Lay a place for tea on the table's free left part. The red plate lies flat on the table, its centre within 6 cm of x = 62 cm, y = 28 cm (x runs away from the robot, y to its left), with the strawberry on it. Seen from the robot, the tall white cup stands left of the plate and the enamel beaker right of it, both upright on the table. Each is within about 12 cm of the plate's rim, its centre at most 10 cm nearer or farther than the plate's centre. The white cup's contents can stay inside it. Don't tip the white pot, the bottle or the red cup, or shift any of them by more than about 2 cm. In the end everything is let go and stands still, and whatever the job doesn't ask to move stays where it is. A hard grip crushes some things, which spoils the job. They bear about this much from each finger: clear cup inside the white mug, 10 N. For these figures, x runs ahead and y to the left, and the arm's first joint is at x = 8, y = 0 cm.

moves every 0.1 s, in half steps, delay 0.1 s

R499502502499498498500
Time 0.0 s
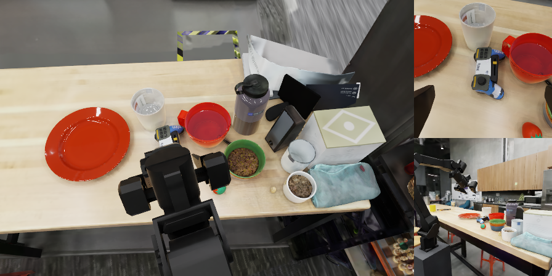C563 R482625300477564573595499531087

R492504507501494496500
R485508513503488489500
R475514520505482482500
R468520526506476477500
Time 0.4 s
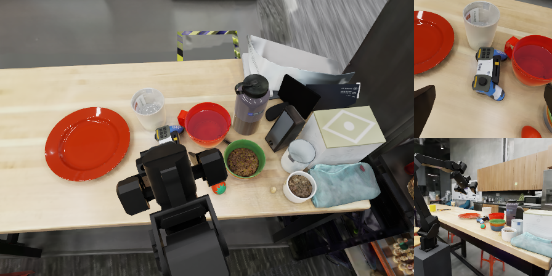C563 R479627301475565572593495537086

R461526530507470473500
R455532532510466470500
R447536534511462468500
R441544534510458464500
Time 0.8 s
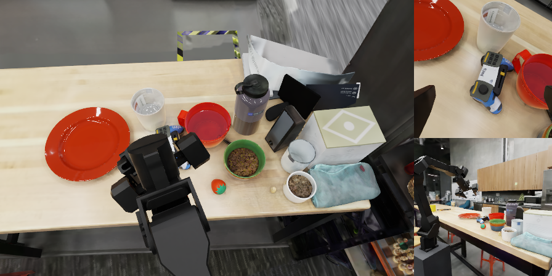C563 R471633307472567569580476555086

R439548533512456461500
R436552529514452463500
R433556528516452462500
R430560525516450462500
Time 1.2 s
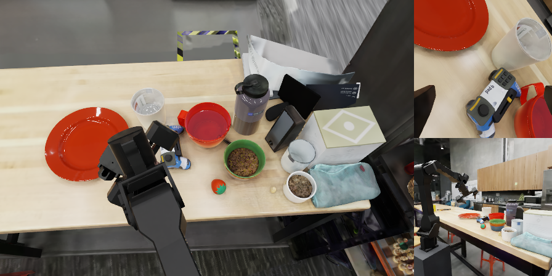C563 R459644313467569564549455574086

R431562520518450461500
R432562516518452461500
R434562511518454463500
R437562506518454468500
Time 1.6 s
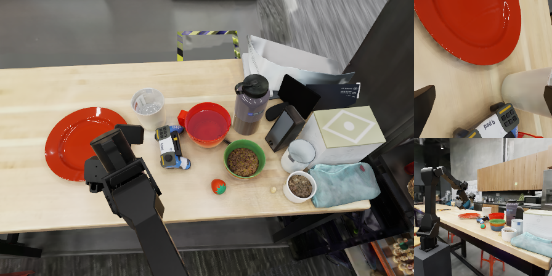C563 R445657316463572559507439579086

R444560502516456470500
R450556500515460473500
R456550498514466477500
R462544497513470480500
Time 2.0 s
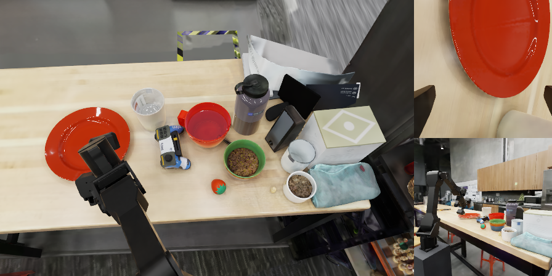C563 R435669316460574554472434569086

R470534496510476485500
R478526496507482488500
R485514500505490494500
R492504500
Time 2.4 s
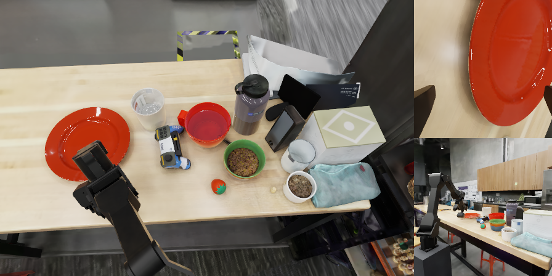C563 R430676315459575552455434560086

hold
hold
hold
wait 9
R500512500500500500460
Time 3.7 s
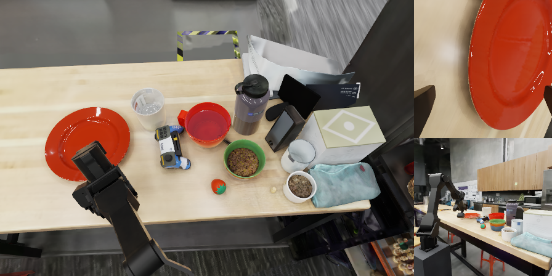C563 R429676315458575552454433559086

R498522501500500500460
R500528500500500500460
R498526501500500500481
R498524501
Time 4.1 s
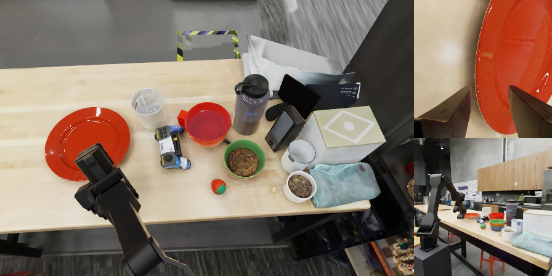C563 R429680316458574552454433558031

R497522503
R499520502
R495516504
R494510508
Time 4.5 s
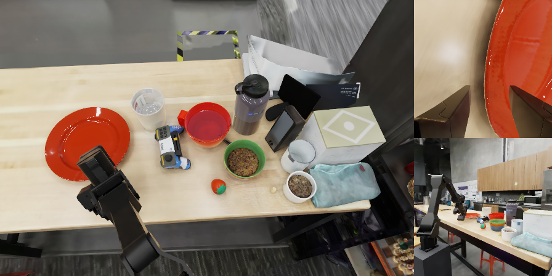C563 R428684316458574552454433558030

R492508509502500501500
R494508508
R496508507
R495506506
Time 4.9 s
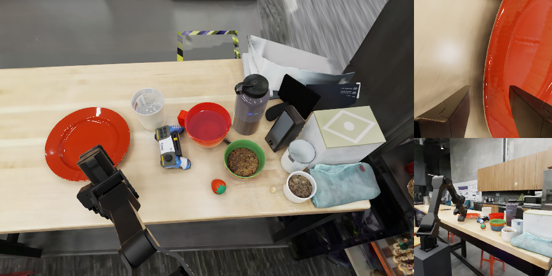C563 R427685317457573553455432558030

R497504503
R495504506
R493502506
R494502508
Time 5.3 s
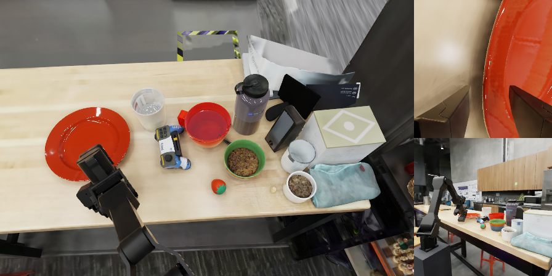C563 R426686318457573553455432558030

R496502507
R493504506
R494502508
R496502507
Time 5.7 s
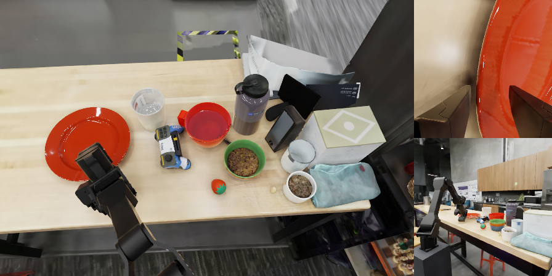C563 R425686320457573553455432558030

R496502507
R495502506
hold
hold
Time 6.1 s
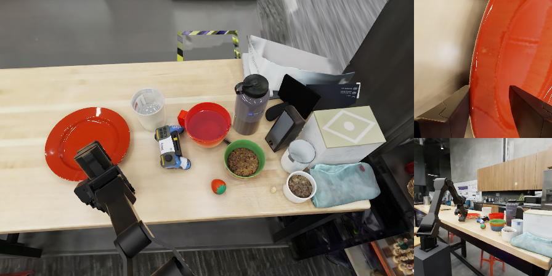C563 R424686321457573553455432558030

hold
hold
R500502500500500500470
R500502500499500498470
R500500500500500500484
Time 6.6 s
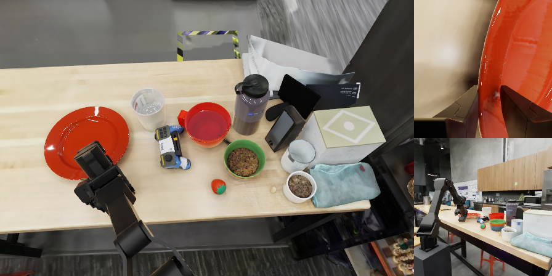C563 R424687321457573553455432558013

R499500498500500500491
R502504499499500498491
R499502498500500500491
R502488499509500508491
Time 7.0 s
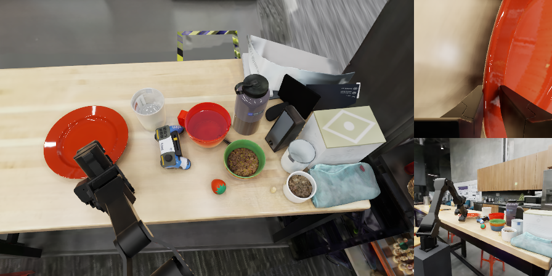C563 R424686321457573553455432558010

R502476499519500515491
R500478500516500512492
R500476500517500514493
R498470501520500517494
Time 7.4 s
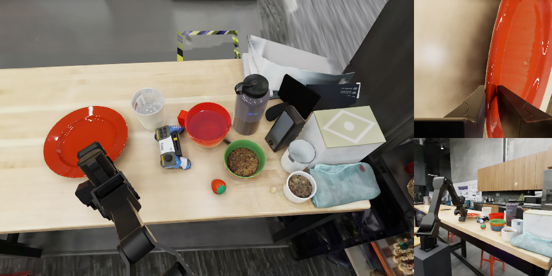C563 R424683321452565560460424551007

R500476500517500514494
R498474501517500514500
R498468501522500517500
R500476500516500512500
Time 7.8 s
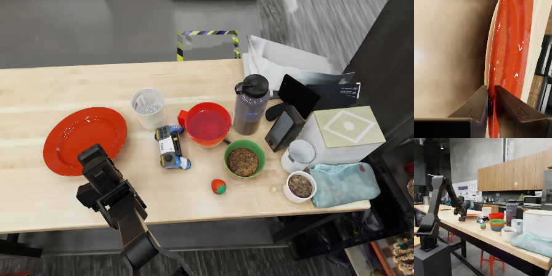C563 R424679321446552567468415541003

R500474500517500514500
R500470500520500517500
R500472500517500514500
R499482502510500505498
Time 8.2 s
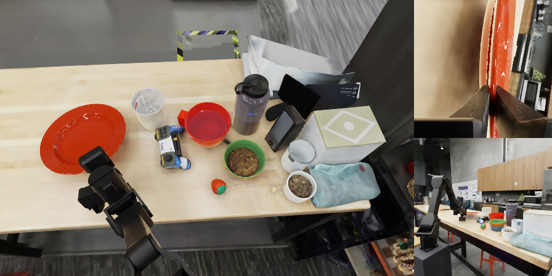C563 R424674321442538572477408530003

R501492502
R498494501
R499494502
R501494502
R501492502
R498496501
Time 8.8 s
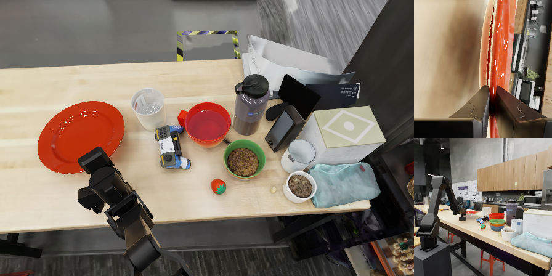C563 R424674321442536573478407529003

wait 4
R498502473498496501498
R496506414495486497498
R496514366492480494498
R501516381494482493498
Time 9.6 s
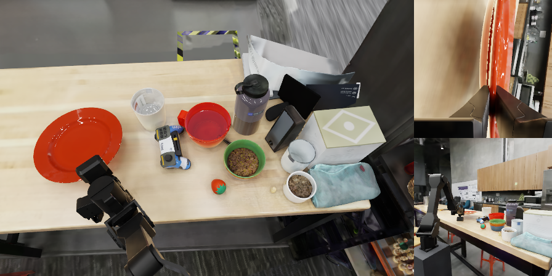C563 R423673311438538569475407528003

R504510443497492497498
R503504489
R502500501
hold
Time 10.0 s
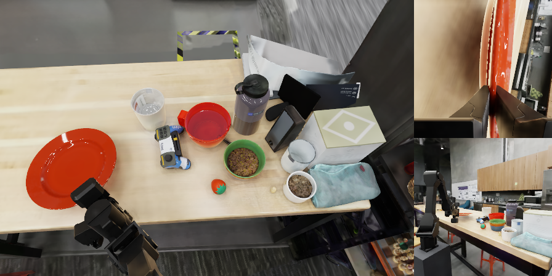C563 R423674300435540564472408529003

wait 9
R498510501494500493498
R500520500486500487498
R498522501485500486498
R499518502488500487498
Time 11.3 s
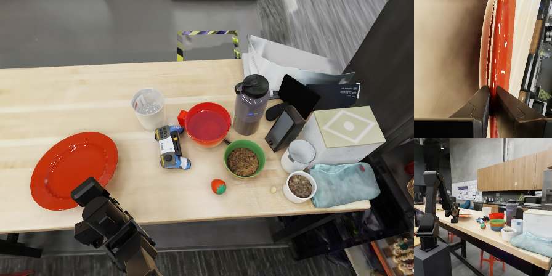C563 R424677300437547562467412533003

R501518502488500489498
R502520499488500489498
R502520499488500489498
R499520498490500488498
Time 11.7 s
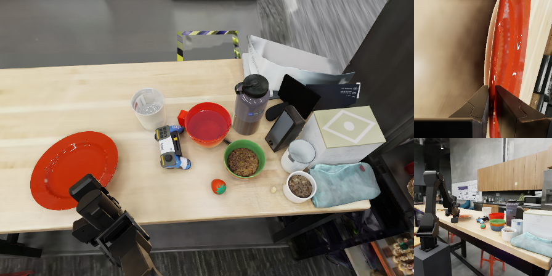C563 R423679300441555559461417539003

R499520498491500490497
R501518498491500492497
R502516499492500494497
R502514499493500492496
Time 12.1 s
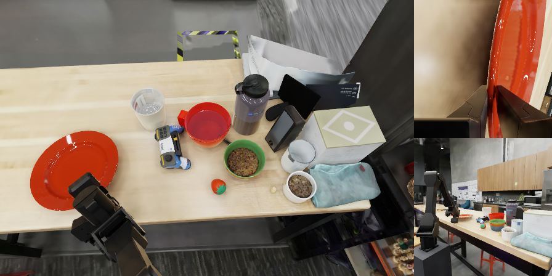C563 R423681300444561556457421543005

R501516498493500492496
R501518498491500492496
R501520498491500492496
R501516498491500492495
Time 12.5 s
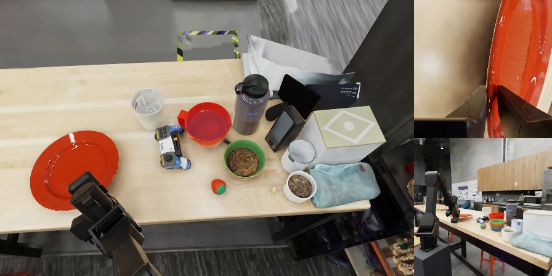C563 R423682300446566553454425547006

R504520499491500492495
R504520499491500490495
R503520497491500490494
R503518497493500492494
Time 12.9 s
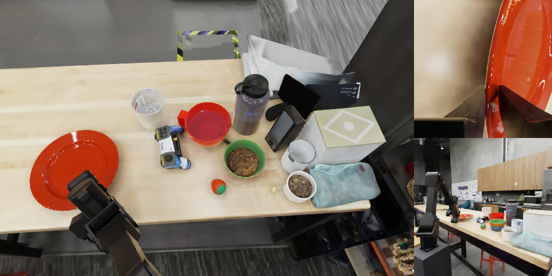C563 R423684300449570550451429550007

R503516495494500495494
R503512497
R501508498
R503508497
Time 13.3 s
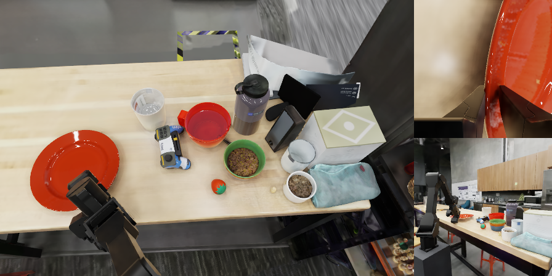C563 R423685300451572549449431551008

R503508497
R502508499
R503508497
R502504499
hold
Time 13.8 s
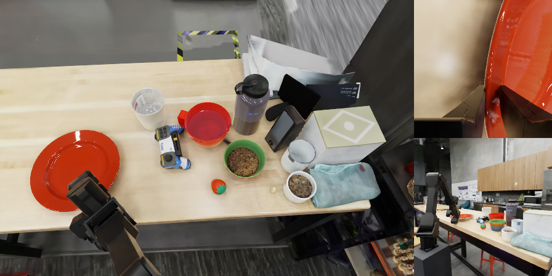C563 R424686300451573548449431552008

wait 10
R499500498500500500524
R499500498500500500524
R502502499500500500520
R499494502
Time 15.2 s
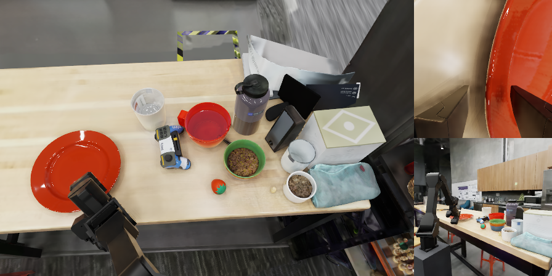C563 R424688299452574547448433553032

R499494502
R498496501
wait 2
R508496493
R514492485
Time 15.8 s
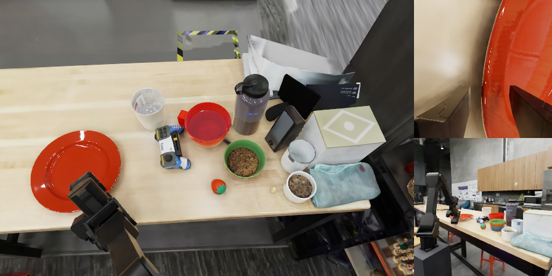C563 R424687299452574547448432552031

R516494485
R514490485
R516486483
R513488486
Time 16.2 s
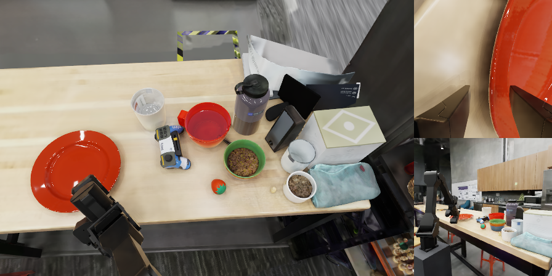C563 R427685296452573548448432552031

R509486489
R510478491
R508482493
R507480496
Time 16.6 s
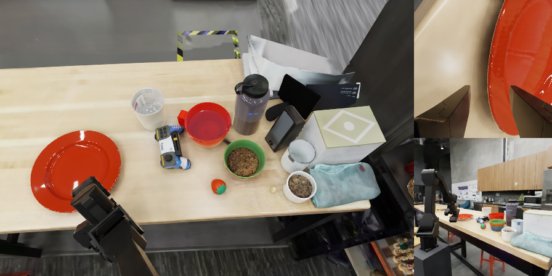C563 R429681294452573548448432552031

R505476494
R503476495
R501488498
hold
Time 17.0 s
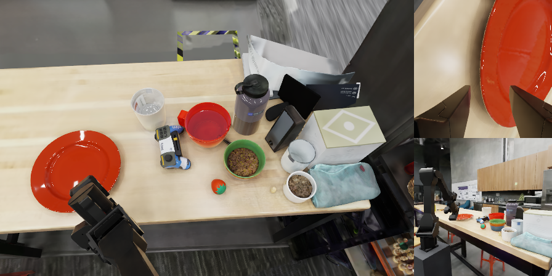C563 R430677293452573548448432552031

hold
hold
R499500504498502501500
R500496513497508503500
R501490525494516508500
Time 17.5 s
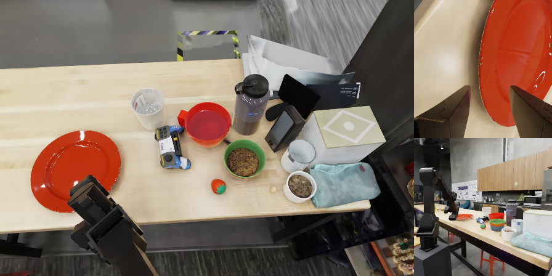C563 R430677294452574548449432553031

R501484537491522513500
R504480551488528516500
R507476560485534519500
R510472568482540524500
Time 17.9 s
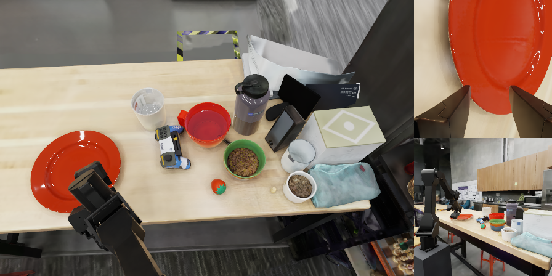C563 R430674302454573551465432565031

R514468575481544528500
R518468582480548533500
R524468589481552535500
R530468589479552535500
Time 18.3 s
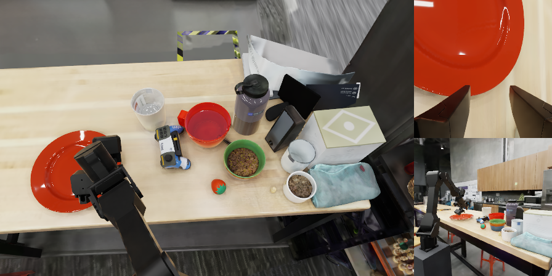C563 R433668318458571557501438578031

R537466591480554537500
R542466592480554539500
R547468588481554541500
R552468585483554542500
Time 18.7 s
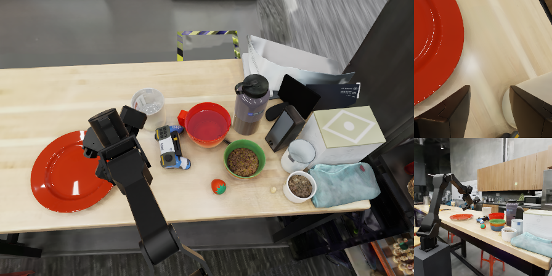C563 R441662336464569563546454576031

R555468580485552542500
R555470575487550539500
R558472569488546537500
R558476562490544536500
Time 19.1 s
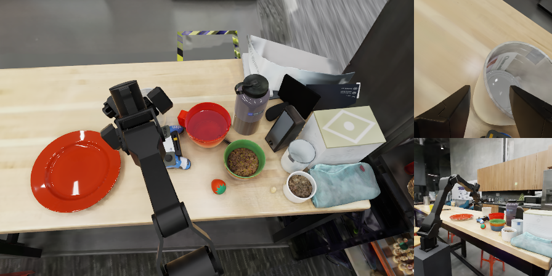C563 R451656352470566569580478556031

R556480555491540534500
R550482548493534531500
R545486539495528526500
R536488529495524520500
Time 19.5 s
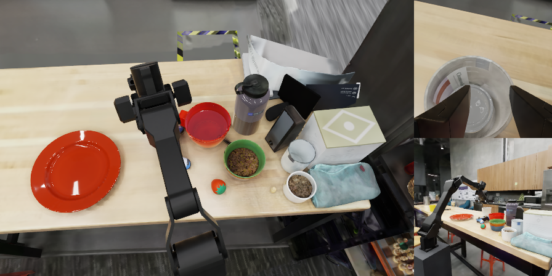C563 R463652363476564573595500531031

R525490520496516516500
R514494513498510509500
R506500505
hold
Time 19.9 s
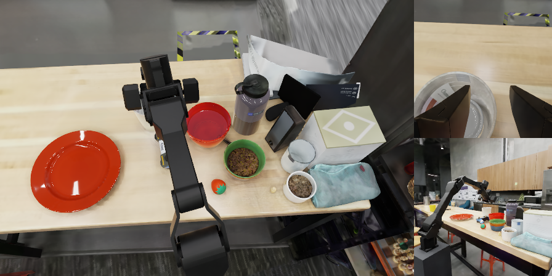C563 R467650367478563574597509521031

hold
hold
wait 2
R499512504
R498524507
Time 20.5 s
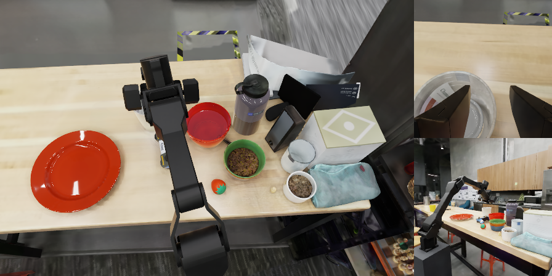C563 R467651367478563574597509520031

R498528507
R500526506
R499522504
R500520506
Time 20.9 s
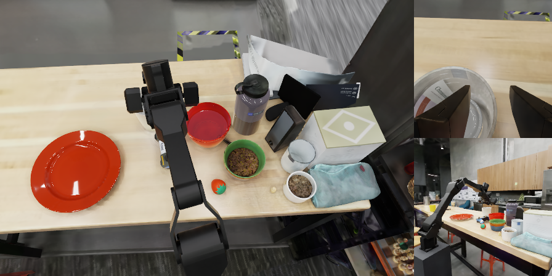C563 R467656368478563574597509520031

R499518504
R501516504
R499514502
R499514502
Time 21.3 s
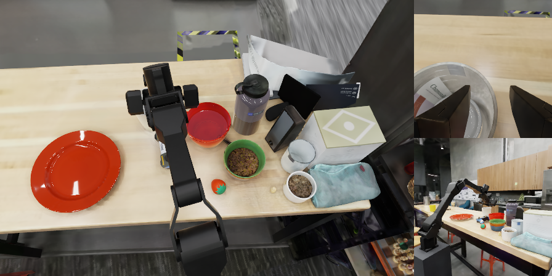C563 R466659368478563574597509520031

R499514502
R501512504
R501510504
R499510502
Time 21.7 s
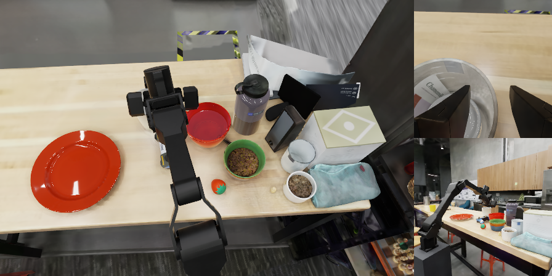C563 R466662369478563574597509520031

R499510502
R499510502
R501512502
R499508502
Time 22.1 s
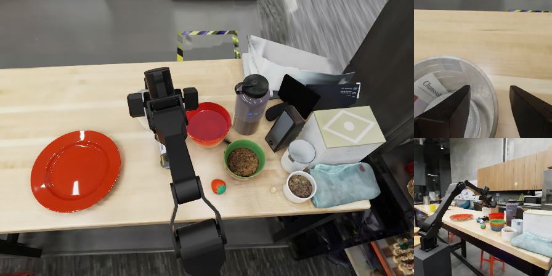C563 R466663369478563574597509520031

R501510504
R499508502
R501508502
R501510502
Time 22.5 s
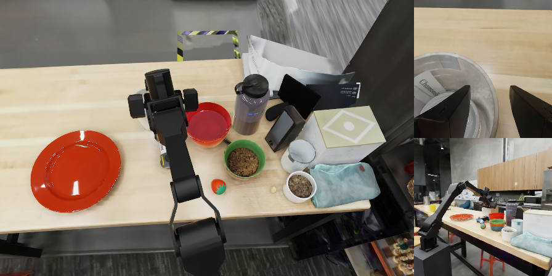C563 R466665370478563574597509520031

R501508502
hold
hold
hold
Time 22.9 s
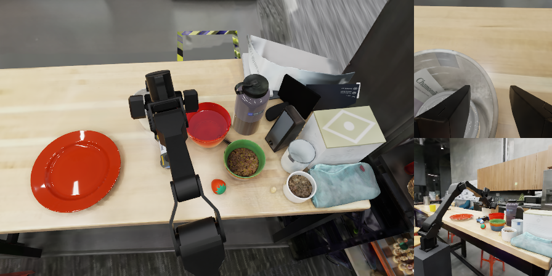C563 R466666370478564574597509520031

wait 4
R500498500502500499469
R500498500502500499469
R500502500500500500484
R500502500498500501494
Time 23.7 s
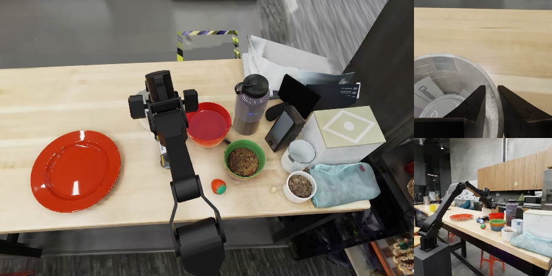C563 R466666370478563575597509521008

R500500500500500500494
R500502500500500500494
R502490499
R500478500
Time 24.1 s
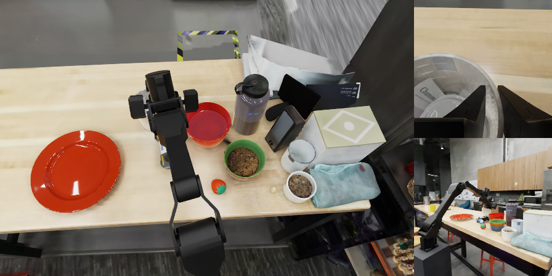C563 R466666370478563574597509520008

R498470501
R497464503
R497464505
R497464505
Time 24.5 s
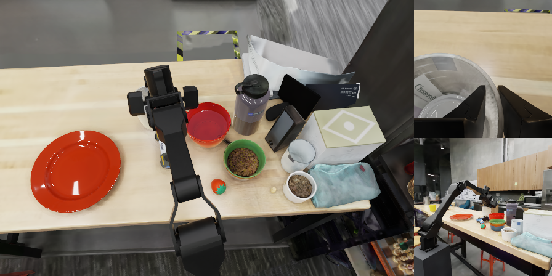C563 R466662370479564574597509520008

R498468507
R496466507
R496466507
R497478505
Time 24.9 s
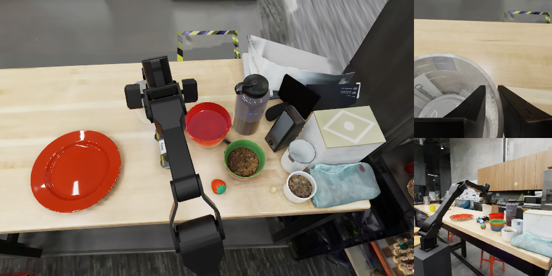C563 R466656372479564574597509520008

R499490502
hold
R498496501
R498494501
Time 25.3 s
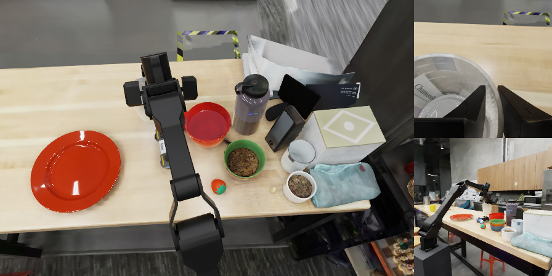C563 R466655372479564574598509520008

R498496501
hold
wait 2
R482498495500496500494
R430498481502486499494
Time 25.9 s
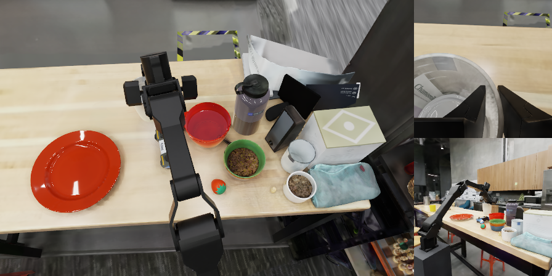C563 R465654372479564574597509520008

R363498459502474501494
R300502429502464501494
R261504397502456501494
R245502364505450503494
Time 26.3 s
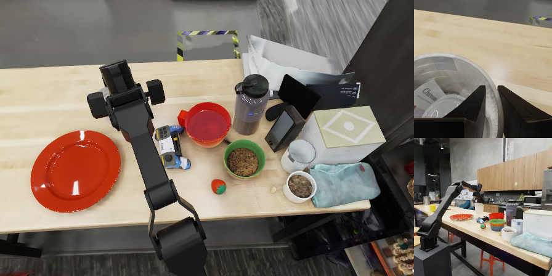C563 R436654362464562570592509539007

R247500334505448503494
R267500316503450503494
R298502309502452501494
R337502323503460503494
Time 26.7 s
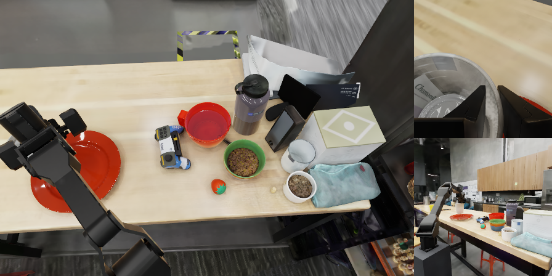C563 R386654329441559554572509569007

R386502359501470502494
R435502413501482502494
R477500465500492500494
R498504494
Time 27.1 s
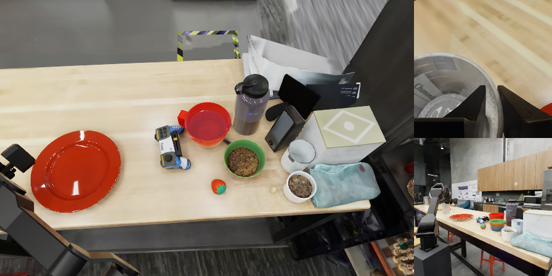C563 R365655304430558542557509582007

R503498503
hold
hold
hold
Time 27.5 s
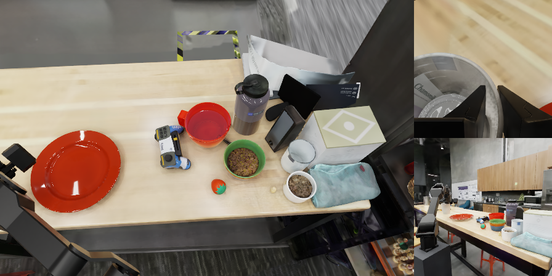C563 R366655304431558542557509581007

R500508500
R500518500497500497494
R500522500
R499520502497500497494
R499520502
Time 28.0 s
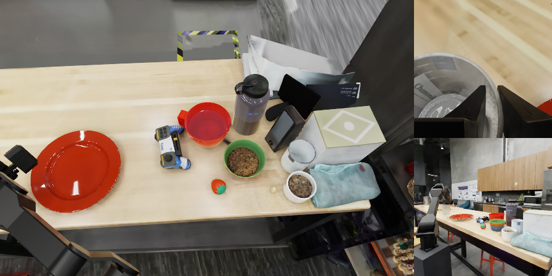C563 R366657304432560542558509581007

R498516501499500496494
R500514500
R500512500
R500512500498500499494
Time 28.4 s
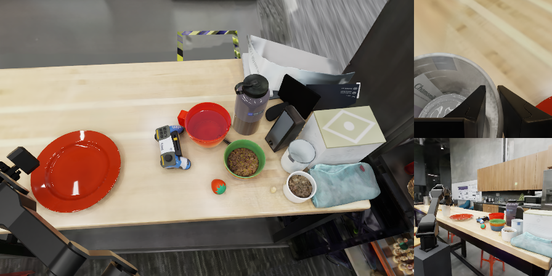C563 R366660304432561541558509581007

R499512498497500497494
R500508500
R500512500
R498512501
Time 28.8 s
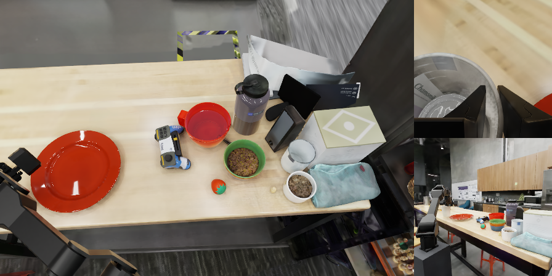C563 R366662304433563541558509581007

R500512500499500496494
R500512500
R499512498
R500512500
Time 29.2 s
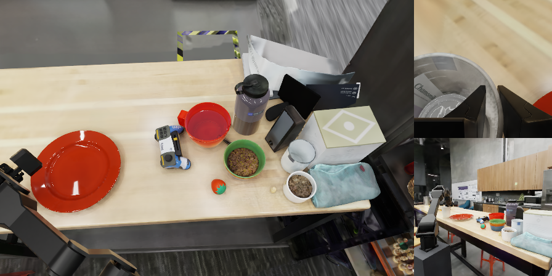C563 R366664304434564540558509581007

R500512500498500499494
R500510500
R500508500
R500504500
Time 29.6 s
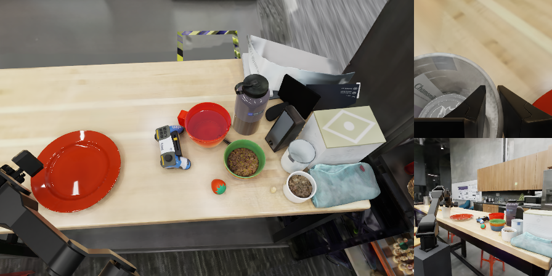C563 R366665304435564540558509581007

hold
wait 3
R500502500499500498522
R500502500499500498522
R500500500500500500519
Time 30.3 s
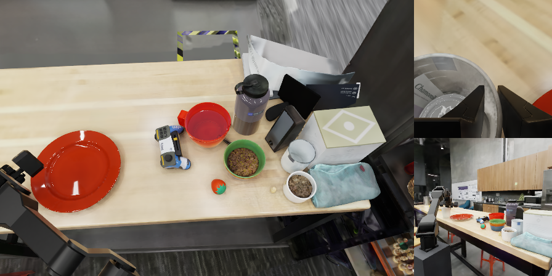C563 R366666304435565540558509581020

hold
hold
hold
hold
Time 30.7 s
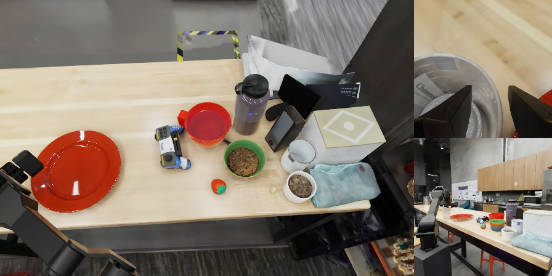C563 R366666304435565540558509581029

R499488498
R501476498502500501500
R504478499
R505480496
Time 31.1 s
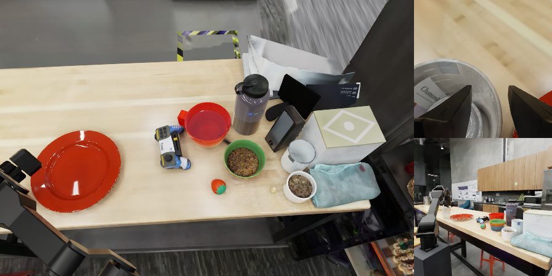C563 R366663304434564540558509581029

R510478497501500502500
R508482498
R507482496500500500534
R511478495500500500534
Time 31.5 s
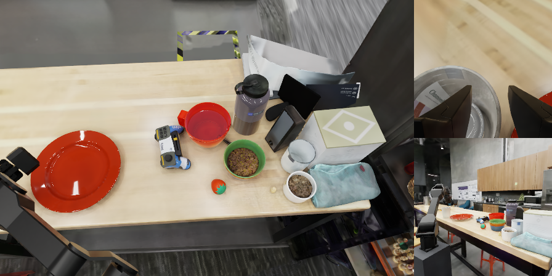C563 R367659303434563540558509581035

R509482495500500500520
R506492498
hold
hold
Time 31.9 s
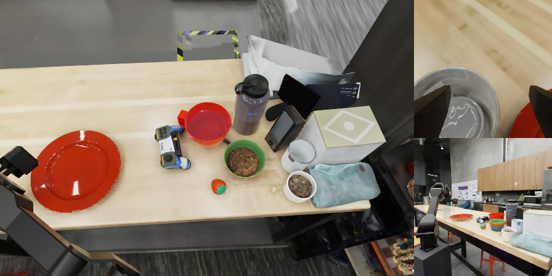C563 R368656303434563540558509581062

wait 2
R504500505
R520500517499504498500
R544498537499510498500
R570500554499514496500
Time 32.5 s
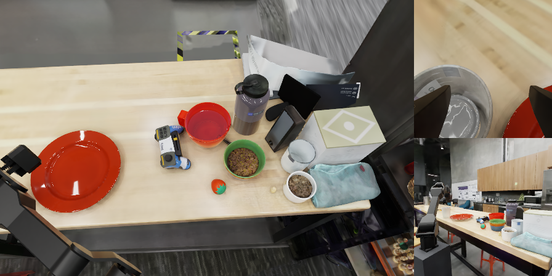C563 R371656305435564541559509580062

R592502565498518494500
R615502571498522492500
R634502573498524492500
R654506570496526493500
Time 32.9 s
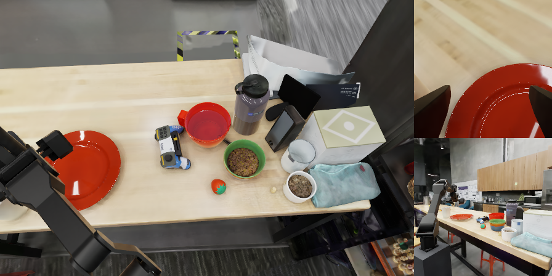C563 R390656317443567548569508572062

R668510561496528493500
R682514551495530491500
R690518536493532492500
R691522517493532492500
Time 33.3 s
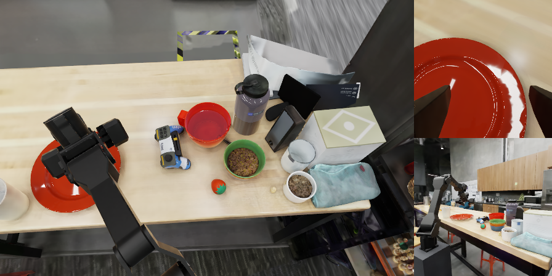C563 R425658329458571556583505556062

R692528500491534492500
R687532483492532494500
R680538466492532494500
R666540453492530494500
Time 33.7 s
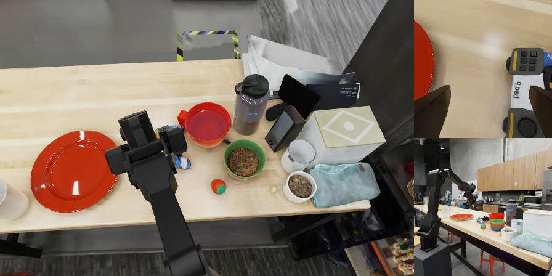C563 R463662327475576560594504535062

R650542443492530494500
R632542438493528496500
R614542435493524496500
R596540436493522498500
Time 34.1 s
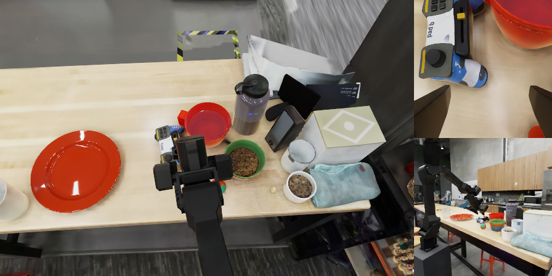C563 R492670315489580559599502516062

R577536442495518497500
R558530450496516499500
R541520463498510499500
R525512478498506499500
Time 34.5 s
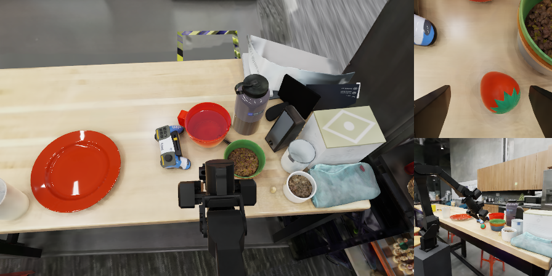C563 R506676304497582557600501503062

R508504491
hold
hold
hold
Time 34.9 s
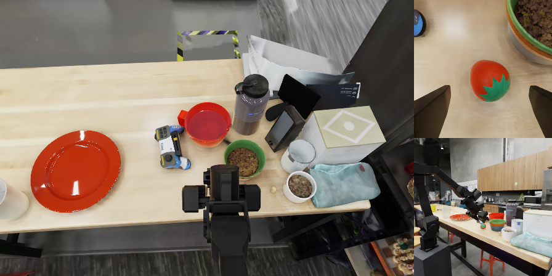C563 R508677302498582557600501502062

hold
R500508506501504504510
R501518510500510508510
R501520510500512508505
R500518508498510507500
R500516508500508506500
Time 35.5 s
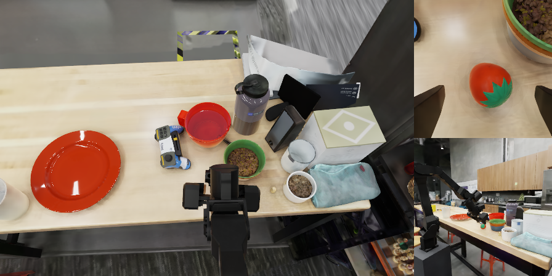C563 R508679304498582557600505496071

R501514510500508506500
R500512506499506504500
R502510506499506504500
R500510506499506504500
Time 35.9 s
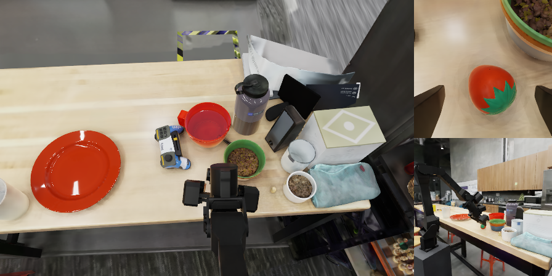C563 R508682305498582557599508491071

R500512506499506504500
R502510506501506504500
R499508504
R501510504499504502500
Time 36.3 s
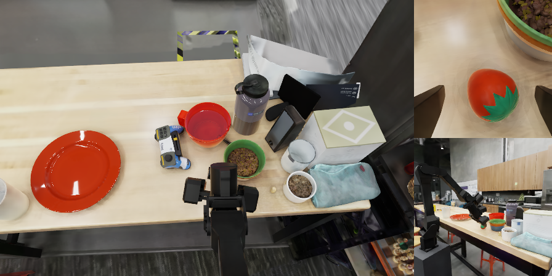C563 R508684306498582557599511487071

R501510504499504502500
R501508504499506504500
R502508506501506504500
R499508504499504504500
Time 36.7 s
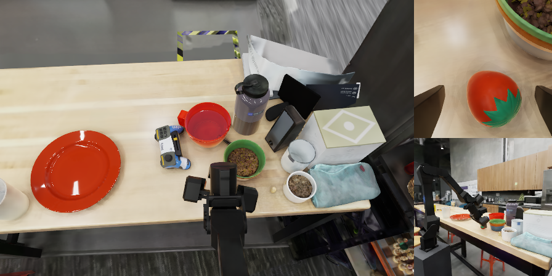C563 R508685307498582557598513484071

R499510504499504502500
R499508504499504504500
R501510504
R501504504
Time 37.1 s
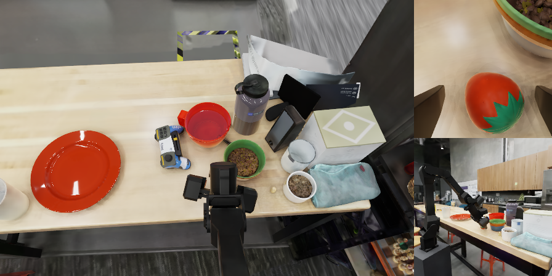C563 R508687308498582557597515482071

hold
hold
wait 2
R500502500500502500495
R500500500500502500495
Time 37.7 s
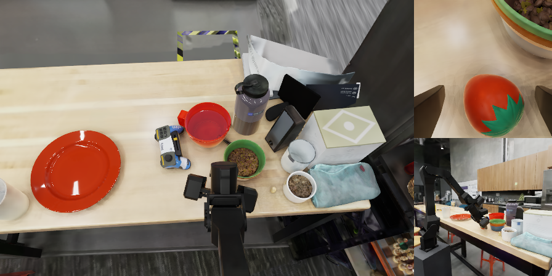C563 R508687308498582557597515481070

R500500500500502500492
R500500500500500500492
R500500500500500500495
R500500500500500500492
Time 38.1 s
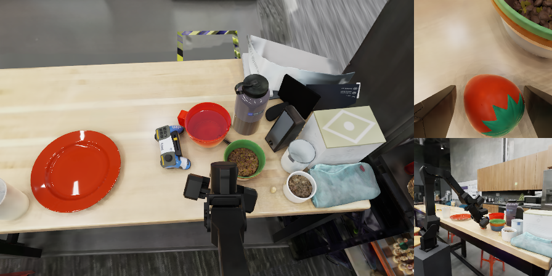C563 R508687308498582557597516481055

R500500500500500500492
R500500500500500500492
R500500500500500500492
R498500501500500500495
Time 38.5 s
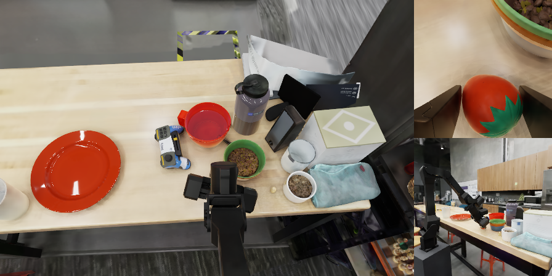C563 R508687308498582557597516481043

R500500500500500500492
R500500500500500500495
R500500500500500500495
R500488500500500500492
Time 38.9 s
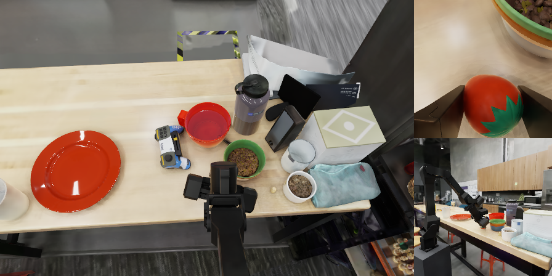C563 R508687308498582557597516481039

R501476498500500500495
R500470500500500500495
R500470500500500500495
R500478500500500500506
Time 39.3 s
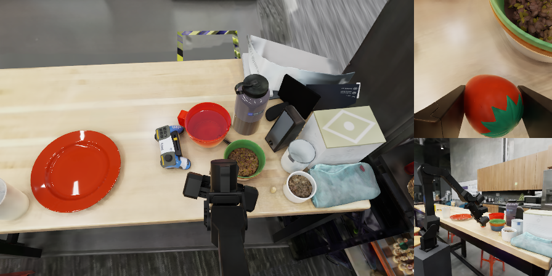C563 R508683308498582557597515481038

R499478498
R500474500
R500470500
R500470500
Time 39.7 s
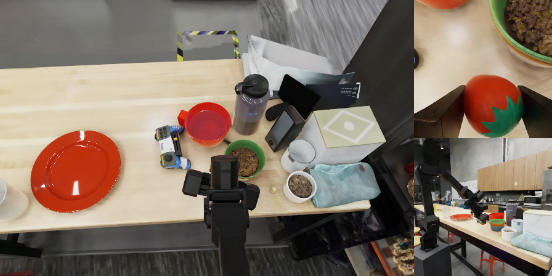C563 R508679308498583556597515481038

R498478501
R500490500
hold
hold
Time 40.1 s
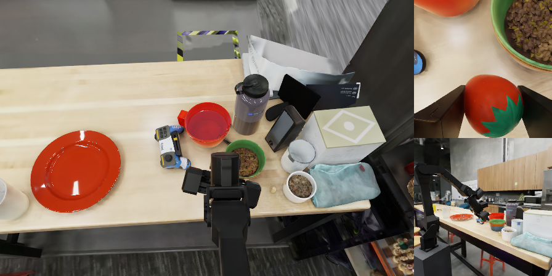C563 R508675308498583556597515481038

hold
R495498504
R477494515500494500500
R455488532502488499500
R432486545502482499500
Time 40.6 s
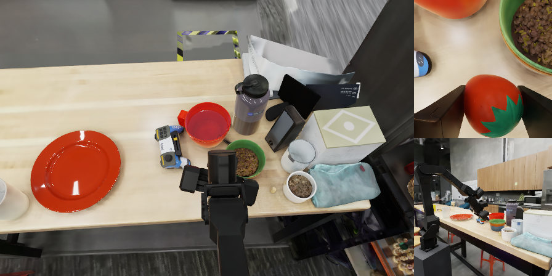C563 R505674310497582557597515483038

R408482556500476500500
R384480561501472502500
R361484560501468502500
R344488550500466500500
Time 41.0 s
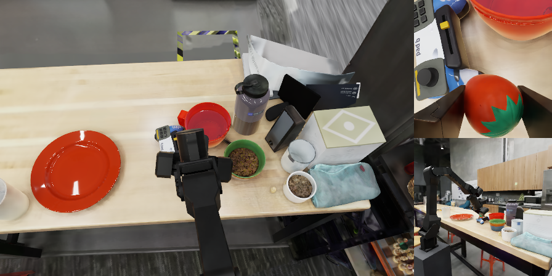C563 R486671322487582556599515500038

R328494540500464500500
R317498524500464500500
R313504509502464499500
R317508493502464499500
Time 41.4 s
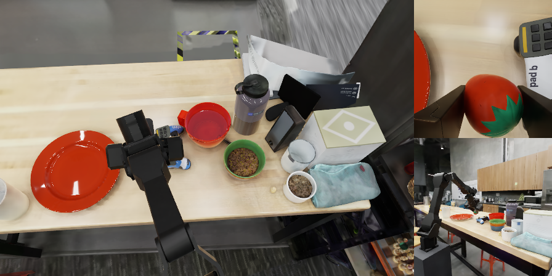C563 R452671329474582551596515525038

R325514478501466502500
R340514468501470502500
R362516461500474500500
R386514460500478500500
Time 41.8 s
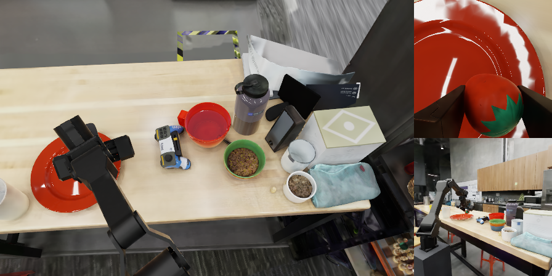C563 R418675325463582544588516546038

R417512466500484500500
R455508480500492500500
R482502495
R496500499
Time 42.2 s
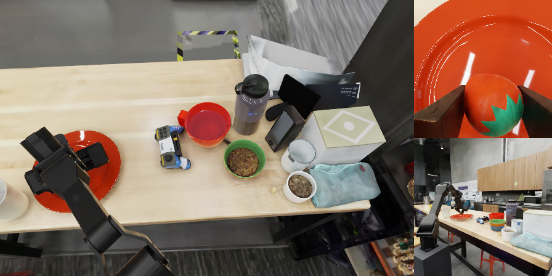C563 R403677319459582539583516554038

hold
hold
hold
hold
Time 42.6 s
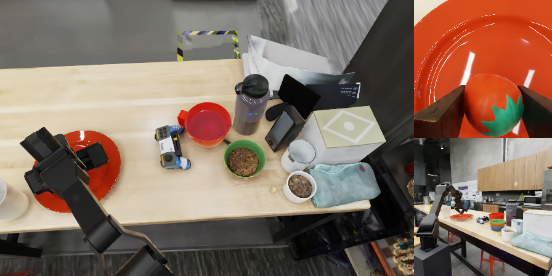C563 R403677319459582539583516554038

R500508500
R501514502
R498516501
R500516500
R500514500
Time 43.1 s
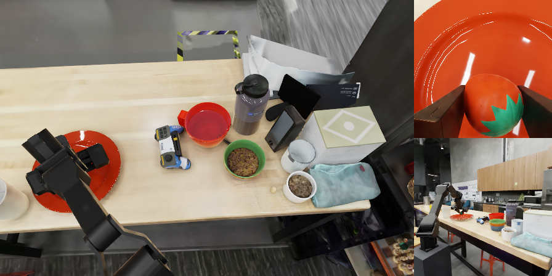C563 R403679319459582540583516554038

R500514500
R500512500
R500512500
R500510500
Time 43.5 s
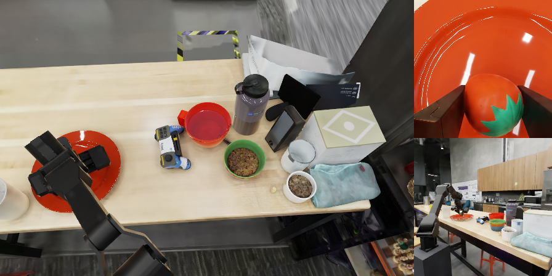C563 R403682319459582540583516554038

R500510500
R500512500
R500512500
R500512500
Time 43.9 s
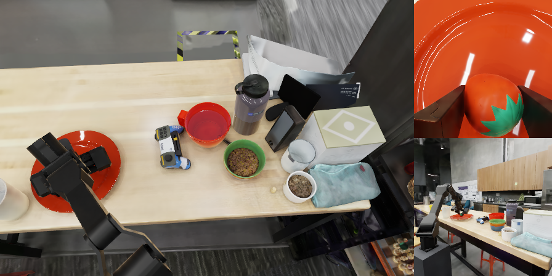C563 R403684319459582540583516554038

R500508500
R500512500
R500510500
R500508500
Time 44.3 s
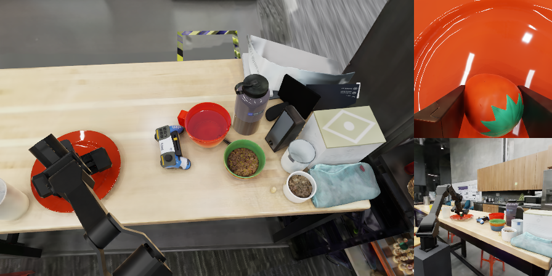C563 R403685319459582540583516554038

R502504499
hold
hold
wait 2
R500500500500500500535
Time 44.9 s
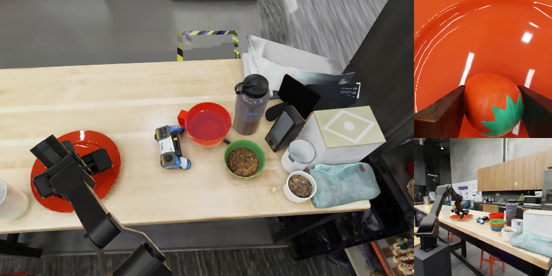C563 R403686319459582540583516554038

R500498500500500500535
R500498500500500500523
hold
hold
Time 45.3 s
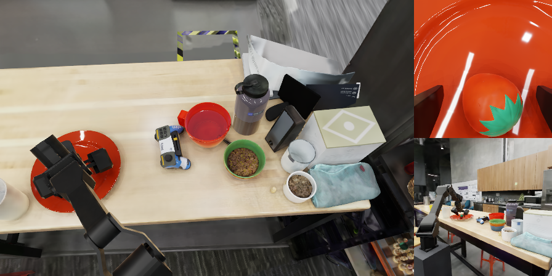C563 R404686319459582539583516554073

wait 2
R500490500500500500514
R501478498500500500514
R503470497500500500506
R503468497
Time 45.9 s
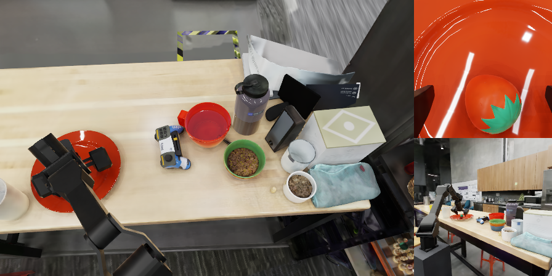C563 R404683319459582539583516554087

R505470494
R506472492
R507472494
R508472491
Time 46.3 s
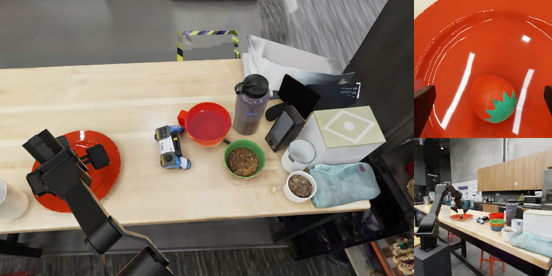C563 R404677318459582540583516554086

R508474491
R505484494
R503496497
hold
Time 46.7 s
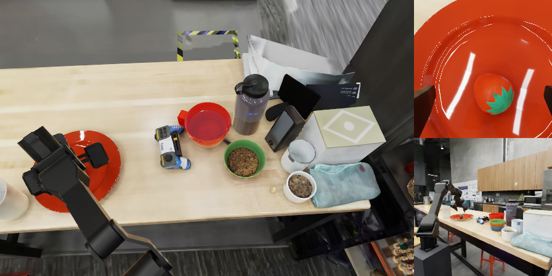C563 R405673317459582540583516554086

hold
R509500508
R535496527502506499500
R576490555502516499500
R619484580504526499500
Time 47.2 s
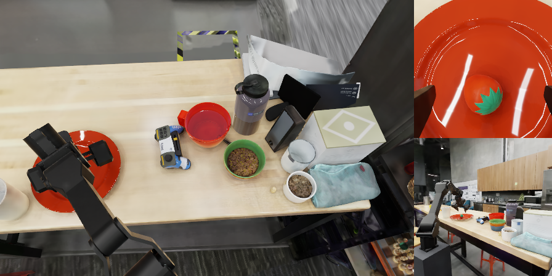C563 R410673320460582541584515551086

R658478591506534498500
R690476594508538498500
R722474587510542497500
R746474572509546495500
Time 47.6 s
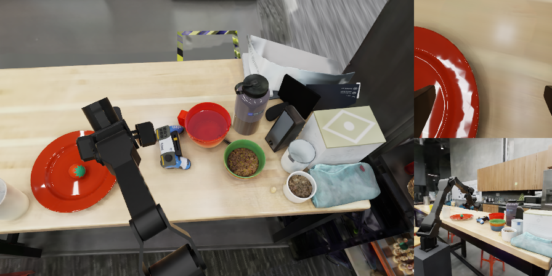C563 R443668338472580553594513531086

R762474548508550493500
R769474521508550493500
R767478493508550493500
R755480467506550492500
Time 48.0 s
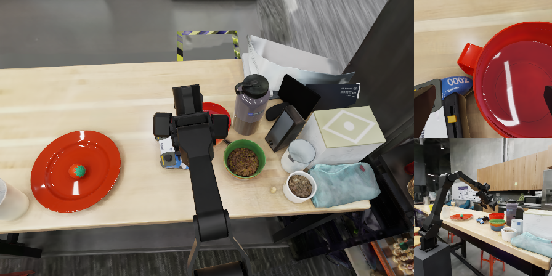C563 R495662346495577564600508498086

R738484445504548493500
R712484427504544493500
R687488418504540491500
R653492418502536493500
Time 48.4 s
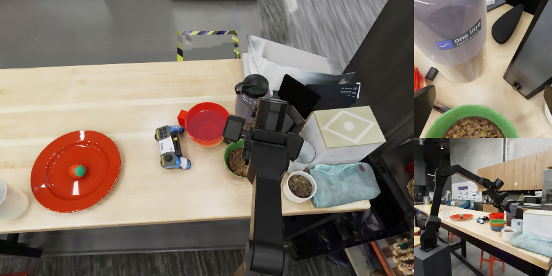C563 R541659335520574564594504466086

R620496425502530493500
R583496440501522496500
R548498463499512498500
R519498486
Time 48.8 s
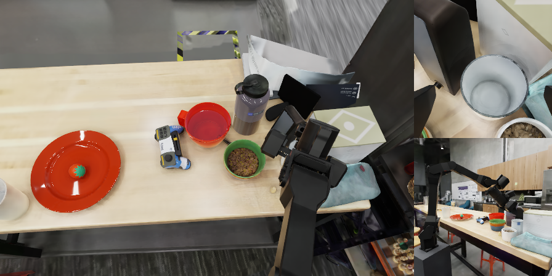C563 R563657321534572560586501449086

hold
hold
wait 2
R501512504
R503522510500498500500
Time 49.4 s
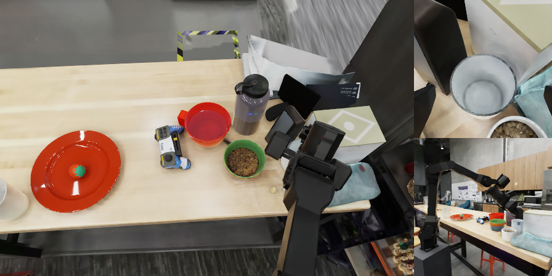C563 R564657320535572559586501448086

R504528513500496500500
R506526513
R502516508
R502516508500496500500
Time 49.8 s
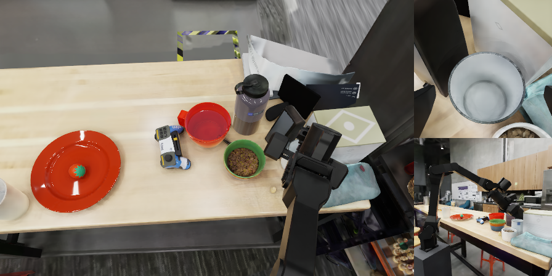C563 R565662323534572560587501450086

R503516510
R503520510
R502518508
R502516508500498500500
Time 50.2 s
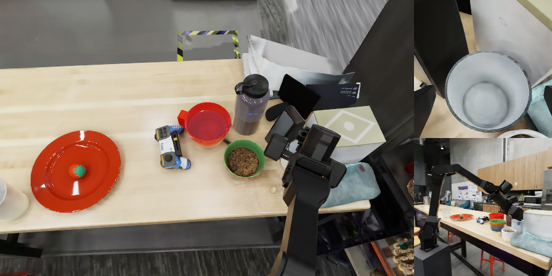C563 R565665324533572561588501452086

R504514507
R502510506
R501512504500498500500
R501510504
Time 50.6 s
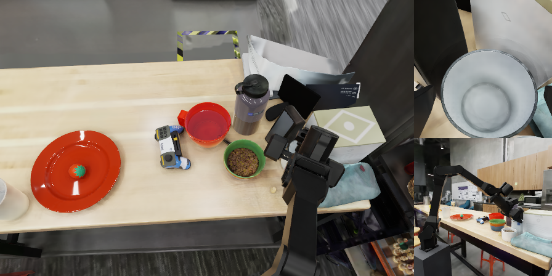C563 R566668325533572561588501452086

R502510506
R500508506500498500500
R499508504
R501508504
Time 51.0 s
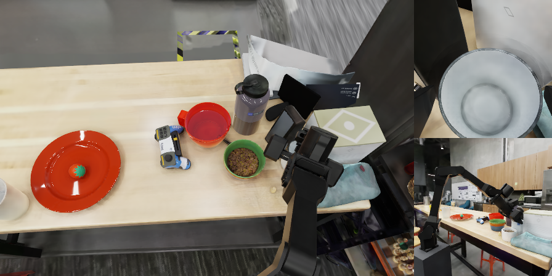C563 R566670326532572561588501453086

R501510504
R501510504500498500500
R502508506
R502510506
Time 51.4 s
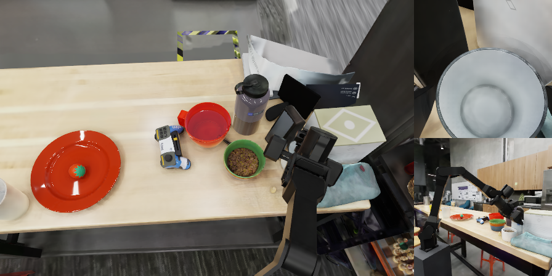C563 R567671327532572562589501454086

R502510506
R501508504
R501508504500498500500
R501506502
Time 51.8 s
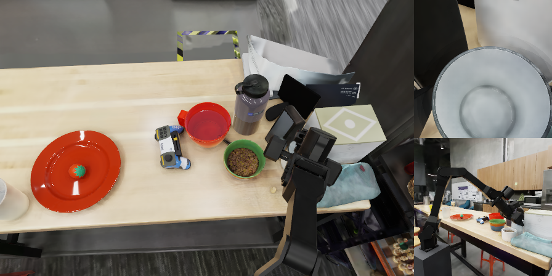C563 R567673328531572562589501454086

hold
hold
hold
R498500501500500500494
R498500501500500500494
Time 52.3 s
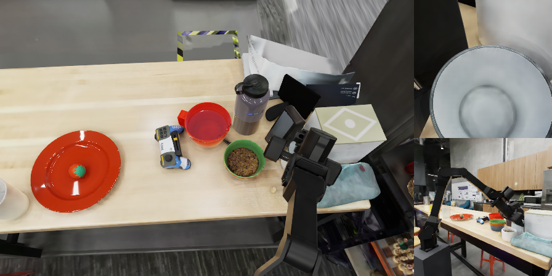C563 R567674328531572562589501455084

R500500500500500500488
R500500500500500500488
R500500500500500500488
R500500500500500500488
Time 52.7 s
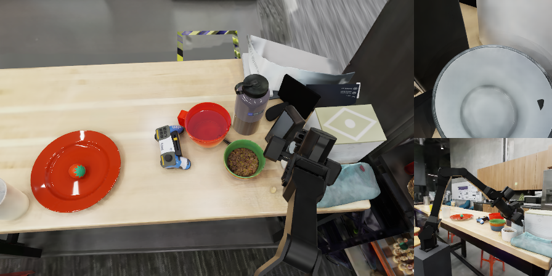C563 R567674328530572562589501455070

R500500500500500500494
R500500500500500500488
R500500500500500500494
R500500500500500500494
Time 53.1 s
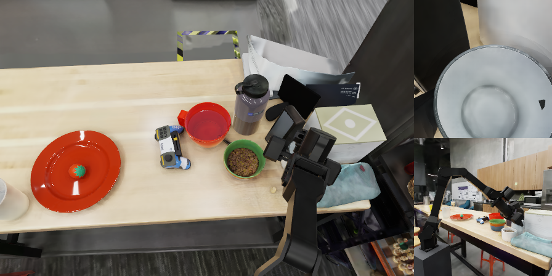C563 R567674328530572562589501455068

R500488500500500500494
R500476500500500500504
R500472500
R500468500
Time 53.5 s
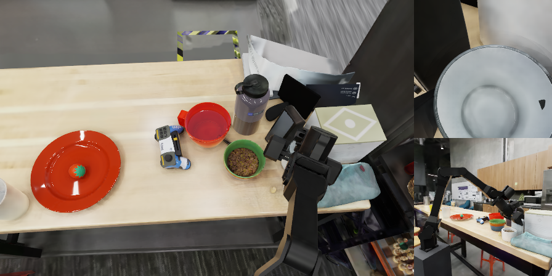C563 R566672328530573562589501455068

R500468500
R500470500
R500470500
R500466500
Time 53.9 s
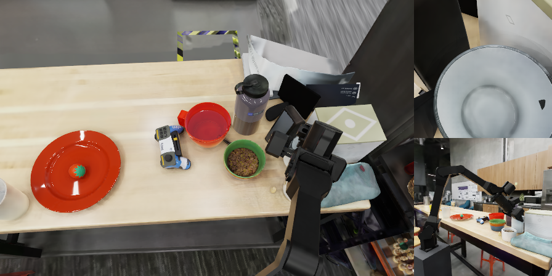C563 R567666328530573562589501455068

R500468500
R500468500
R500468500
R500470500
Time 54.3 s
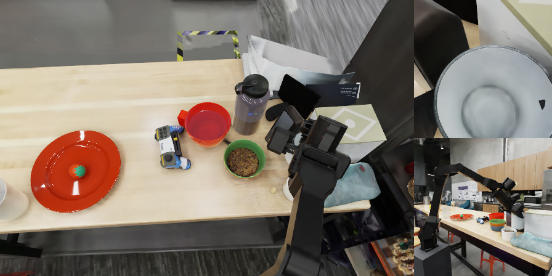C563 R567661328530573562589501455068

R498470499
R498468499
R499468498
R494470495
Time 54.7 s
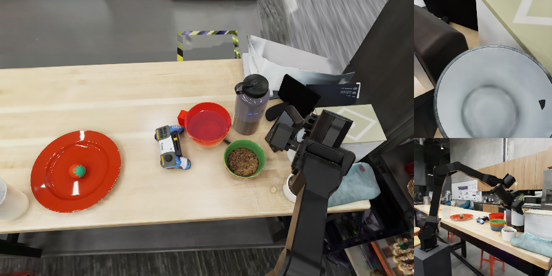C563 R566656328530573562589501455068

R492470494
R492472494
R493482496500498500500
R493490496
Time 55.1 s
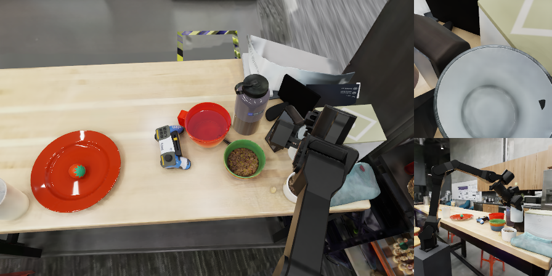C563 R565651327530573562590501455068

R493492496
R494492495
R492494494
R492494494502498499500
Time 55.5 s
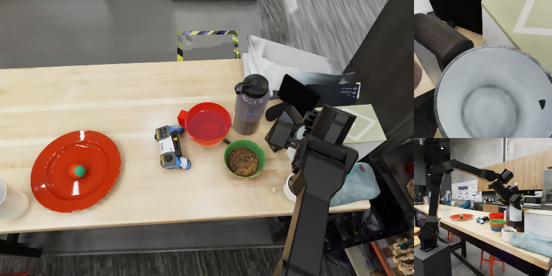C563 R564650326530573562590501456068

R494494493
R493494496
R493494496
R497494497
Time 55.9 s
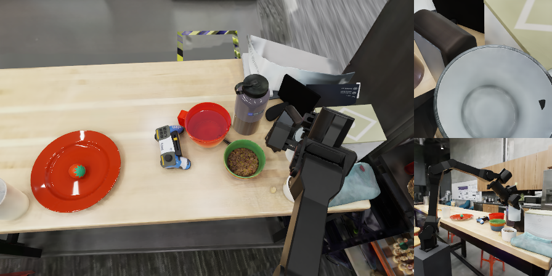C563 R563650325529573562590501457068

hold
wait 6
R489502505500496500500
R460502520500488500500
R418500539500478500500
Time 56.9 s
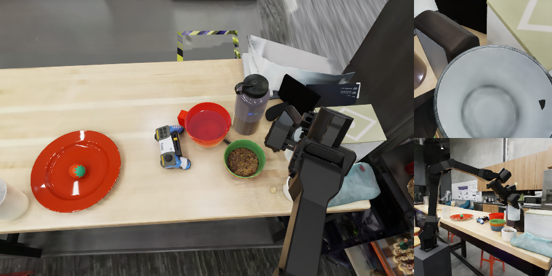C563 R561649325528572563591501458068

R374500554500468500500
R340502557500460500500
R308504550500454500500
R286504538500450500500
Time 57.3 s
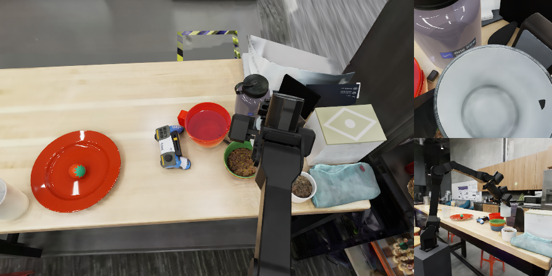C563 R534649335513572568598501480068

R270504519500448500500
R268502499500448500500
R273502479500448500500
R291502461500450500500
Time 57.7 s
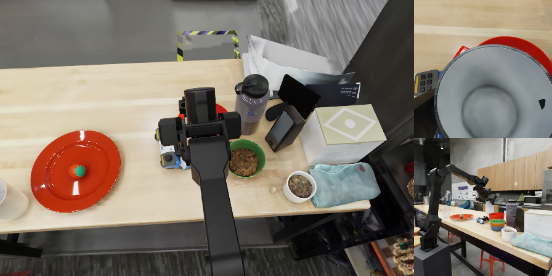C563 R488649338488572568599501517068

R316504450500456500500
R349502448500464500500
R389502455499474498500
R435502471499484498500
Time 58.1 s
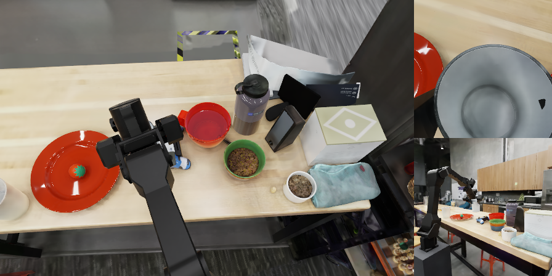C563 R454650329469572562590501544068

R474502489500494500500
hold
hold
hold
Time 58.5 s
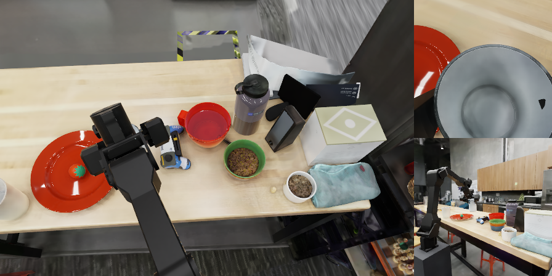C563 R448650326466572560588501548068

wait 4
R502514499
R500524500
R501530502
R501528502
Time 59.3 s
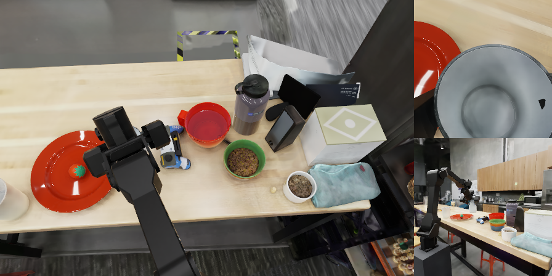C563 R448653326466572560588501548068

R501530502
R498520501
R498520501
R500524500
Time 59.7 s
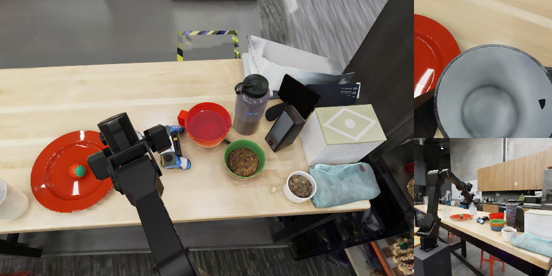C563 R448658326466572560588501548068

R500528500
R500526500
R501522502
R501520502
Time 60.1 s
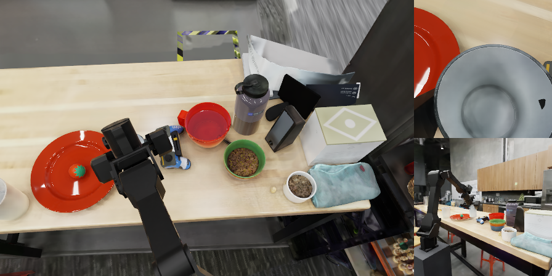C563 R449663326466572560588501548068

R498514501
R500512500
R500514500
R500514500
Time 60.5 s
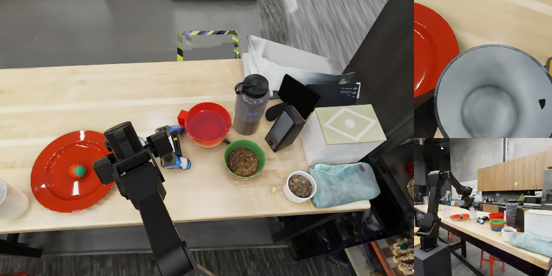C563 R449667326466572560588501548068

R501512502
R501512502
R500510500
R500510500
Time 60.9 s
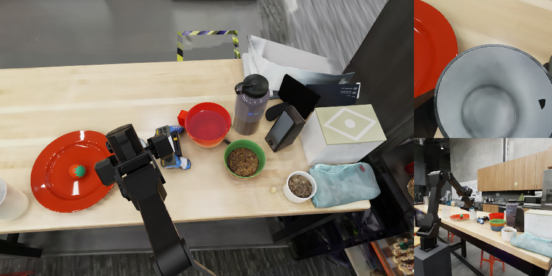C563 R449669326466572560588501548068

R500510500
R501508502
R500508500
R500508500
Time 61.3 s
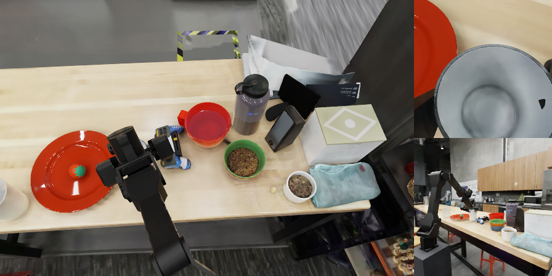C563 R449671326466572560588501548068

R500510500
R500508500
R500506500
R501508502
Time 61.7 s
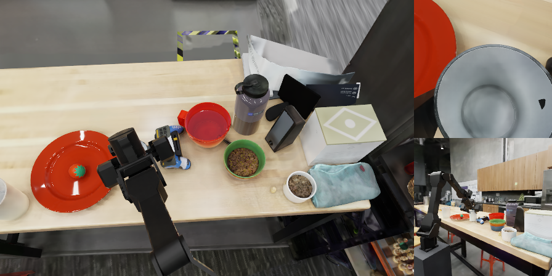C563 R449673326466572560588501548068

R501506502
hold
hold
hold
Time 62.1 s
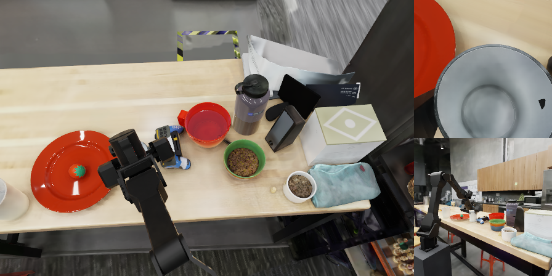C563 R449674326466572560588501548068

hold
R500500500500500500519
R500500500500500500519
R500500500500500500512
hold
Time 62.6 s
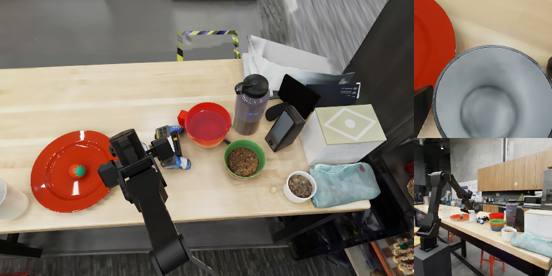C563 R449674326466572560588501548088

hold
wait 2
R499488498
R501476496
R503474497
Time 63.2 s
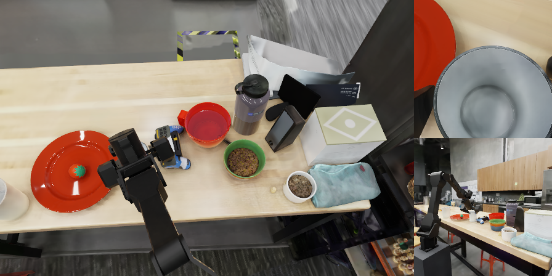C563 R449673326466572560588501548086

R503474495
R505474494
R505476494
R505478490
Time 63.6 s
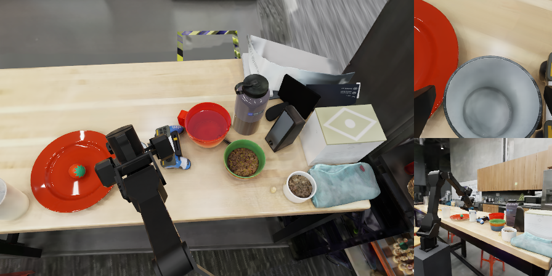C563 R449667325466572560588501548086

R506476486
R507480488
R507480488
R509480483
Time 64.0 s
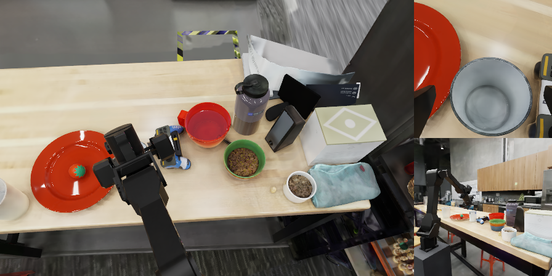C563 R450663323466572561588501548086

R510482485
R510484485
R509482483
R508484483
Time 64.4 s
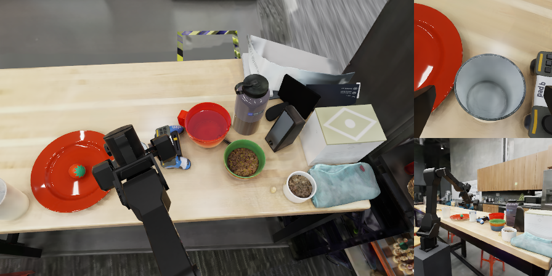C563 R452659320466572561588501548086

R506492492
R504500499
hold
hold
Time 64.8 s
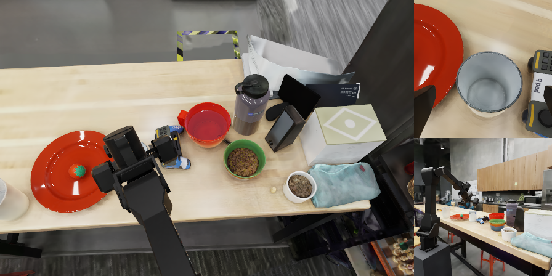C563 R453657319466572561588501548086

hold
hold
hold
hold
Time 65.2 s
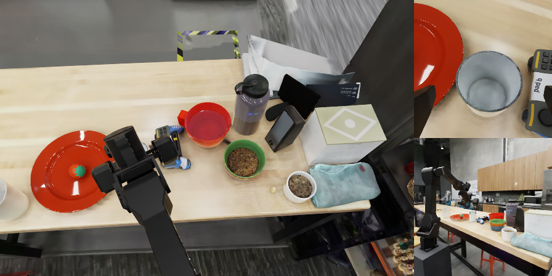C563 R453657319466572560588501548086

hold
hold
hold
hold
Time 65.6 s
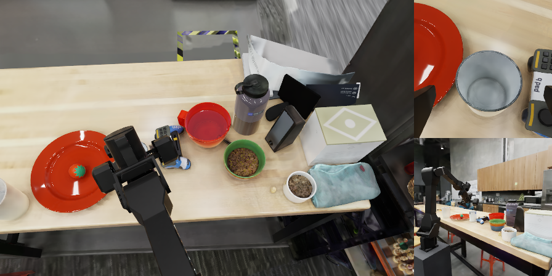C563 R453658319466572560588501548086

hold
hold
hold
hold
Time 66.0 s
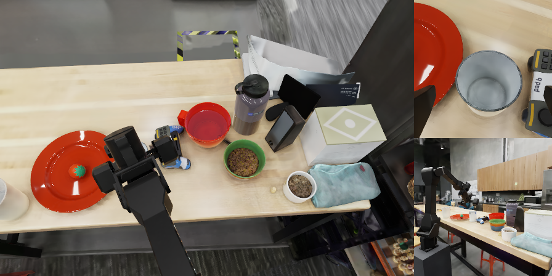C563 R453658319466572560588501548086

done
